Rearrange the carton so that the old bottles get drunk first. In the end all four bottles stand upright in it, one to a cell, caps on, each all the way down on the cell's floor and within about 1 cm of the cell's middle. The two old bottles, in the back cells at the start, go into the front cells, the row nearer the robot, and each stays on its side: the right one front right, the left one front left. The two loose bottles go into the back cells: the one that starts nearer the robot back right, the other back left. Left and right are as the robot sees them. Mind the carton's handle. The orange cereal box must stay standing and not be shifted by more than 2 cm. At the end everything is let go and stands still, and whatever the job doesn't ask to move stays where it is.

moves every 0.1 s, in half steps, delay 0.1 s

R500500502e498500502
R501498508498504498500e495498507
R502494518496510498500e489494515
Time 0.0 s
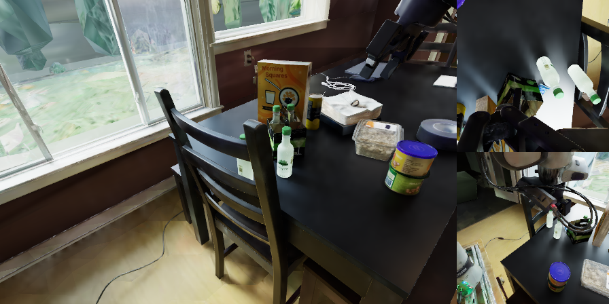C532 R575545381465593512420477445089e618452260

R503490532494518497500e480492528
R502486546491526493500e471488541
R501484560489532491500e463486556
R500484570487538487500e454484568
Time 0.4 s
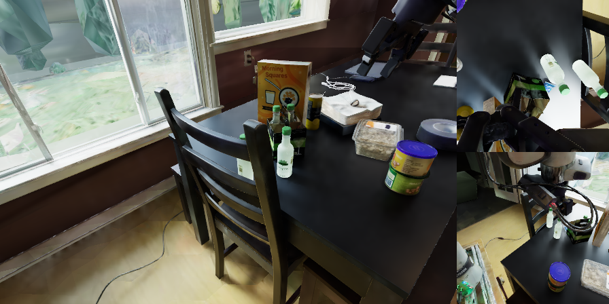C532 R575544384466593513415476453089e617451262

R499486578483542485500e447486579
R498490587481546486500e442488590
R492492593481550486500e439492600
R489496599480554484500e435496606
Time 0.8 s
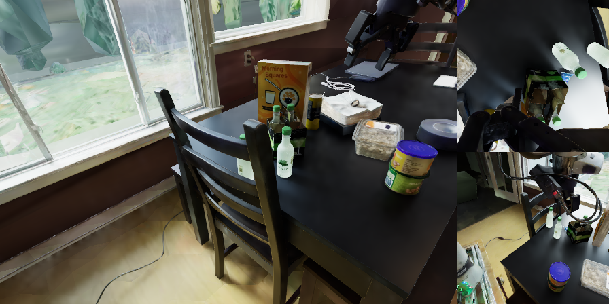C532 R573542394473595514406477474089e611449271

R483502602480558484500e434504612
R477506604480560484500e434510618
R473512607481562486500e435518622
R467520607483562485500e437526624
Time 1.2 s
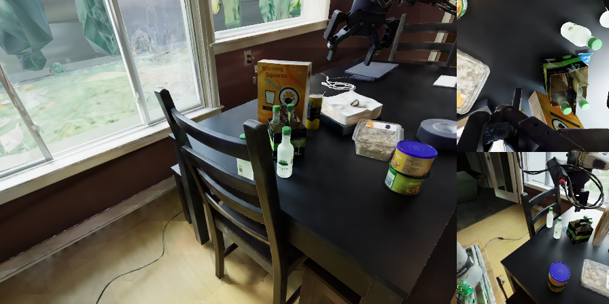C532 R570542407482598512402481505089e603450285

R463526608483564487500e439534626
R459532606485564487500e443542626
R457538602485564487500e445550623
R452542597485564489500e448556619
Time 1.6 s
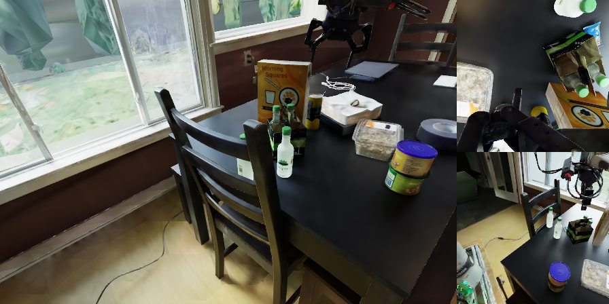C532 R564546421489599510408487538089e595453300

R452548593487564491500e452562617
R456550588487562491500e458568610
R459554582489560491500e463570604
R461554576489558493500e468572597
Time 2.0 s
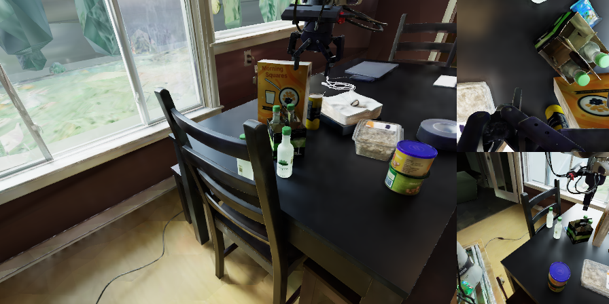C532 R555555432495600506425492565089e588461315

R462552568492556495500e472572589
R465550561492552495500e477572580
R471546553492548495500e480568570
R474540546492542497500e483564562
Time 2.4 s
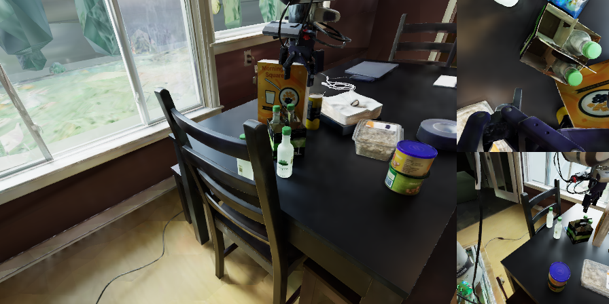C532 R549564441498600503446496584089e584470326

R479534540494536497500e487558553
R483526534496530496500e490550543
R488518525496524496500e493540535
R492508519496518496500e496530524
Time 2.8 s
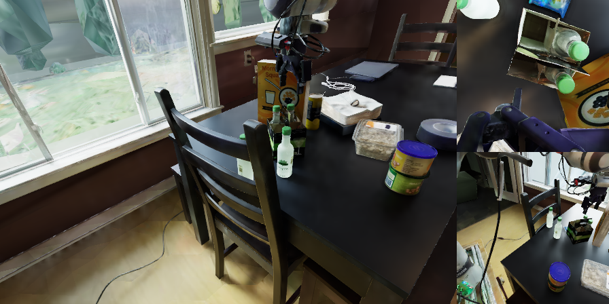C532 R546571446499600501462499592089e582477333

R497498512498510498500e499520516
R501492508498506498500
R502490504
R502490502
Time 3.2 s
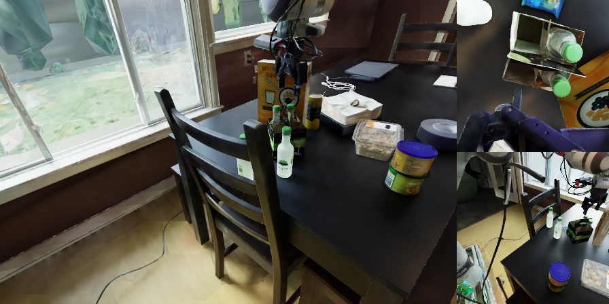C532 R545572447499600501467499594089e581480335

R502492502
R500494502
hold
hold
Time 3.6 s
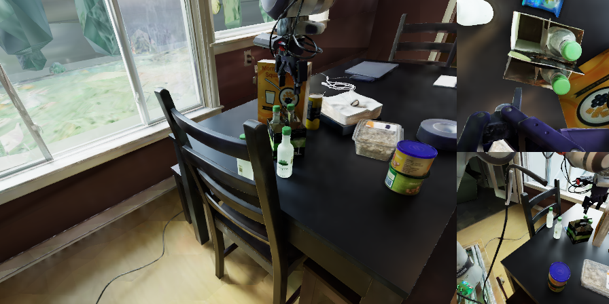C532 R545571447500600500467500595089e581480336

hold
hold
hold
hold
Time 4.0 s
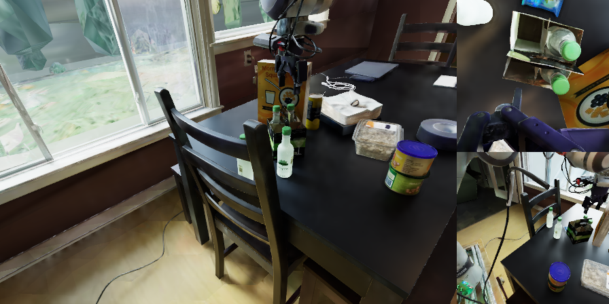C532 R545571448500600500467500595089e581481336

hold
R506508503500496500460
R511516509500494500460
R515524513500492500460
R515528515500490500465
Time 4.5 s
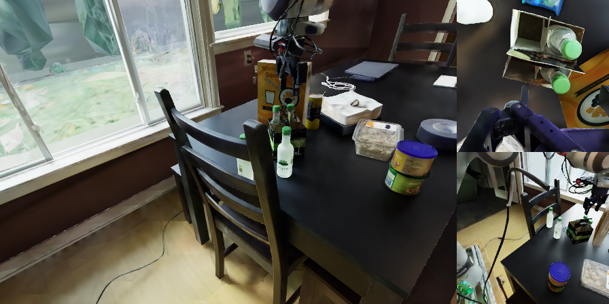C532 R546572448500600499467501594071e581481337

R512526517502490502475
R507522515502490502486
R503520516502490502500
R499520514504492502500
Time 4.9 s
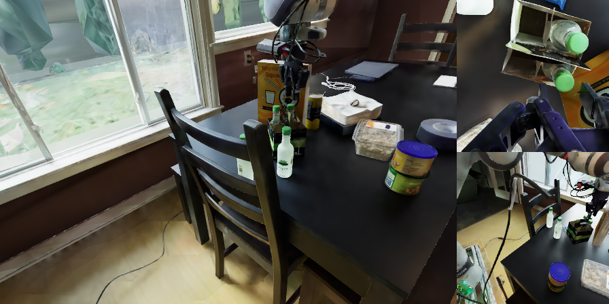C532 R548576449501600498465502594041e582483338

R497520514504494502500
R497518512504494502500
R497512512506494501500
R497508514506494501500
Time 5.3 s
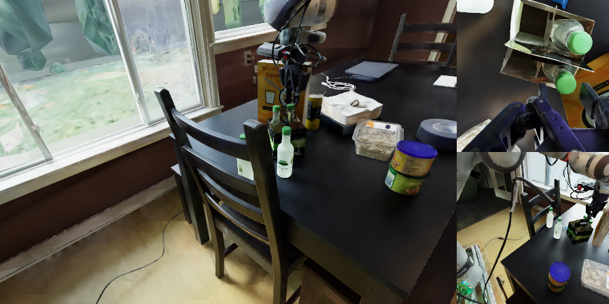C532 R548578449501600497464503593041e582484339

R497504512506494503500
R497504512506494503500
R497504512506496503500
R497504510504496504500
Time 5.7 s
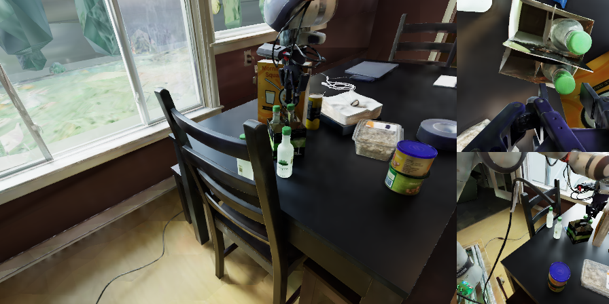C532 R548579449501600498463502593041e582484339

R497504506
R498504502
hold
R498502496
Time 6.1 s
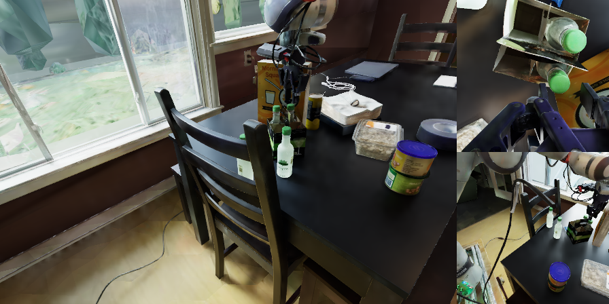C532 R548579451501600500462501592041e582485339

R498500496
R497500494
R498498496
R500498496
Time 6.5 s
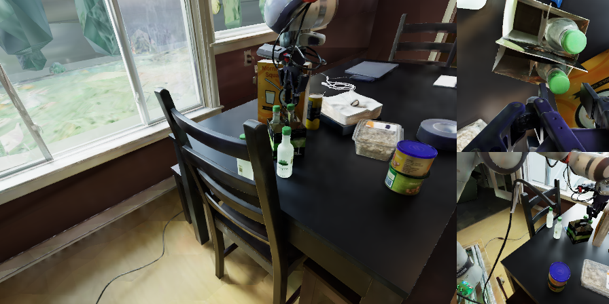C532 R548579451500600500462500592041e582485339

R500498496
R500498498
R500496498
R500508498
R500520498
R500532498
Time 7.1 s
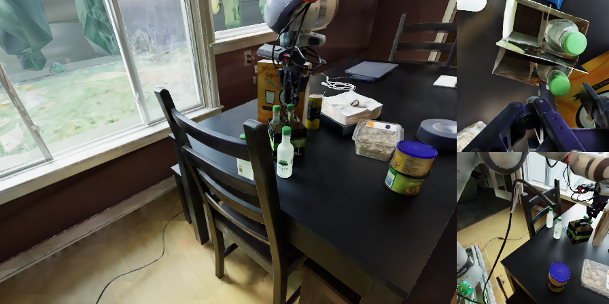C532 R548580451500600499462500593041e582485339

R500542500
R500544502
R498546504
R499534506500500498460
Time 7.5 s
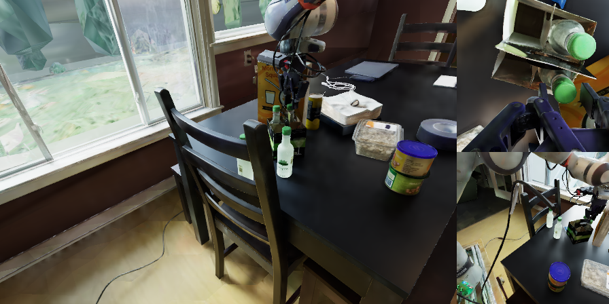C532 R548585450500600499462500593041e582485340

R499522506500500498460
R499510508502500498462
R499504508502500500472
R499504508502500500474
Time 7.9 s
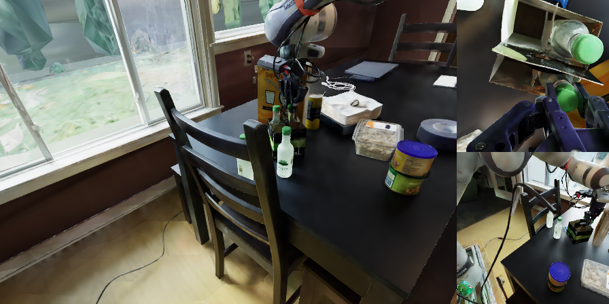C532 R548588450500600499462501593026e582486340

R499504508502500500474
R499504506502500498474
R499504506
R499504506
R499504506
R499504506
R500494502498500498490
R502486498
R504458498
R504430496
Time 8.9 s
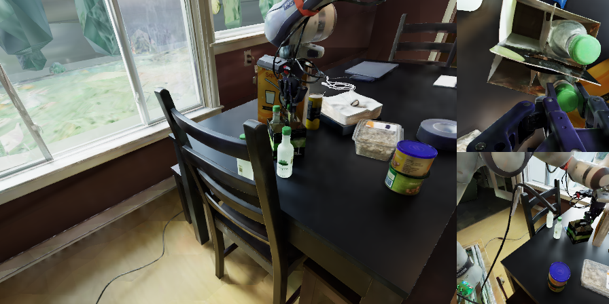C532 R548588450499600500462500592026e582486341

R506402495
R507378491494500497490
R509366485494500497490
R509362483494500497490
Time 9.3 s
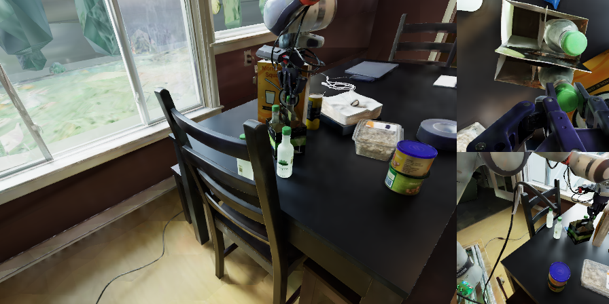C532 R547579452499600500462500592026e582485340

R510366481
R512370479496500496490
R515384467496508496490
R520396454496514496490
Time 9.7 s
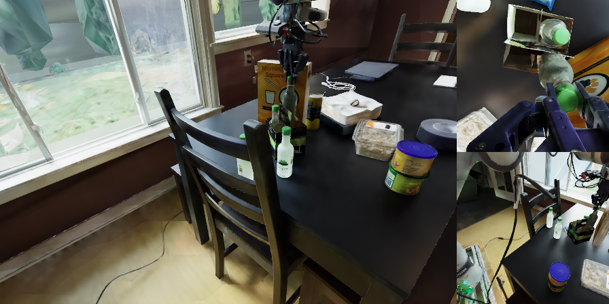C532 R547562453499600500462499593026e582482338

R521422440496524496490
R524446428494530497490
R523468418494534499490
R522482412494536499490
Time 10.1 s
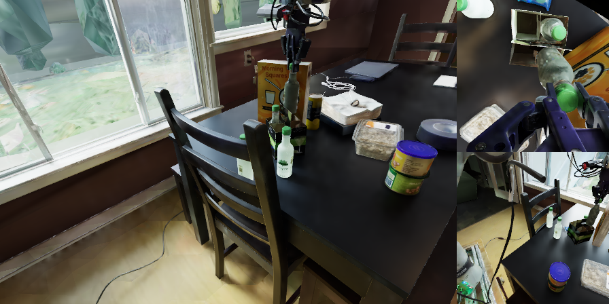C532 R548553450500600501471499596026e583478334

R519496420496532500490
R516502430498526500490
R513506439498520502490
R509502447498516502490
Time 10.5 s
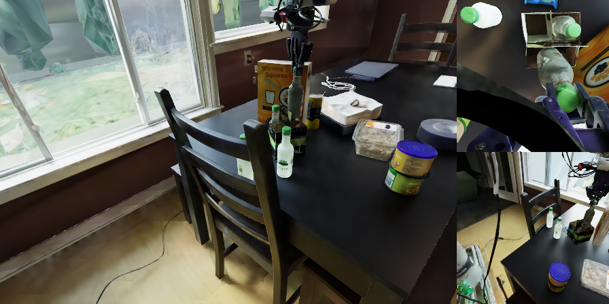C532 R550555443501600500485500599026e584472329

R508500457498512502490
R507496463500508502490
R505496467500506502490
R503496470
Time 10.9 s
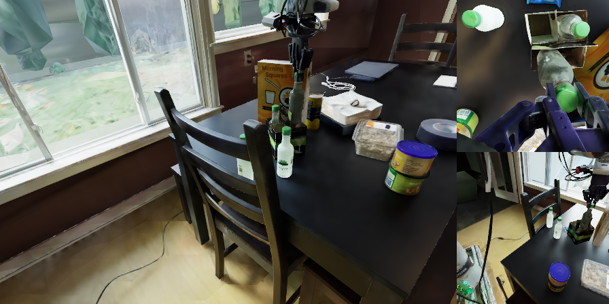C532 R550558441501600500488500599026e584471328

R504496472
R504492472
R506486473
R506486473
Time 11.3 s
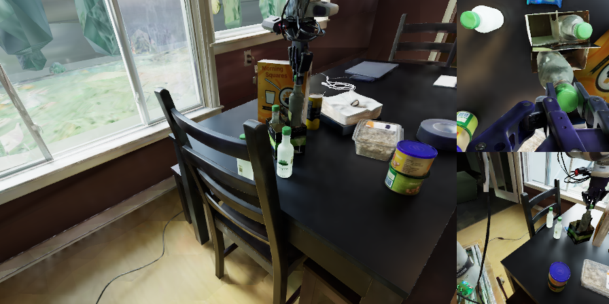C532 R550560440501600501489499599026e584470327

R506486473
R506486473
R506486475
R504486478
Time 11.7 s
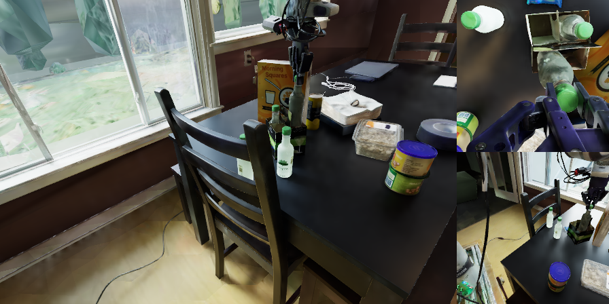C532 R550560440501600501489499599026e584470326

R502486482
R501488490
R500492496
hold
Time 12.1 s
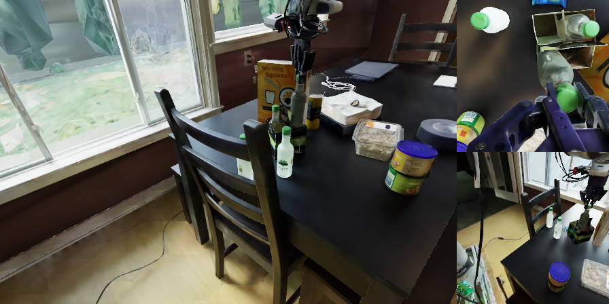C532 R551558437500600500491500600026e585468324

hold
R498504504
R498504504
R498504504
R498504504
R498504504
R498504504
R498502504
R498502504
R498500504
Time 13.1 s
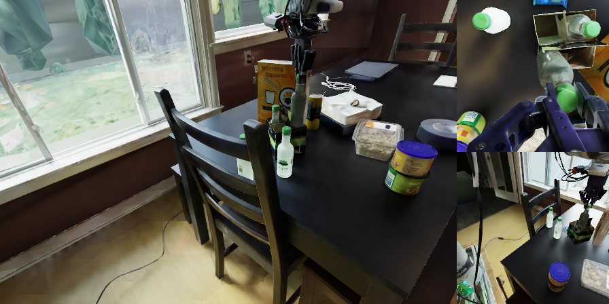C532 R551558437500600500491500600026e585467324

R498498504
R499498506
R498498504
R500498504
hold
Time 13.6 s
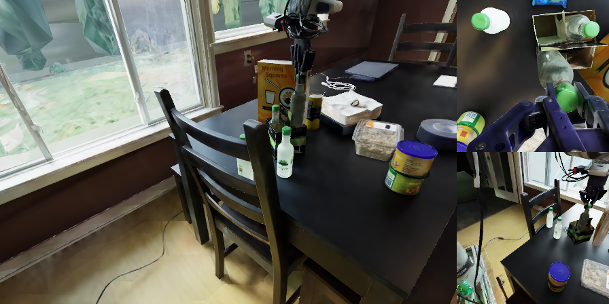C532 R550558437500600500491500600026e585468324

hold
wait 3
R502500504
R503500510
R501500516
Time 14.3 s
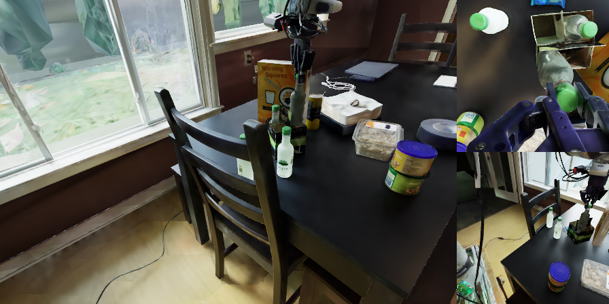C532 R550558438500600500491500600026e585468325

R501500516
R501504512
R503508506
R502506502
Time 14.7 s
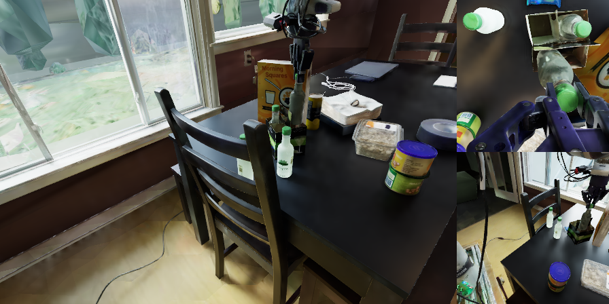C532 R550558440500600501491499600026e584469326

R502504500
hold
hold
R504498498
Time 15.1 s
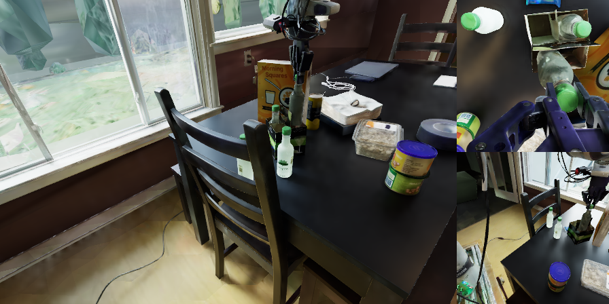C532 R550559440500600501491500600026e584470327

R504498498
R504498498
hold
hold
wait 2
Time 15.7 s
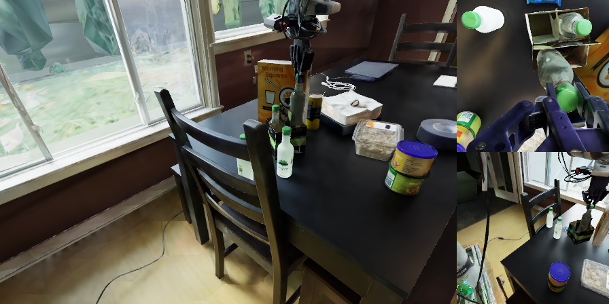C532 R551559440500600500491500600026e584470327

hold
hold
R494502499
R492502497
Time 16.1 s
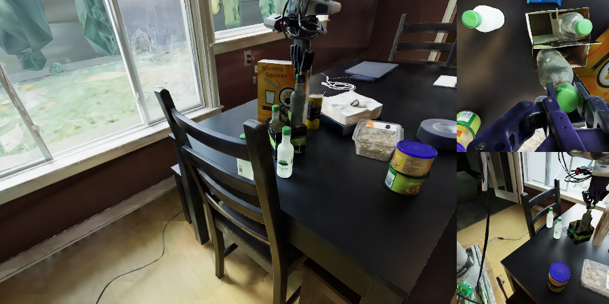C532 R551559440500600500491500600026e584470327

R492502497
R494502499
R496502498
hold
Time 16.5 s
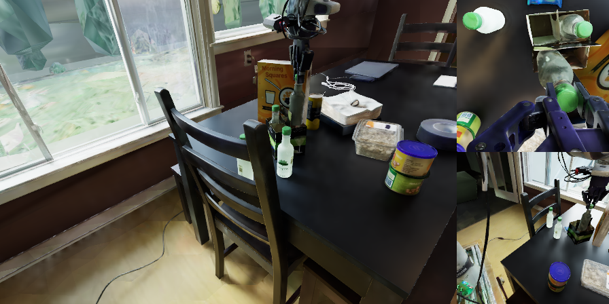C532 R550559440500600500490500600026e584470327

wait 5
R500504500
R500508500
R500510500
R500512500
R500514500
R500516500
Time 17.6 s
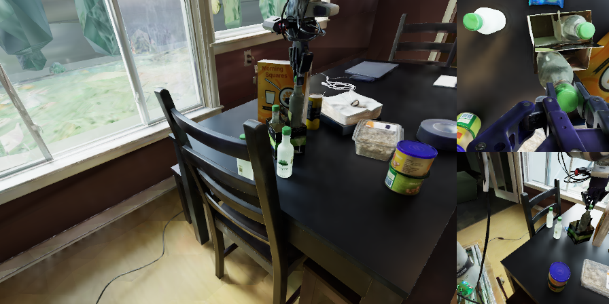C532 R550560440500600499490501600026e584470327

R500520502
R500522502
R500520502
R498514504
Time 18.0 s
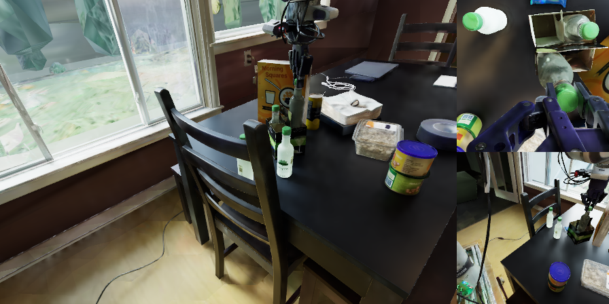C532 R550563439501600498490502599026e584471328

R498510504
R498504504
R498504504
R498504504
R498504504
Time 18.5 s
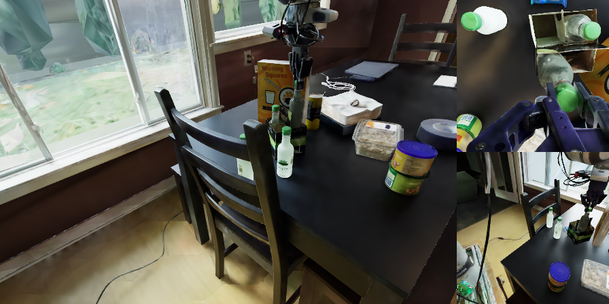C532 R550564439501600498490502599026e584471328

hold
hold
hold
R502494498
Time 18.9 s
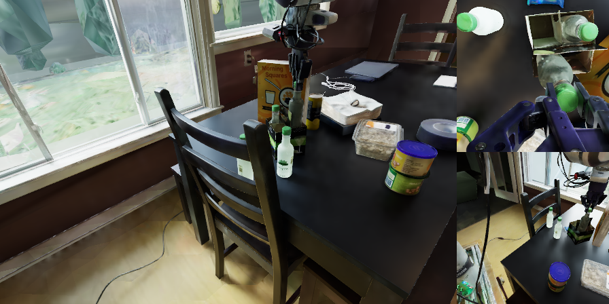C532 R550565440500600500490500600026e584471328

R502494498
R502494498
R502494498
R502496498
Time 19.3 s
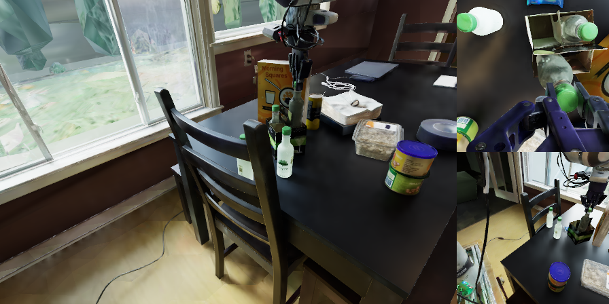C532 R550564440500600500490500600026e584471328

hold
hold
hold
hold
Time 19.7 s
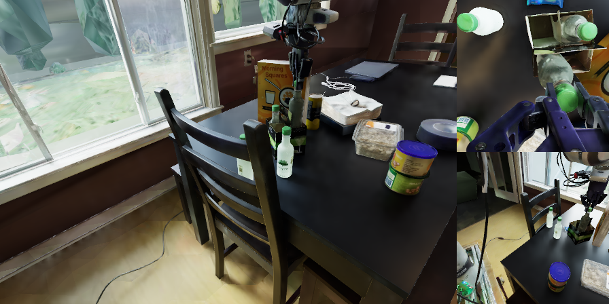C532 R550564440500600500490500600026e584471327

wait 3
R500514500
R500528502
R500554502
R500574504
R501586506
R501586508
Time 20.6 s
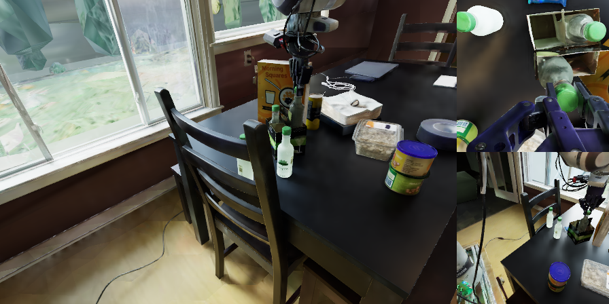C532 R550570439500600500491500600026e584471328

R499572510
R499558512
R499544512
R497536510
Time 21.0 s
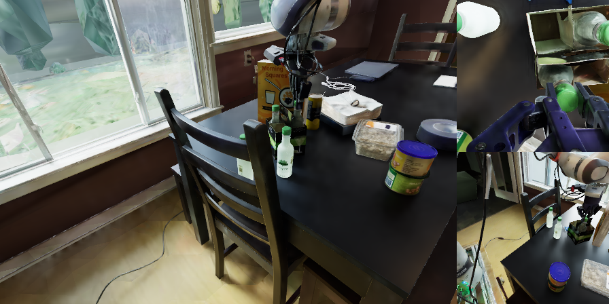C532 R551581439500600500491500600026e583474331

R499532510
R499530510
R499526510
R499526510
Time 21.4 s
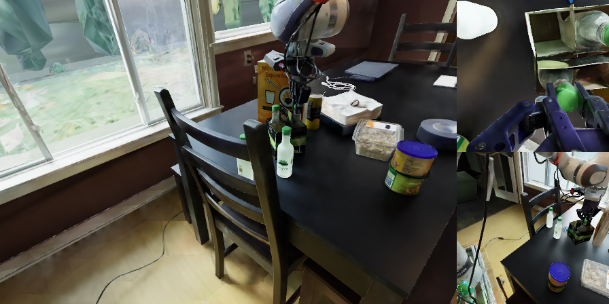C532 R551584439500600500491500600026e583475332

R499526508
R499528508
R499524508500500500516
R499518508498500500516
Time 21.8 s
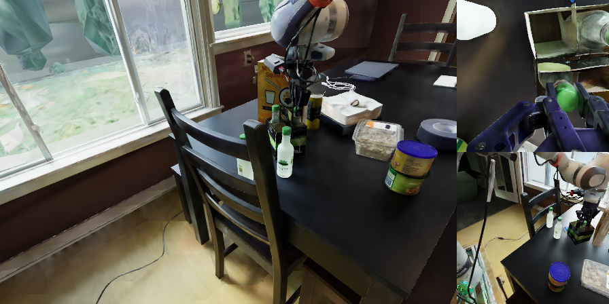C532 R551586439500600500491500600026e583475332

R499514508500500500516
R499512510500500500509
R497512508
R499512508
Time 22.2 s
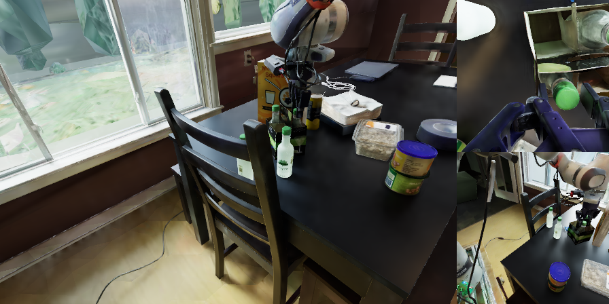C532 R551587439500600500491500600041e582476332

R499512508
R497510508
R497508508
R497504508
R499500506
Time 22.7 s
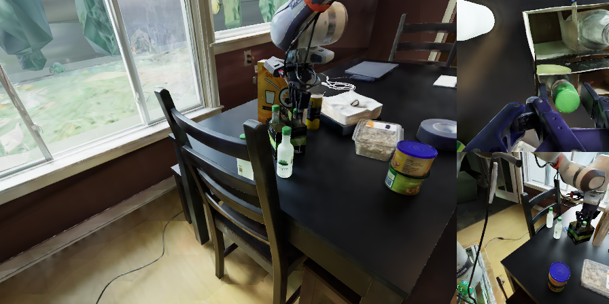C532 R551588439500600500491500600041e582477333

R498498502
hold
hold
hold
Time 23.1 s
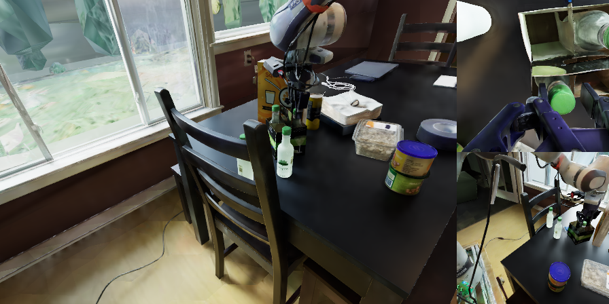C532 R550589440500600500491500600041e582477333

R502500496
R502500496
R502500496
R502500496
R502500496
R502500496
R502500496
R502500496
R502500496
R501484492
R503468490
R503432490
R501398492
R479398508498494500500
R456412524500490500500
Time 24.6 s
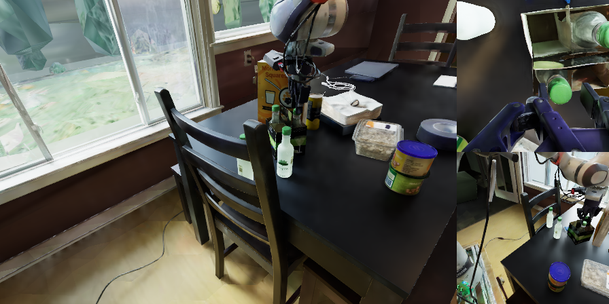C532 R550581440500600500491500600041e582476332

R445440531500488500500
R441478535500488498500
R445506541498488498500
R452522542498488496500
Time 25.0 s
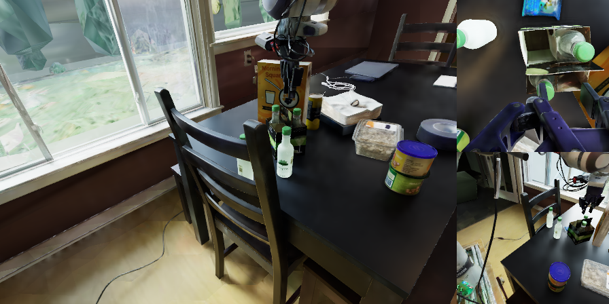C532 R543571442499600500487500599041e581476332

R460526544500488496500
R467520539500490496500
R477512532502492496500
R484510525502492496500
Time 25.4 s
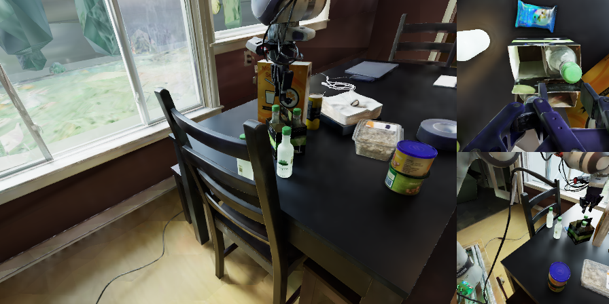C532 R537574446499600499484501599041e578482336

R490510521502494496500
R493514517502494496500
R495516514500494496500
R495518512502494496500
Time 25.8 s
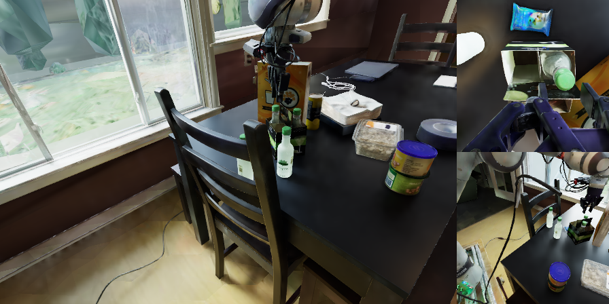C532 R535576448499600499483500598041e577485338

R495512512502494496500
R497508512
R497502512
R497500512
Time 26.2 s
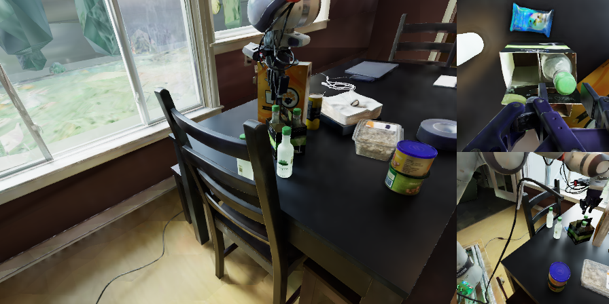C532 R535578448499600499482501598041e577486339

R499498510
R499500510
R501500508
R501502506
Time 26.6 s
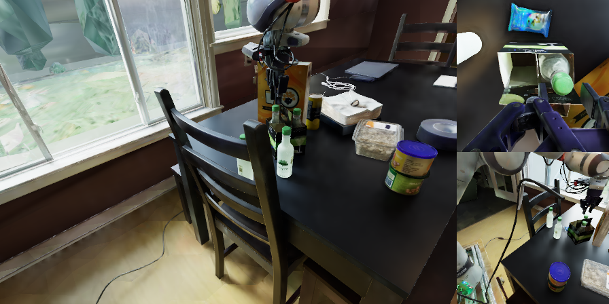C532 R534578449499600499481500598041e577487339

R502502504
hold
hold
hold
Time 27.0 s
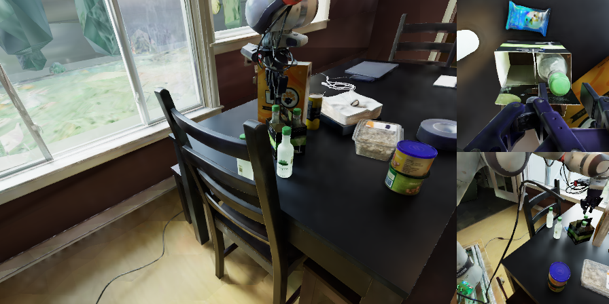C532 R534578450500600500480500598041e576488340

hold
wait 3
R502512500
R502524500
R500538500
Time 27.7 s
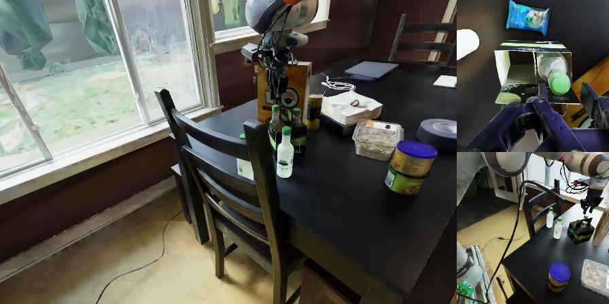C532 R535579450501600500480500598041e576488340

R500548502
R498552504
R497550508
R497536508504500504460
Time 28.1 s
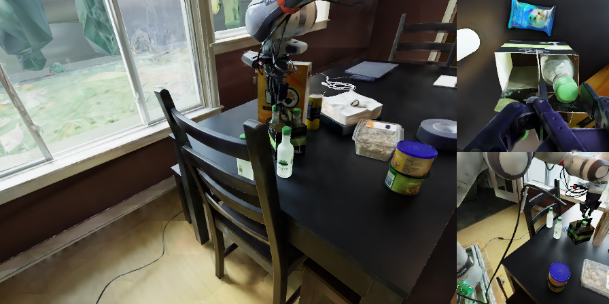C532 R535584449501600498480503598041e576490341

R497520508504500504460
R497508508504500504461
R497502506504500504472
R497502506504502504474
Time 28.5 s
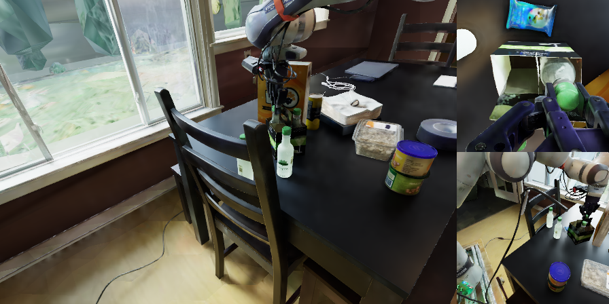C532 R535588449501600498480503598026e576492342

R497502506504502504474
R497502506504502504474
R498502504
hold
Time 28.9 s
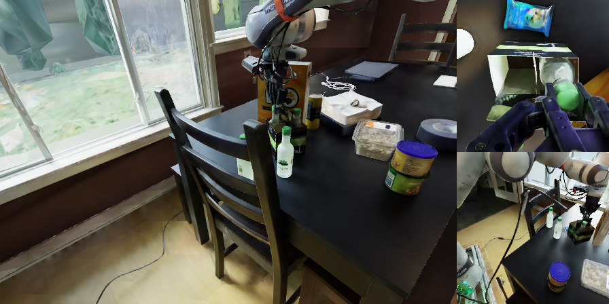C532 R535588450501600499480501598026e576492342

hold
hold
R499494492498500500490
R503488486494500499490
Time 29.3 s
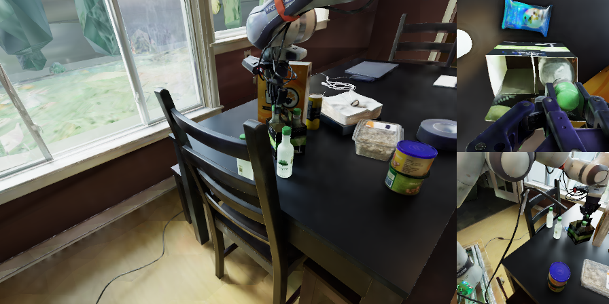C532 R535588450501600500480501598026e576491342

R503466484494500499490
R504444482492500497490
R502412482492500497490
R502386482492500497490
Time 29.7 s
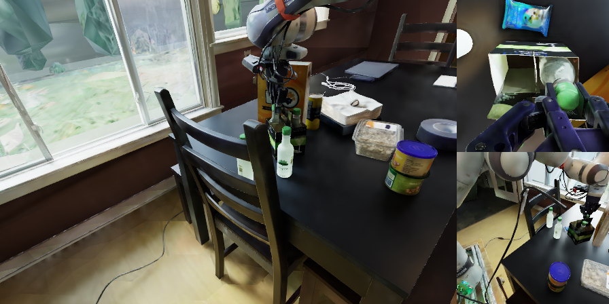C532 R535586450501600499480501598026e576491341

R503370484492500499490
R501366486492500499490
R501370486492500499490
R499376486492500499490
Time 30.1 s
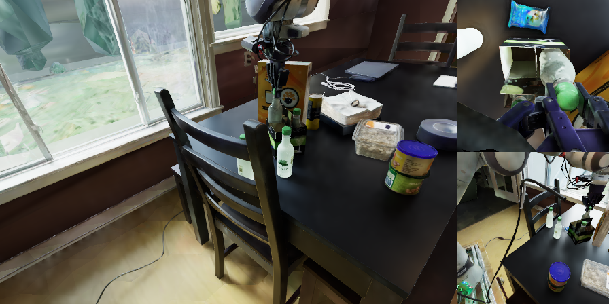C532 R535571450500600499480501598026e577487339

R498384478494500499490
R497388470494500499490
R503416442496500498490
R505442423
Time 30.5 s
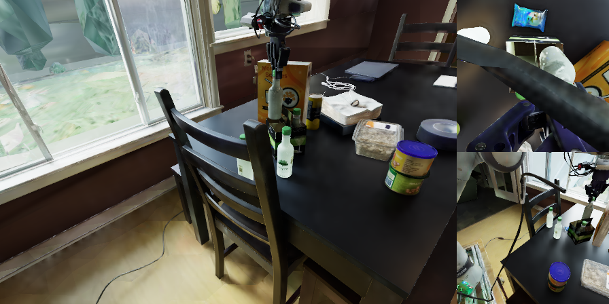C532 R535556450500600500480500598026e577484337

R507464417496500498490
R509488421
R510502431
R511510439
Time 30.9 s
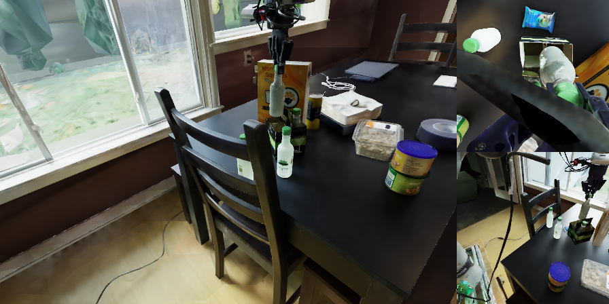C532 R535552443500600500479500598026e579476331

R509508447500502498490
R504498459
R503494468
R502492474
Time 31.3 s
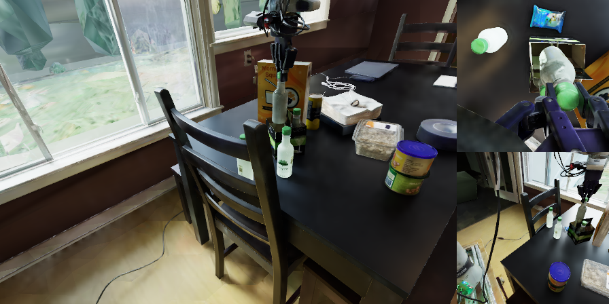C532 R537556438500600500479500598026e581472327

R500496480
R501498484
R501500486
R499494486
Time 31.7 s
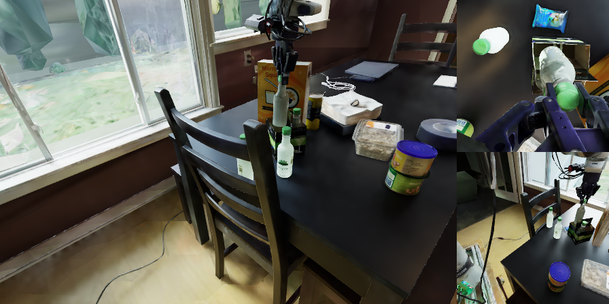C532 R537559437499600500479499598026e581471326

R499488488
R499482490
R499482490
R497480490
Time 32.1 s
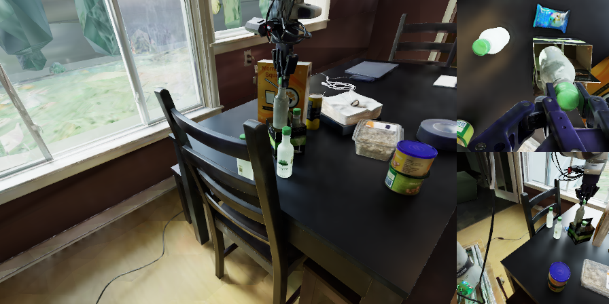C532 R537560437500600500479499598026e581470326

R499482490
R499486490
R503492490
R505498492
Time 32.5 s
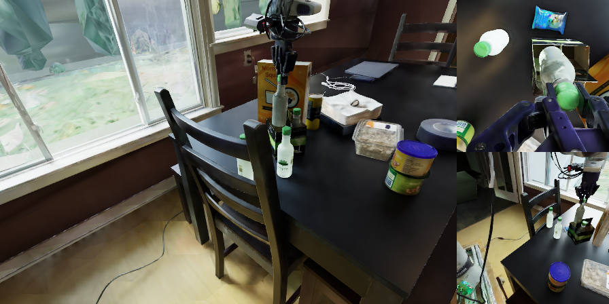C532 R537557436499600501480499598026e581470325

R506502495
R504502500
hold
hold
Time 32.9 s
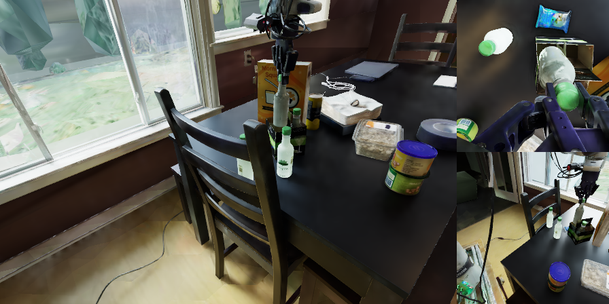C532 R537557435500600500480500598026e581470325

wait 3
R500504504
R503506506
R503506506
R503506506
R503506506
R503506506
R503506506
R503506506
R503504506
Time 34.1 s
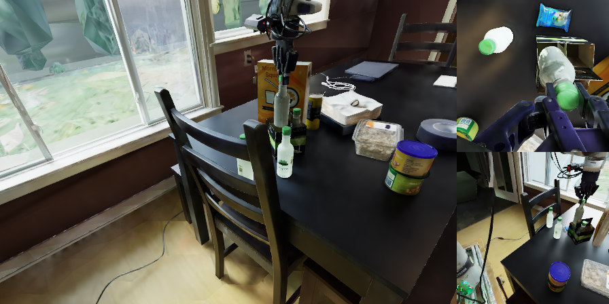C532 R538558435501600500480500598026e581470325

R501502506
R499498506
R498498504
R496498504
R496498504
R498498504
R498498504
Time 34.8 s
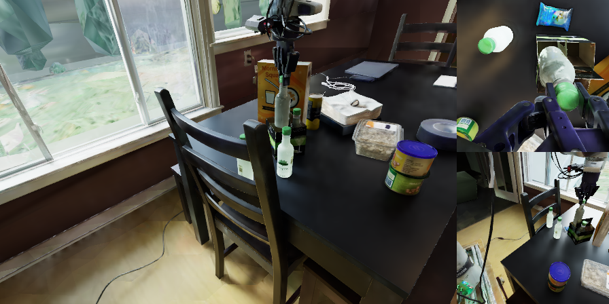C532 R538558435501600500480501598026e581470326

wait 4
R498506502
R498508500
R500510500
R500512500
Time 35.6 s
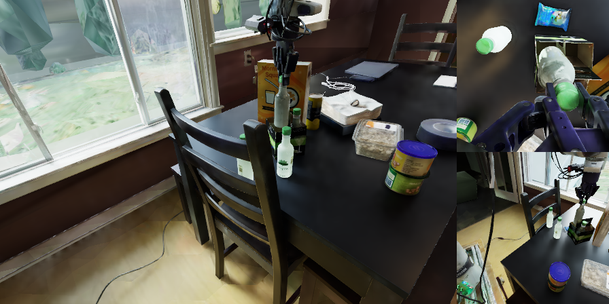C532 R538558436501600500480500598026e581470326

R500514498
R500516498
R500518496
R502520496
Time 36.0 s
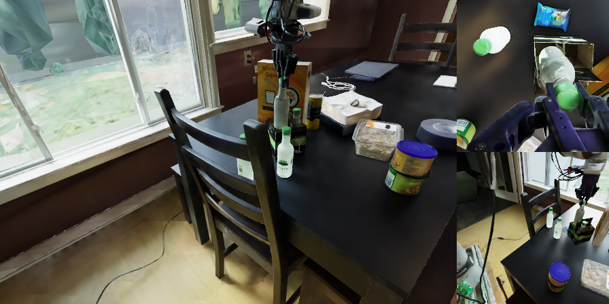C532 R538560436501600500480500598026e581471327

R501518494
R501514492
R503508492
R503504492
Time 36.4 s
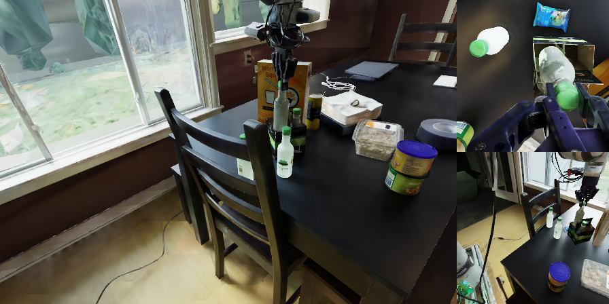C532 R537563437501600500480500598026e580472327

R503502492
R503502492
R503502492
R503500492
R503498492
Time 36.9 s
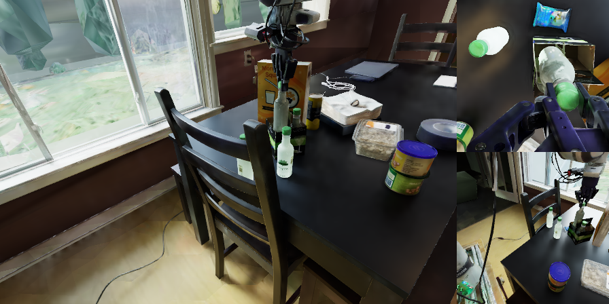C532 R537563437501600500480500598026e580472327

R503496492
R503494492
R503494492
R501494494
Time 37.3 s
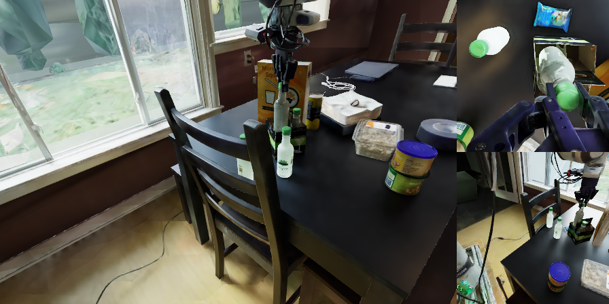C532 R538564436501600500480500598026e580471327

R502496496
hold
hold
hold
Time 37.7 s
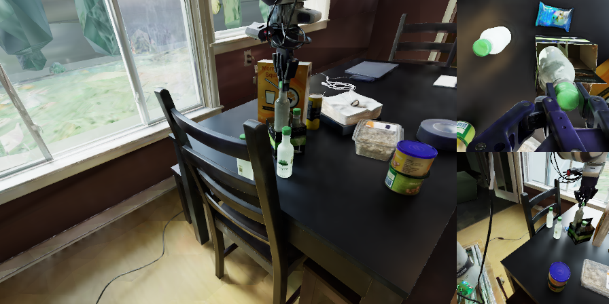C532 R538563435501600500480500598026e581470326

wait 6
R498516502
R496530502
R496556502
R496578504
R494590505
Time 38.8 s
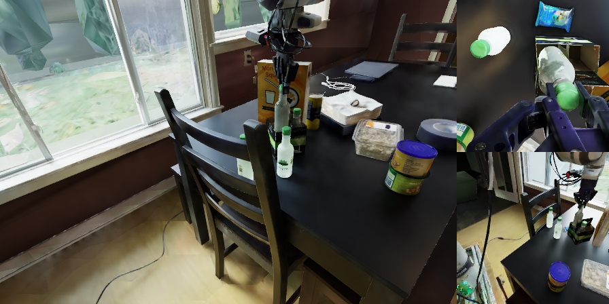C532 R538566435501600501480500598026e581471327

R494588505
R494572505
R494558505
R494546505
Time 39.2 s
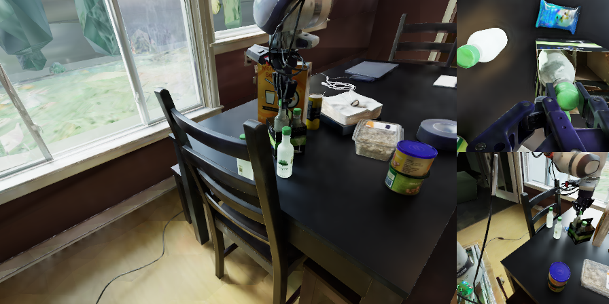C532 R538578435501600500480500598026e580474329

R494538505
R494532505
R494528505
R494524505
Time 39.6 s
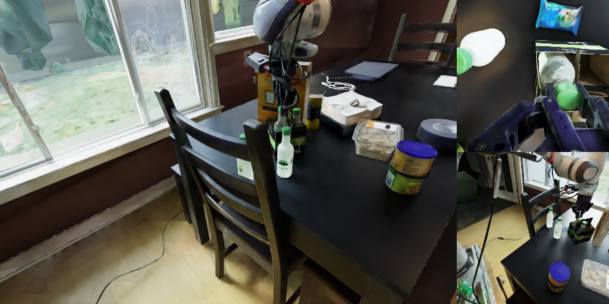C532 R538583436501600500480500598026e579475331

R494524503
R494524503
R494526503
R494522503498500500519
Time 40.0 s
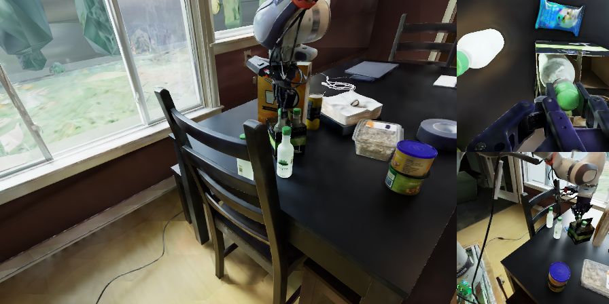C532 R538586436501600500480500598026e579476331

R494516503498502500519
R494512503498502500519
R494510503500502500511
R494510503
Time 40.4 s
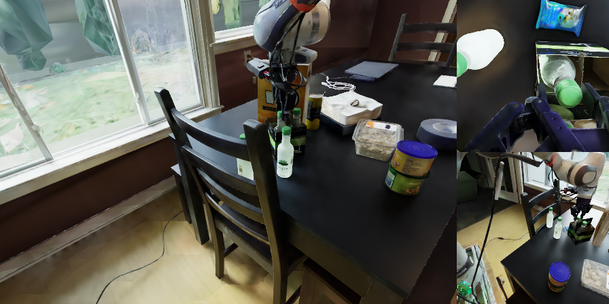C532 R538587435501600500480500598044e579477332

R494510503
R496510500
R496510502
R494508503
R494506503
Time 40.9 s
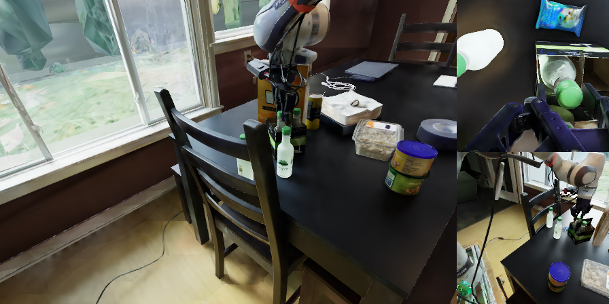C532 R538588435501600500480500598044e578477332

R494502503
R496498504
R498496504
hold
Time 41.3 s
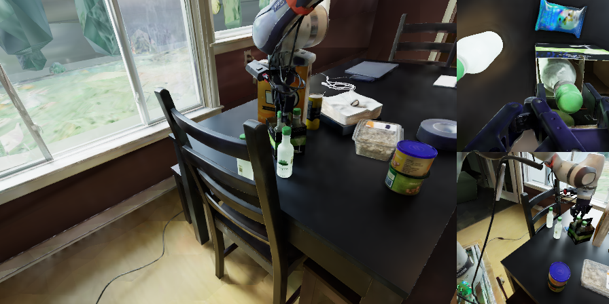C532 R537588436501600500480500598044e578477332

hold
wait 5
R501486494
R503470490
R503438490
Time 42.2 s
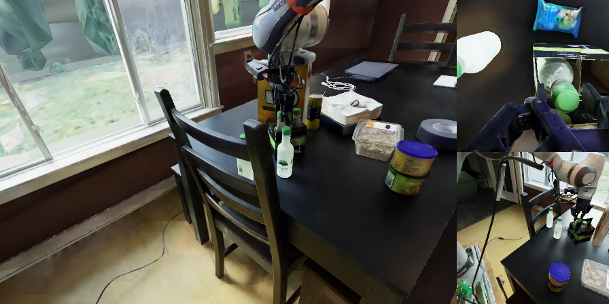C532 R537588436501600501481500598044e578477332

R505406486
R504400457498492500500
R502408430498484500500
R503434419496482500500
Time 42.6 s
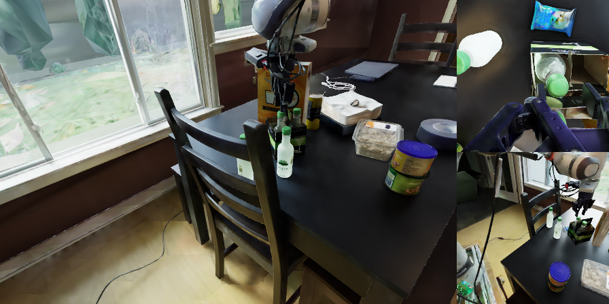C532 R536578437500600501480499598044e579474330

R503464397496478498500
R506486383496474498500
R507498377496472498500
R510498405500478500500
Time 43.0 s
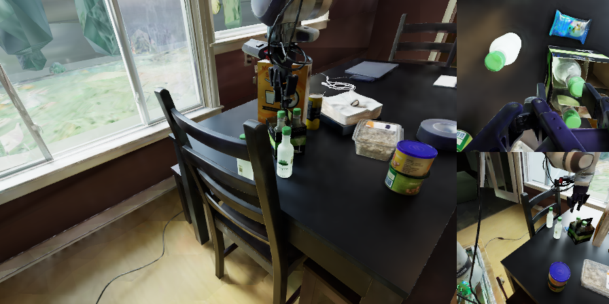C532 R535572426500600499471501596044e581468323

R511500417502480500500
R512504427504480502500
R510506431504480502500
R508506435504482500500
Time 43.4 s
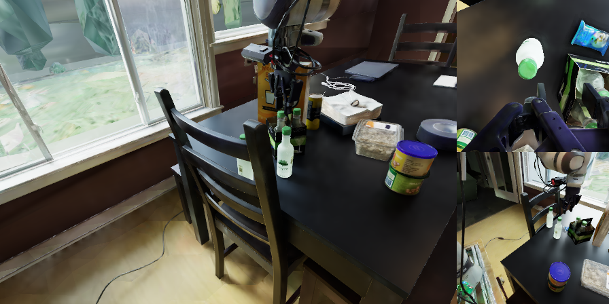C532 R535574416500600498464502593044e582463317

R509504443504484500500
R508500453504486500500
R509502463504488500500
R509506471506490499500
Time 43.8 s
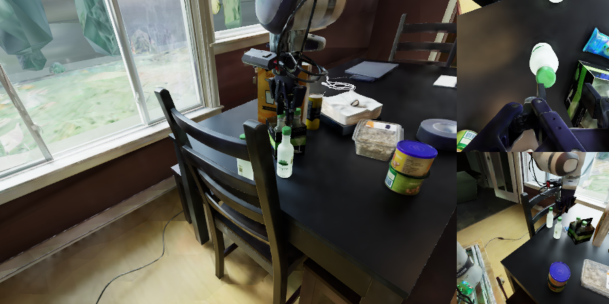C532 R535575410500600497460502591044e583461314

R508510475506492499500
R508512477504492500500
R506512477504490500500
R506506481504492500500
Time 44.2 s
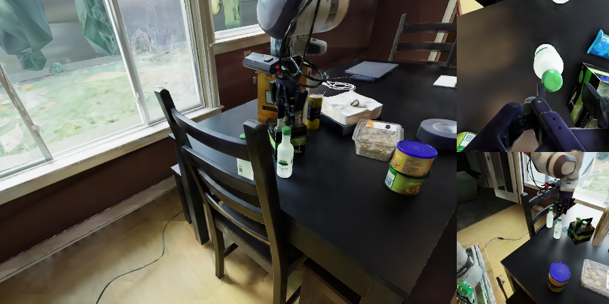C532 R535577408500600498459502591044e583461313

R505502484504492500500
R505498486504492500500
R505496486504492500500
R505496488506492499500
R505496488506494499500
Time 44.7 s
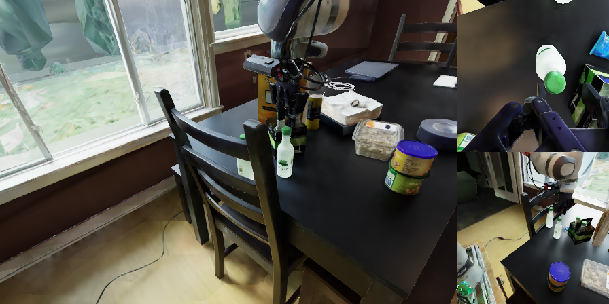C532 R535579408500600498458502591044e584460313

R507494487504494500500
R507494489
R507494493
R506496499
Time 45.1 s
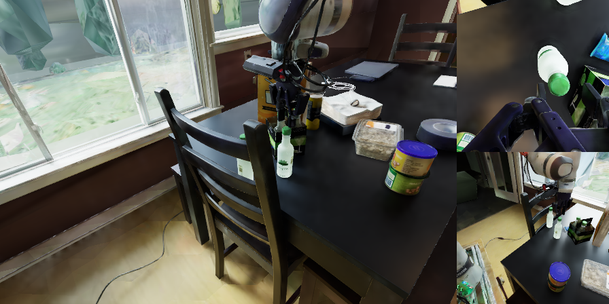C532 R535578406500600499455501590044e584459311

R504500502
R500502504
R498504504
R498504504
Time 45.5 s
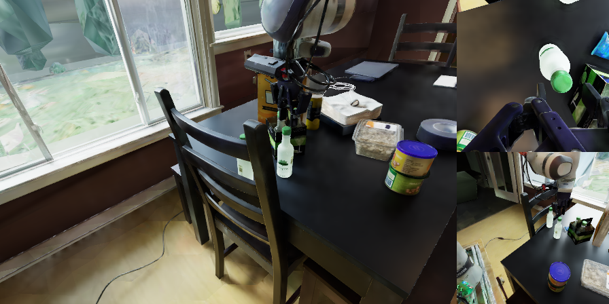C532 R536577406500600500455500589044e585459310

R496504504
R496504504
R498504504
R498504504
R498504504
R498516504
R496528504
R496540504
R498550502
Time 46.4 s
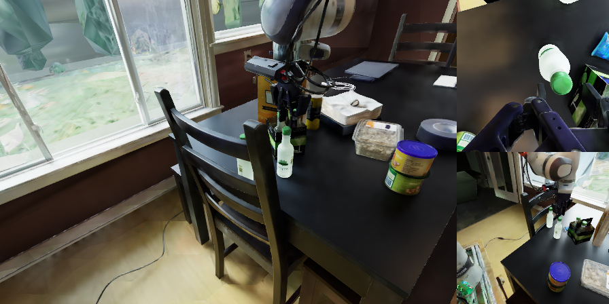C532 R536579406500600500455500589044e584459311

R498550502
R500548500
R500532500500500500460
R502516500500500500460
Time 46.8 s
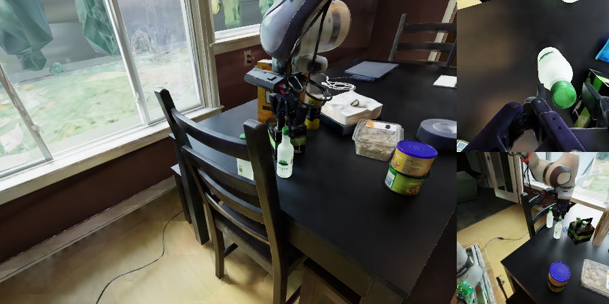C532 R535587406500600499455500589043e583462315

R502504500500502500460
R502498500500500500469
R502496500502500500474
R502496500500500500474
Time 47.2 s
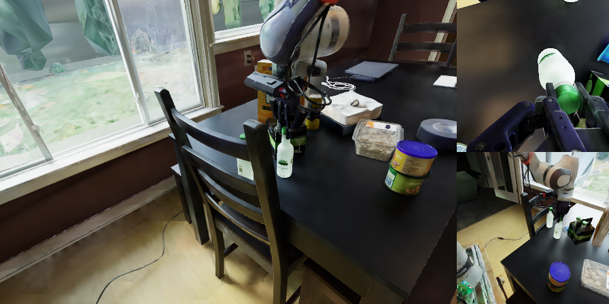C532 R535589407500600499455500589026e583462316

R502496498500500500474
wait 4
R502482498
R502466498
R502436498
R502406498
R501372494
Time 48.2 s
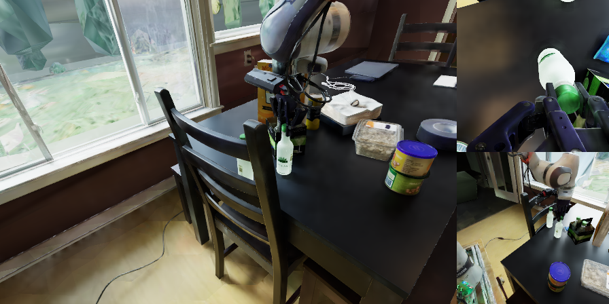C532 R535585407499600501455499589026e583461314

R501346494
R501334492
R499330492
R499334494
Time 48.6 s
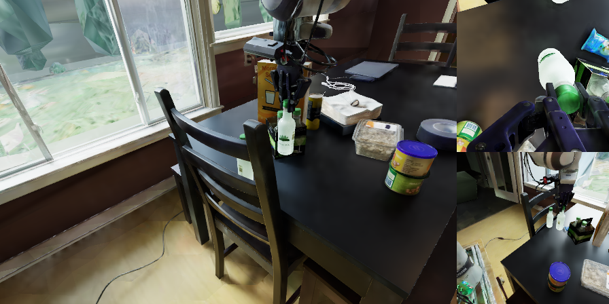C532 R536565408500600501455499589026e586457307

R500340498
R511364533496500500490
R522386566
R528430590
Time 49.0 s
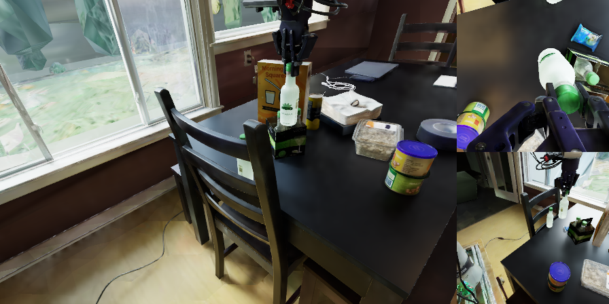C532 R537542409500600503455498589026e589454302

R529468602496500500490
R525496606
R511510581
R509508580
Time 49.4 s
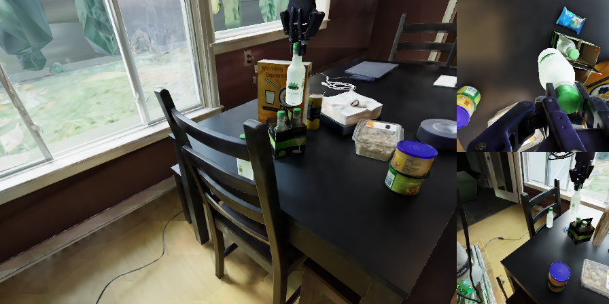C532 R544535422500600504456496590026e589457308

R509502582496498500490
R514496591
R511494573
R513498575
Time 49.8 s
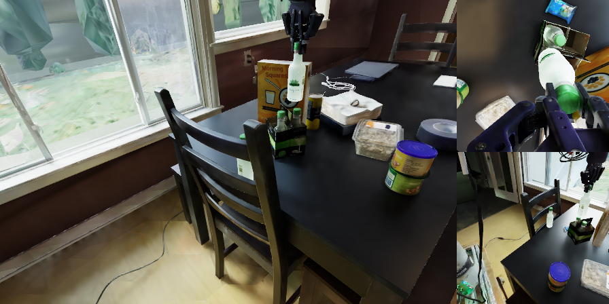C532 R547536433500600504456496590026e587462317

R513502581
R516502591496498500490
R508504572
R504528564
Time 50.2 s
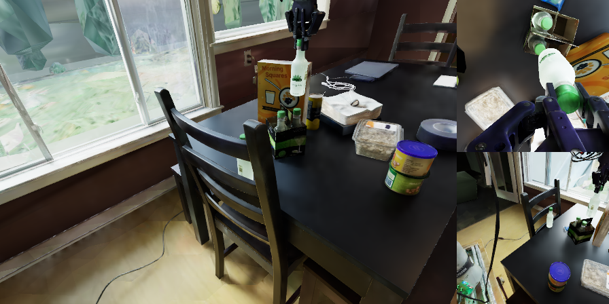C532 R552536444500600505456496590026e586469326

R497552556492498501490
R494546541492498501490
R486558527490498501490
R483558516492500501490
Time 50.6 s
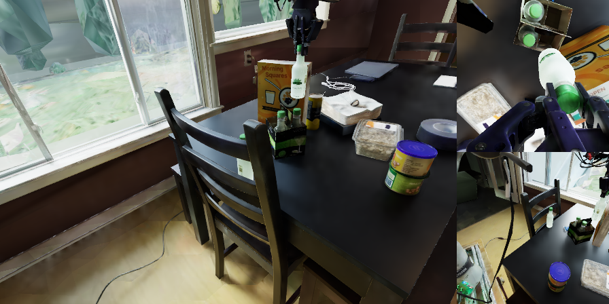C532 R554542452501600504456497590026e585476334

R481548508492500501490
R476540502494500503490
R472532500
R470528501
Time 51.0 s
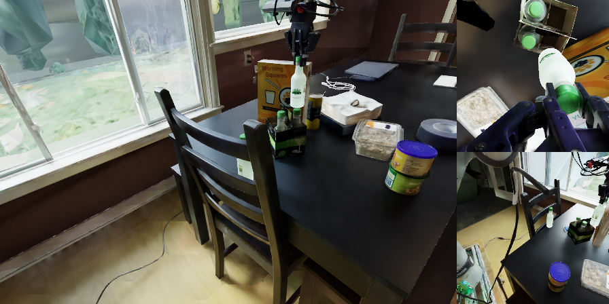C532 R553550452501600500456500590026e584480337

R468526501
R470524499
R472524496
R473524494
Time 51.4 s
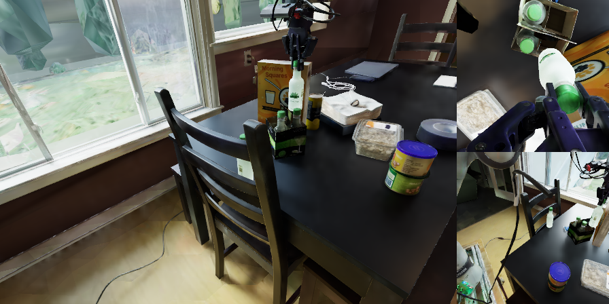C532 R552553453501600500455501589026e584481337

R473524494
R473524494
R475518494
R478512496
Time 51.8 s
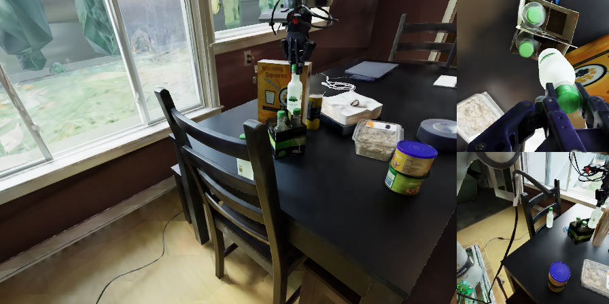C532 R551556452501600500454501589026e583481337

R480508496
R480506498
R480504498
R480504498
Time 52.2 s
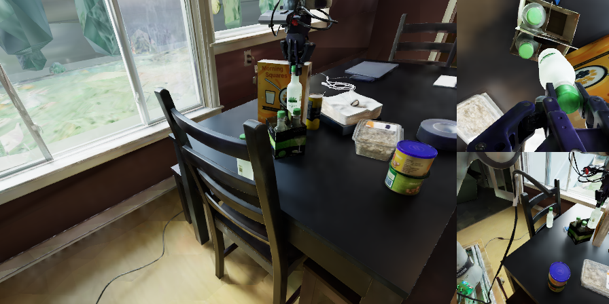C532 R550556452501600500454501589026e583481337

R484504497
R490504499
R496504500
hold
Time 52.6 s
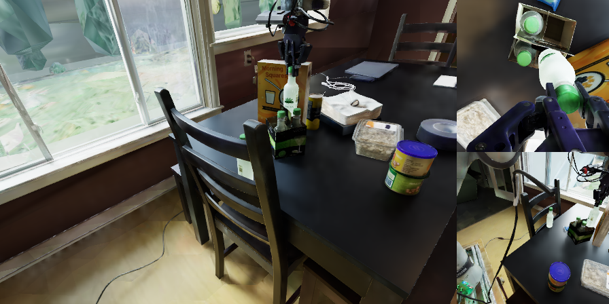C532 R548557452500600500455500590026e583481337

R504500502
R504500502
hold
hold
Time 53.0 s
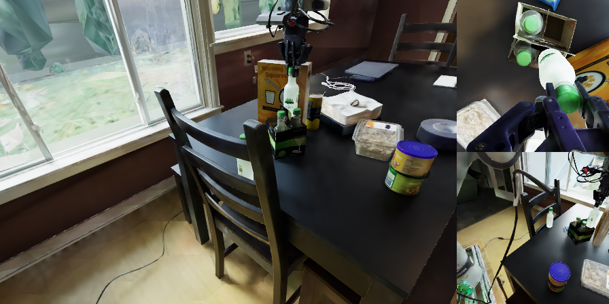C532 R548557452500600500456500590026e582482337

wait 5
R498504502
R494510503
R494510503
R494508503
R496506502
hold
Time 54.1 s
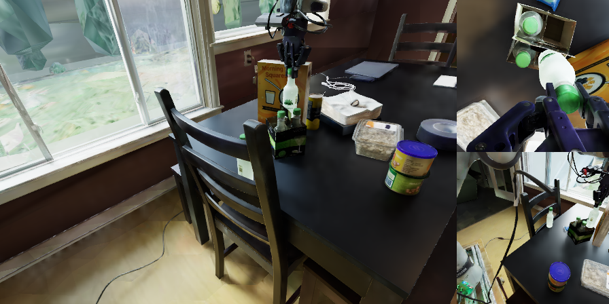C532 R547558452500600500456500590026e582482338

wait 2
R500504502
R500508502
R500510502
R500512502
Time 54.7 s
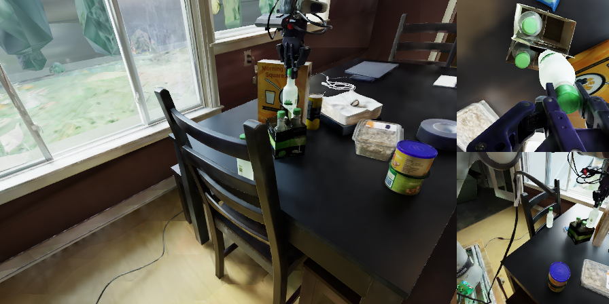C532 R547559452500600500456500590026e582482338

R500514500
R500516500
R502518498
R502520498
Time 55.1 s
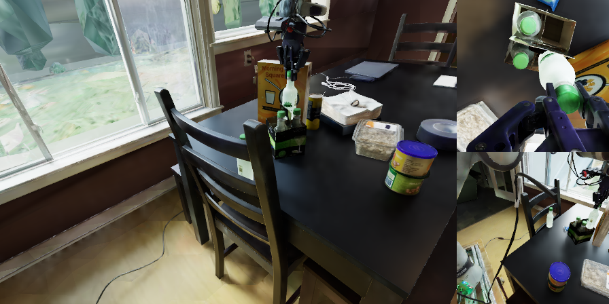C532 R547561453500600500456500590026e582483338

R502518496
R502512496
R502508496
R502502496
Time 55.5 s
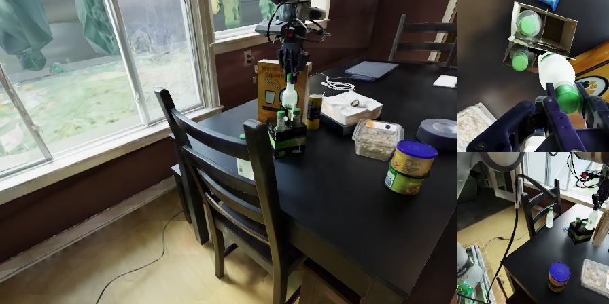C532 R547563453500600500456500590026e582483339

R502502496
R502500496
R502500496
R502500496
R502500496
R502498496
R502498496
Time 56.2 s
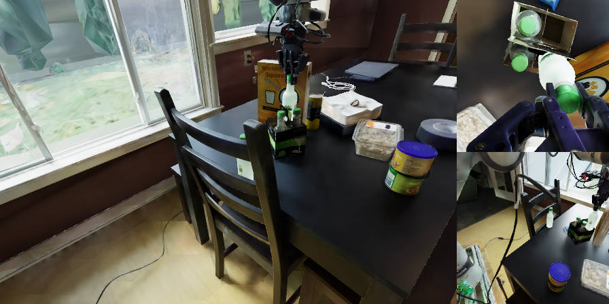C532 R547564453500600500456500590026e582483339

R502496496
R502496496
R502496496
R500510496
R500526498
R500552500
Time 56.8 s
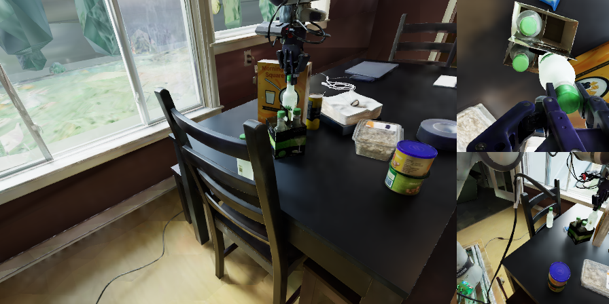C532 R547564452500600500456500590026e582483338

R500572500
R498584502
R497584506
R497572508
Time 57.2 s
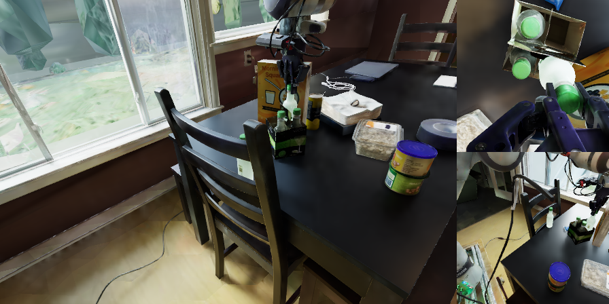C532 R547573451500600500456500590026e582484339

R497560508
R497550508
R497542508
R497538508
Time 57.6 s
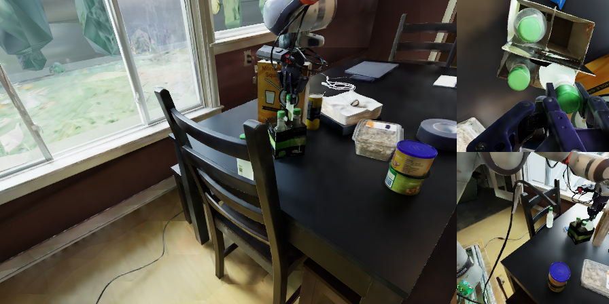C532 R547581451500600500456500590026e581486340

R497534508
R497530508
R497528508
R497528506
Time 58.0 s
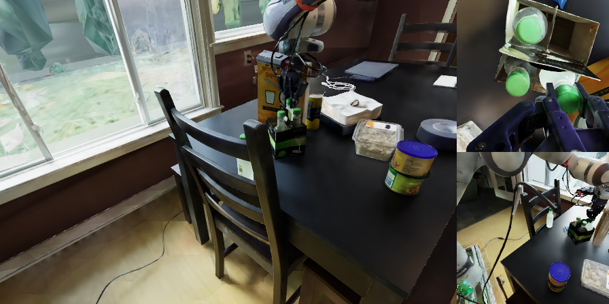C532 R547584451500600500456500590026e581486340

R497530506
R497526506
R497522506498500500515
R497518506498500500515
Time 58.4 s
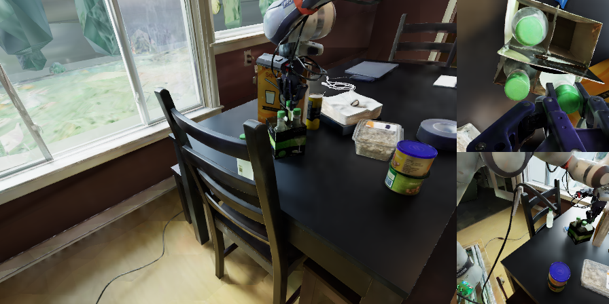C532 R547586451500600500456500590026e581487341

R497514506498500500515
R497514508498500500508
R497514508
R497514508
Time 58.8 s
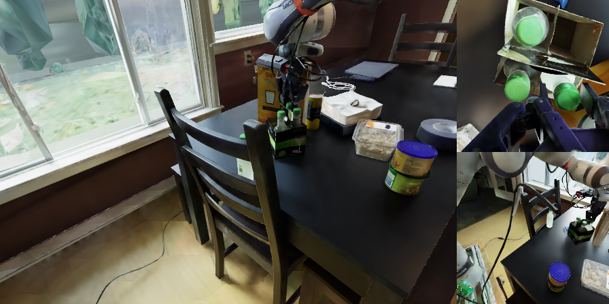C532 R547587451500600500456500590041e581487341

R497512508
R497508506
R498504504
hold
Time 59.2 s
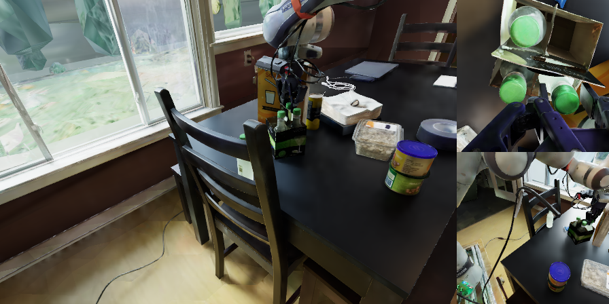C532 R547589452500600500456500590041e581489342

R500496498
R500496496
R499496494
R499498494
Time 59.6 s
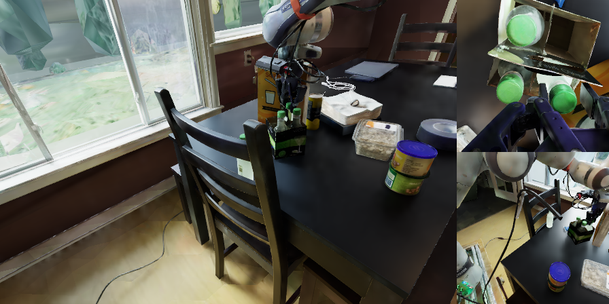C532 R547588453500600500456500590041e581490342

R500500496
R500500496
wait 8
R501484494
R503466490
R503430488
R501396488
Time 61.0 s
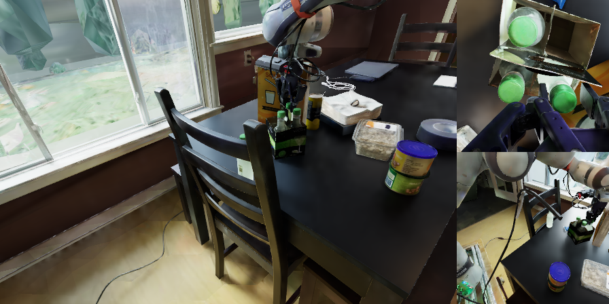C532 R547587452500600499456501590041e581489342

R481398470
R464416451
R455442440
R447472424500496498500
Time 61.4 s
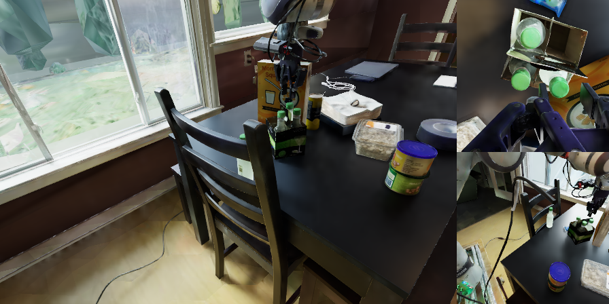C532 R544573449499600499455500589041e581483338

R446490416500492496500
R446498414502490496500
R464498439504494498500
R467498443508488497500
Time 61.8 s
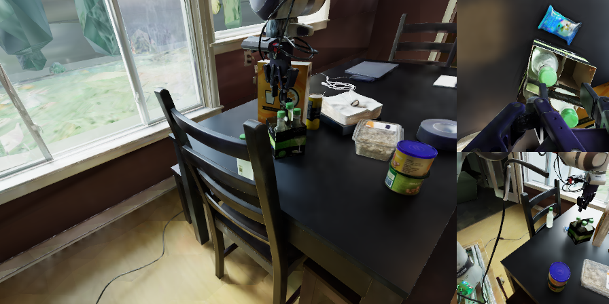C532 R534571438499600496451503587041e579477332

R467498441508482497500
R460498433508474497500
R469498449508478497500
R467496447510474497500
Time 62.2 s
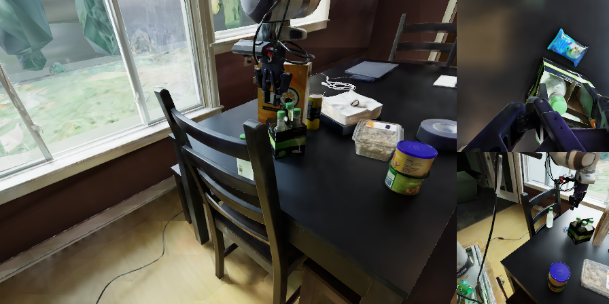C532 R527572428499600496444503583041e579472327

R465498445510472497500
R458498435510468497500
R470498451510476497500
R467496449510474499500
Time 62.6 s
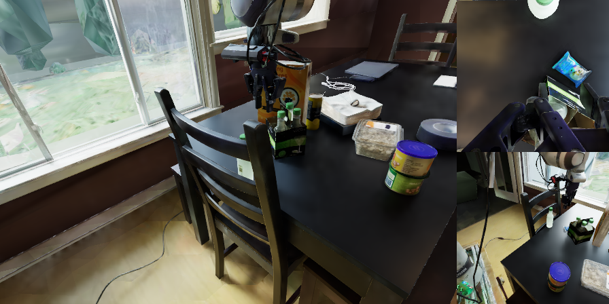C532 R520572419499600496434503575041e578469323

R465496447508472499500
R459498441508468499500
R468498457510474499500
R470502460510476499500
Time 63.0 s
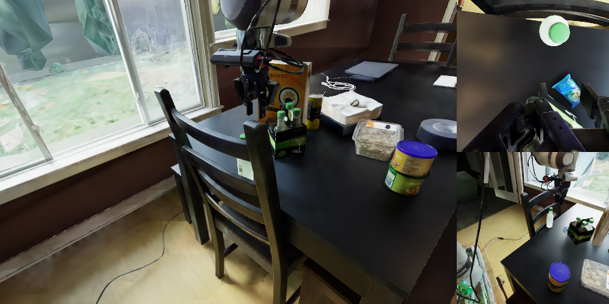C532 R513573409499600495425503566041e577466319

R475504466510478499500
R477506468510480499500
R480506474510482499500
R482504480508484499500
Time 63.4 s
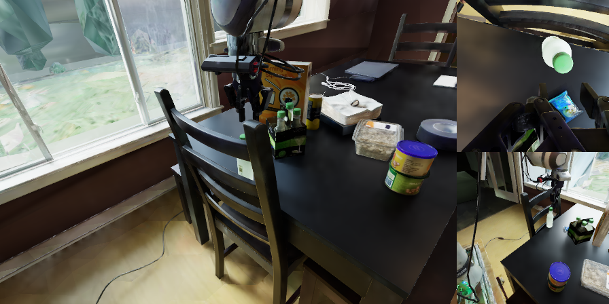C532 R508574402500600496419502558041e576465316

R489500489508486499500
R494504497508490499500
R496508502510492501500
R496512504510494501500
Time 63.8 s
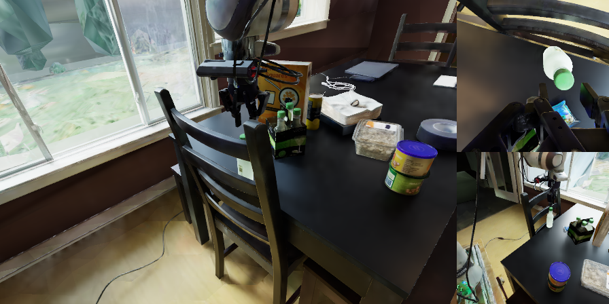C532 R506575398500600496416503554041e576464315

R498514504510494501500
R496514504508494499500
R497510506508494499500
R497504510508494499500
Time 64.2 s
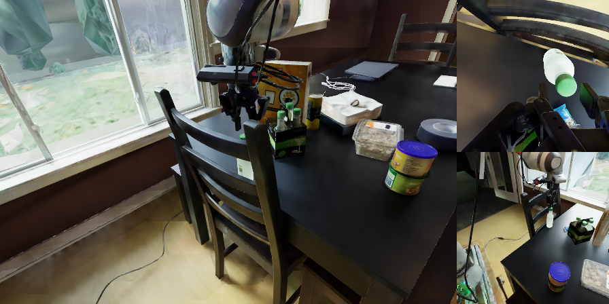C532 R505578397500600496416502553041e576464315

R495502514510494501500
R495500514510496501500
R497500514508496501500
R497500512508496499500
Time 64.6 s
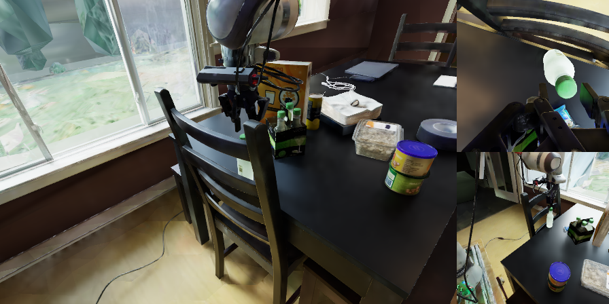C532 R505578397500600497415502553041e576464315

R499500510506496499500
R499500506
R500500504
R502500504
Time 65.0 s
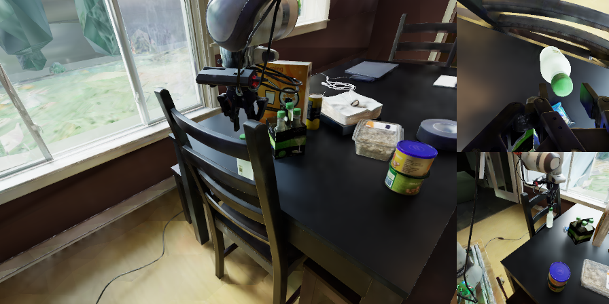C532 R504578398500600499414501551041e575464315

R504500504
hold
hold
hold
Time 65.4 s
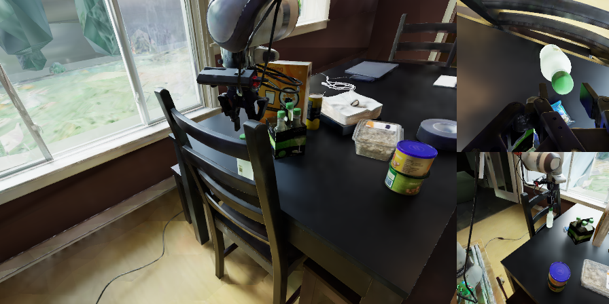C532 R505578399500600500414500551041e575464315

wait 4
R496512502
R494524505
R494538505
R495552507
R495558507
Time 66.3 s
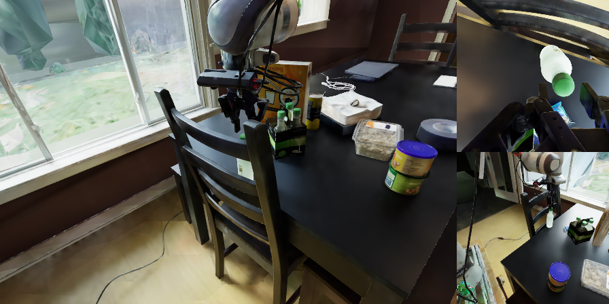C532 R505580398500600500414500551041e575465316

R495558508
R493544509500502500460
R493528507500502500460
R493514507500502500462
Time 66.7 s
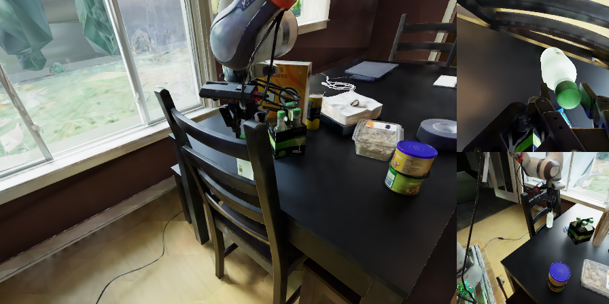C532 R505587399500600499414501551033e574467318

R495508507500502500472
R495508507500502500474
R495508507500502500474
R495508507500502500474
R495508507
R495508507
R494508505
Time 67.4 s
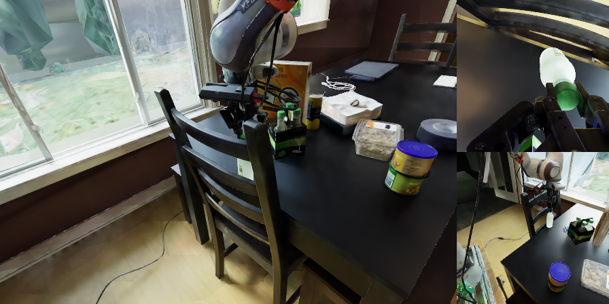C532 R505587399500600500414500551026e573467318

R496506504
R498492502
R498478502
R503448506500508500490
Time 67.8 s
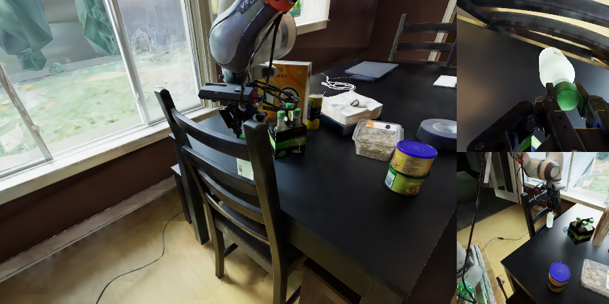C532 R504587399500600500414500551026e573467318

R507420511500516500490
R516394519498528498490
R526376520498540498490
R530366519496546498490
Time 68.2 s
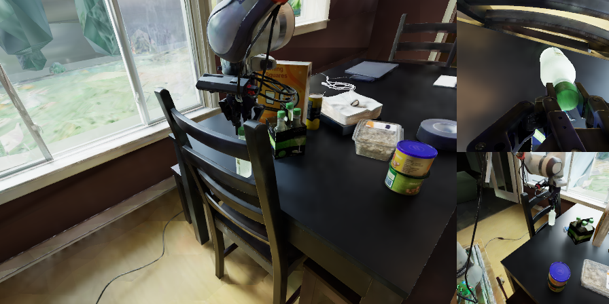C532 R504581403500600501419499559026e574467318

R530366517496550500490
R529368513494552503490
R527372512494552503490
R525376512494552503490
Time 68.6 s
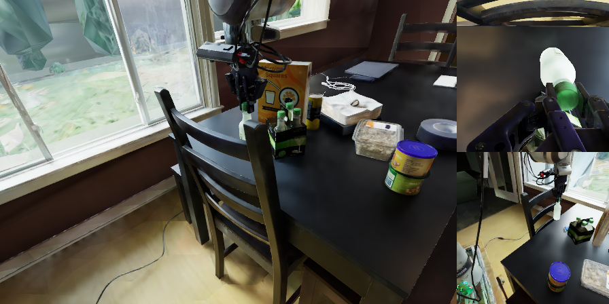C532 R508565410501600502437499578026e576465316

R523376512494552503490
R525376516494552505490
R526376520494552505490
R533392529494544505490
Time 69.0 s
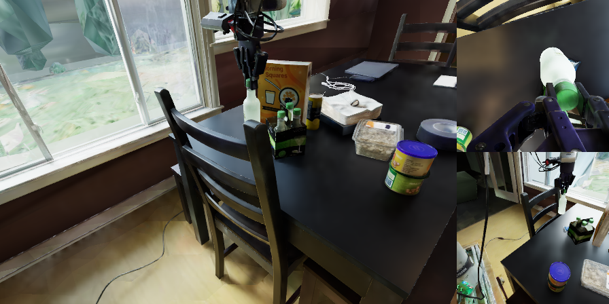C532 R512551416502600503460498592026e577464316

R536406539495536507490
R536424547497528506490
R539448559497520506490
R540466565497512506490
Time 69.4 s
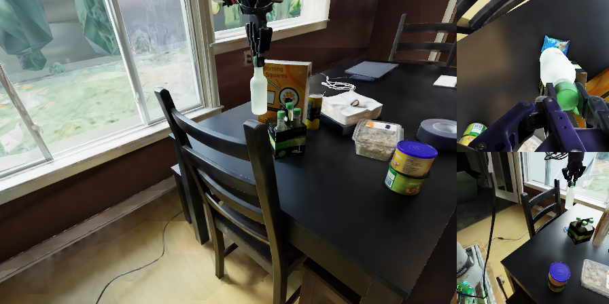C532 R518539424502600505478496597026e577465318

R540476571497506506490
R526480548495502507490
R526480548495498508490
R529480552497496508490
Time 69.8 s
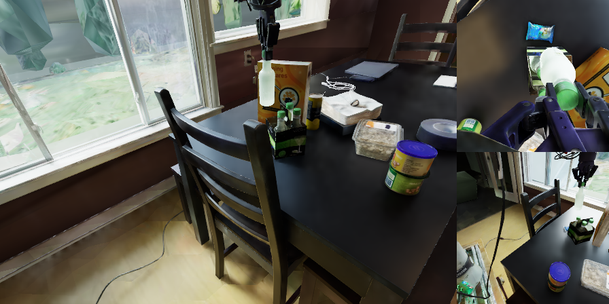C532 R525539436502600507484494599026e577470324

R536476561497494508490
R536498561495494508490
R529520558493494507490
R515520537493494507490
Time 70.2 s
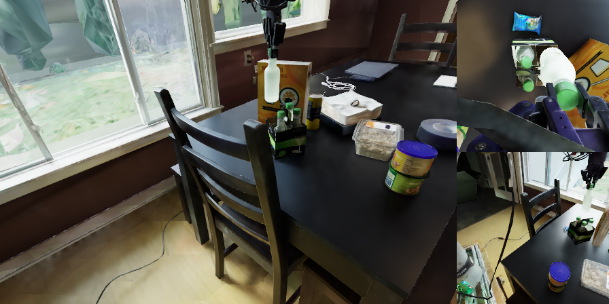C532 R531540446501600508484493598026e577475330

R504532520491494507490
R494532503488494505490
R493522495491494507490
R497516490491494507490
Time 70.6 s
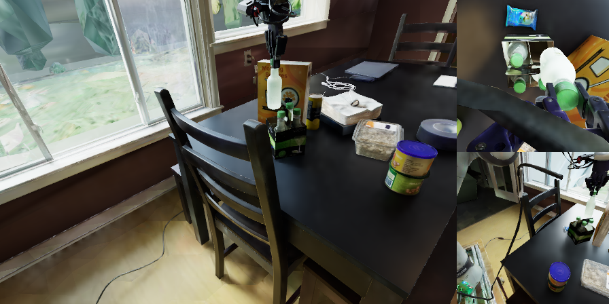C532 R533549451502600505484495599026e577482336

R499508488493494507490
R499502490493496507490
R501498490495496507490
R501496492495496508490
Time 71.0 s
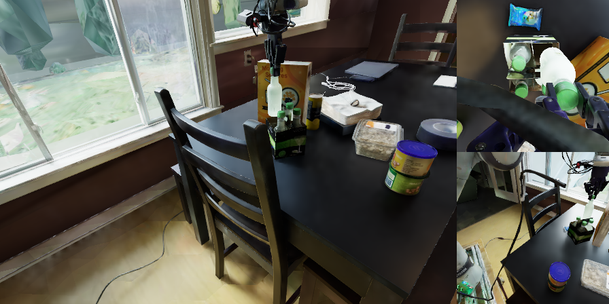C532 R533555450503600503484498599026e576484337

R501494492495496508490
R501494492495496508490
R501494492497496508490
R501494492497496508490
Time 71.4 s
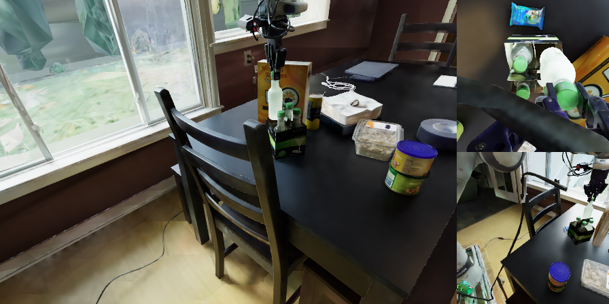C532 R534558450504600501484500599026e576485338

R501488492497496508490
R501484492497496508490
R501480492497496508490
R501478492497496508490
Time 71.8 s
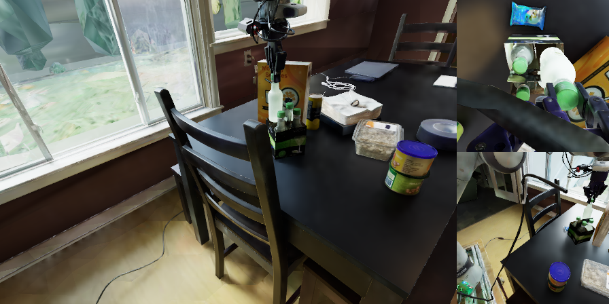C532 R534560450504600501484500599026e576486338

R501478492497496510490
R501478492497496510490
R501478492499496508490
R501478492
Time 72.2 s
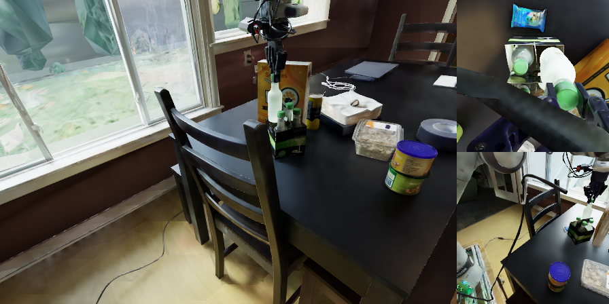C532 R534559450501600500483500598026e576486338

R499482490
R497490488
R499500488
R499506490
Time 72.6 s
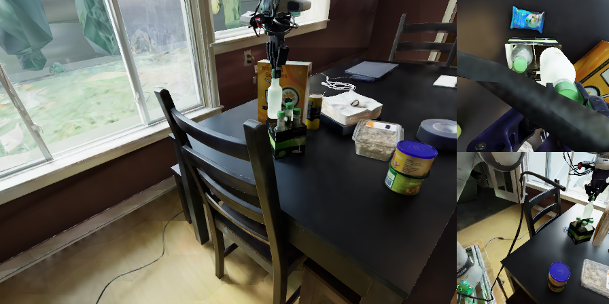C532 R534556450500600500482500598026e577484338

R499506494
R498504498
hold
R500498504
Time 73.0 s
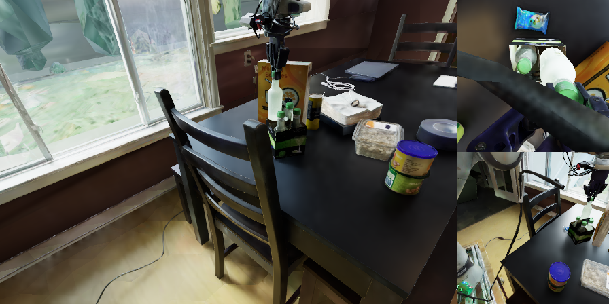C532 R534557448500600499482501598026e577484337

R500498504
R500498504
R500500504
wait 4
R502502504
R504504504
R504504504
R504504504
R504504504
R502504504
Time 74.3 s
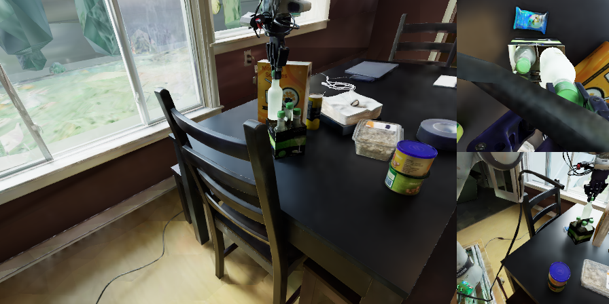C532 R534557449500600500482500598026e577484337

R502504504
R500502504
hold
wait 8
R498502502
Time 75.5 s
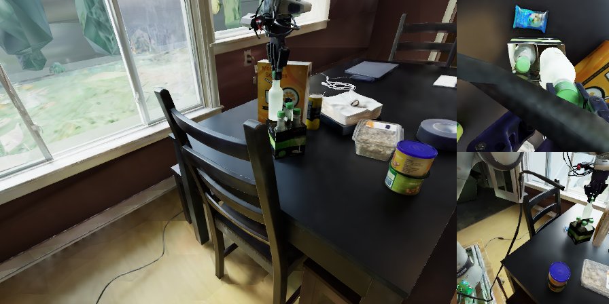C532 R535557449500600500482500598026e577484337

R500506500
R500510500
R500512500
R500514498
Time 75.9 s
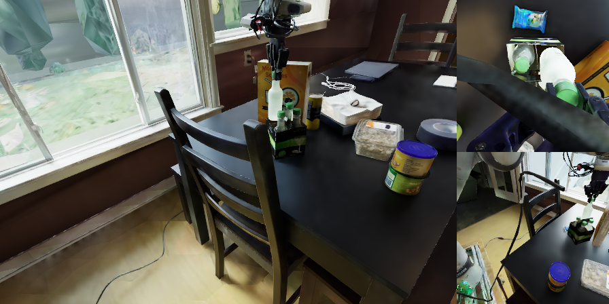C532 R534558449500600500482500598026e577484338

R500516498
R502518496
R502520496
R501520494
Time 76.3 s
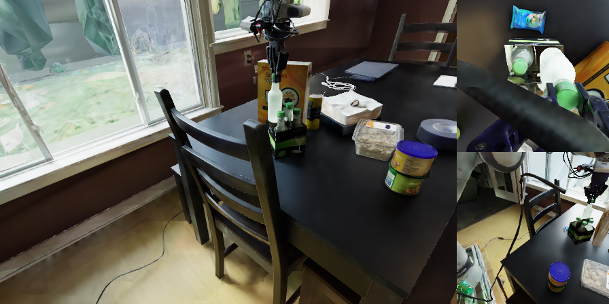C532 R534560450500600500482500598026e577485338

R501514494
R501510494
R501504494
R501502492
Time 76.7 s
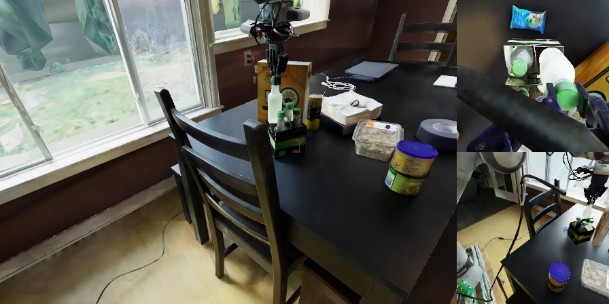C532 R534562450500600500482500598026e577486338

R501502492
R501502492
R503502492
R503498492
R503496492
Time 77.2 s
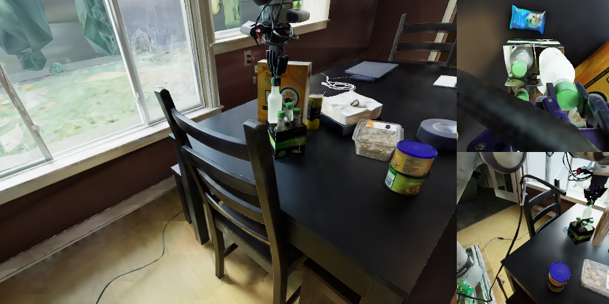C532 R534563450500600500482500598026e577486338

R501492494
R501492494
R501494494
R502498496
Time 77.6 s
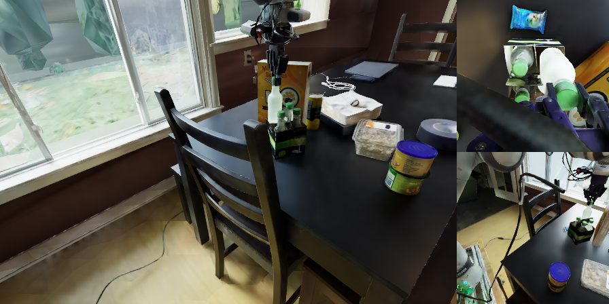C532 R534562450500600500482500598026e577485338

hold
hold
hold
hold
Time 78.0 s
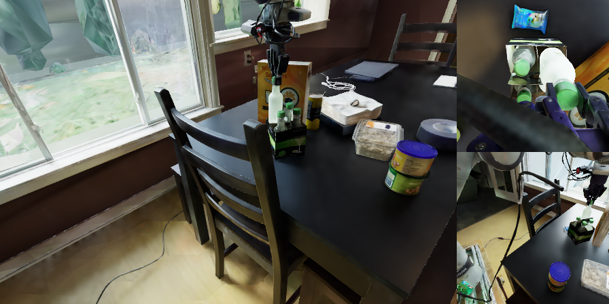C532 R535562449500600500482500598026e577484337

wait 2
R498516502
R498530502
R498556504
R499576506
R497588508
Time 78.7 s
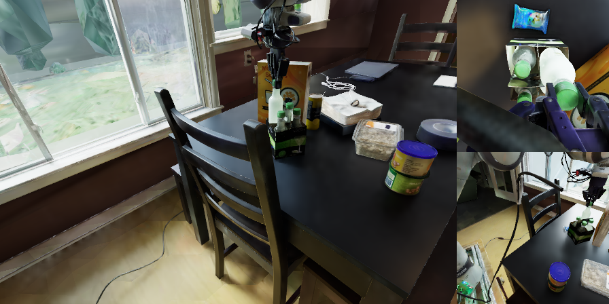C532 R535566449500600500482500598026e577484338

R497586508
R497572508
R497558508
R497546508
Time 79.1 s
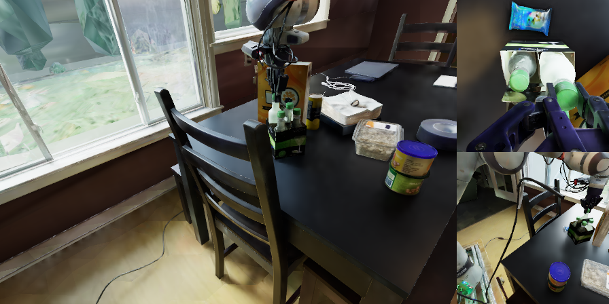C532 R535578449500600499482501598026e577487339

R497538508
R499534508
R499530508
R499526508
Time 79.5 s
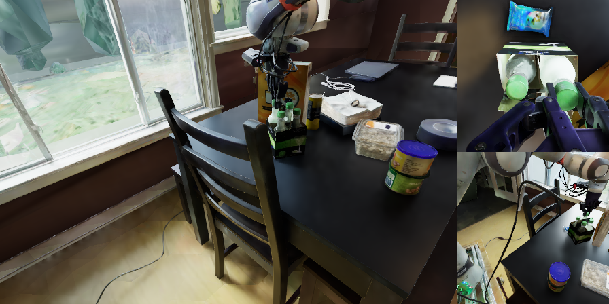C532 R535582449500600499482501598026e576488340

R499524506
R499526506
R499526506
R499522506
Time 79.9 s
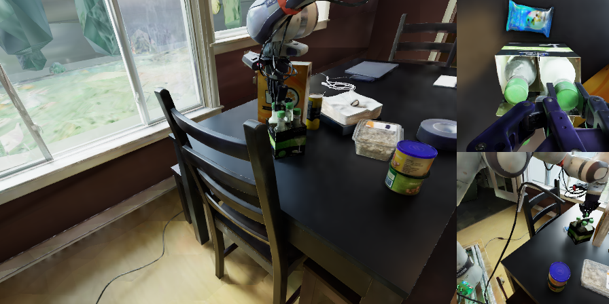C532 R535585449500600499482501598026e576489340

R499518506500500500519
R499514506500500500519
R499512506500500500519
R499510506500500500512
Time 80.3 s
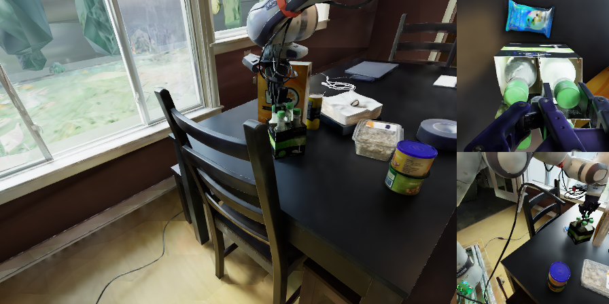C532 R535586449500600499482501598038e576489340

R499510506
R499510506
R499510506
R499510506
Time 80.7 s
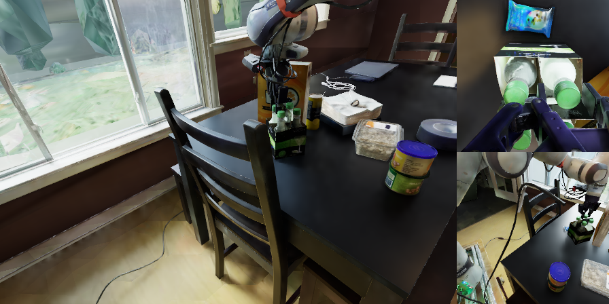C532 R535586449500600499482501598044e576489340

R499506506
R499502506
R499498506
R498498504
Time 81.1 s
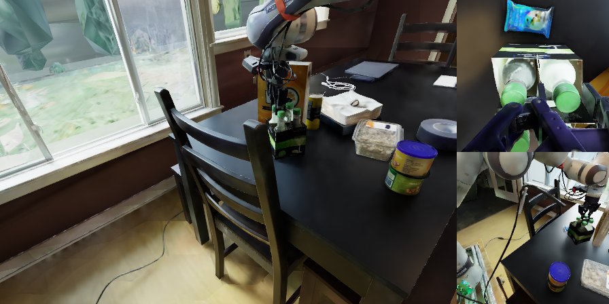C532 R534588449500600499482501598044e576490341

hold
hold
R502500496
R502500496
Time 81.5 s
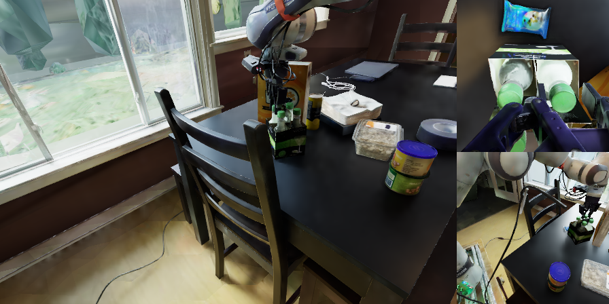C532 R534588450500600500482500598044e576491341

R502498496
R502498496
R502498496
R502498496
R502498496
R502498496
R502498496
R502498496
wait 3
R502482496
R503468492
R503430492
R503396492
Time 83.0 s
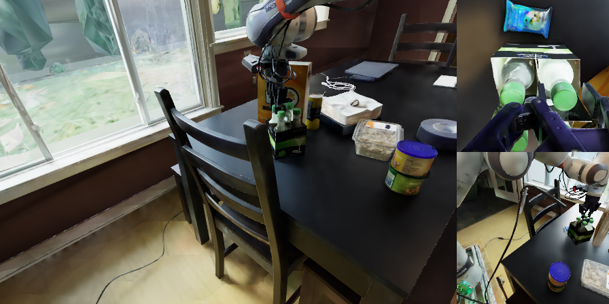C532 R534586449500600499482501598044e576490341

R518372480
R533362469
R554380449
R572402433
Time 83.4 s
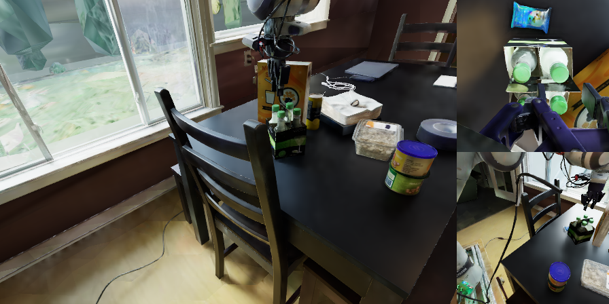C532 R536568448500600500482500598044e578483337

R570436430
R562460432
R540484448
R521498464
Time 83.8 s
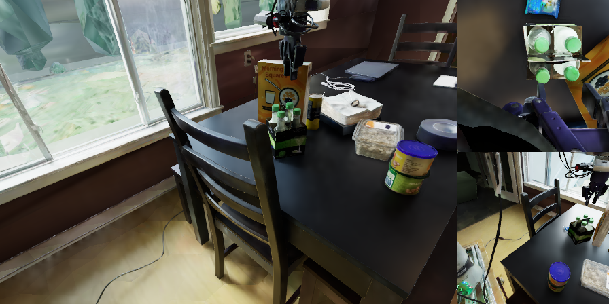C532 R545556442500600500483500599044e582473329

R508506477
R505508486
R503506492
R501504494
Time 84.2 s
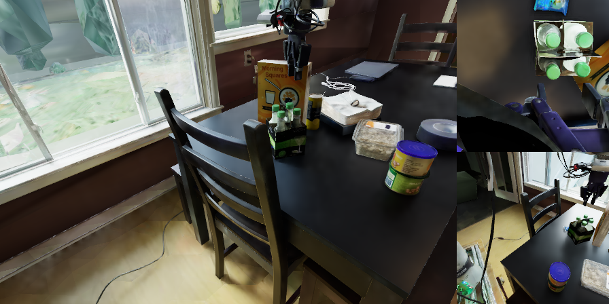C532 R547556438501600498483502598044e584470327

hold
hold
hold
hold
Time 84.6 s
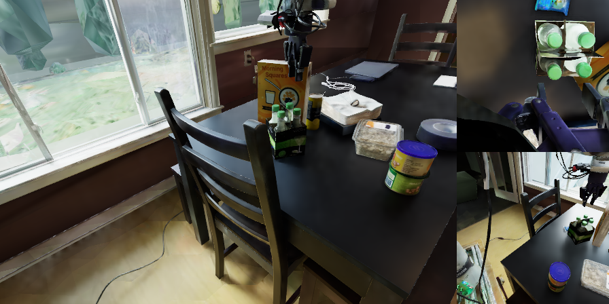C532 R547556438500600499482501598044e584469326

hold
hold
hold
hold
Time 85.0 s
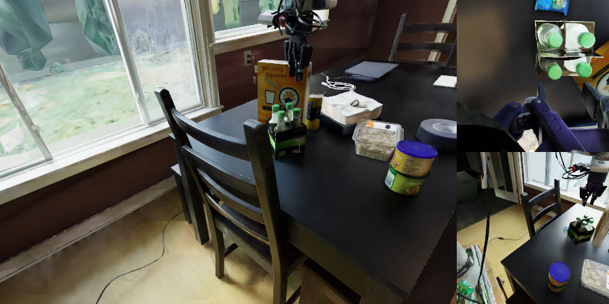C532 R547556438500600500482500598044e584469325

hold
hold
hold
hold
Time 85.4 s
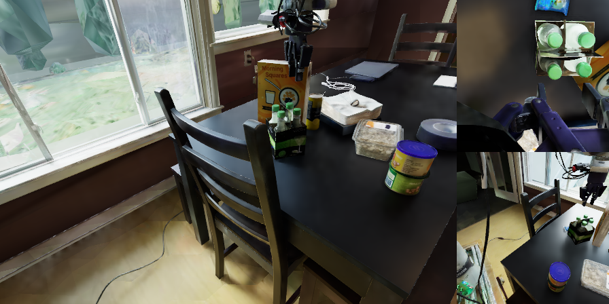C532 R547556438500600500482500598044e584469325

hold
hold
hold
hold
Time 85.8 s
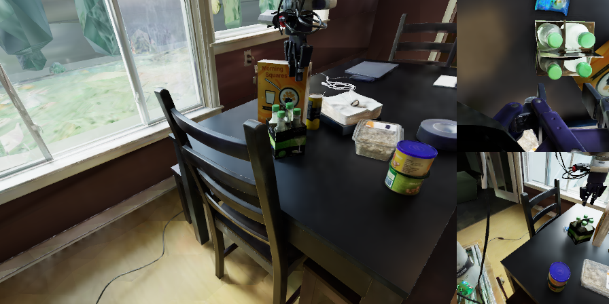C532 R547556438500600500482500598044e584469325

hold
hold
hold
hold
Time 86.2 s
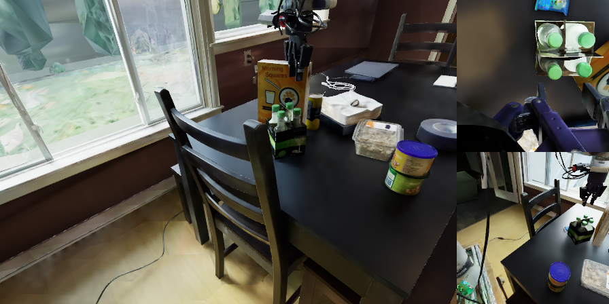C532 R547556438500600500482500598044e584469325

done
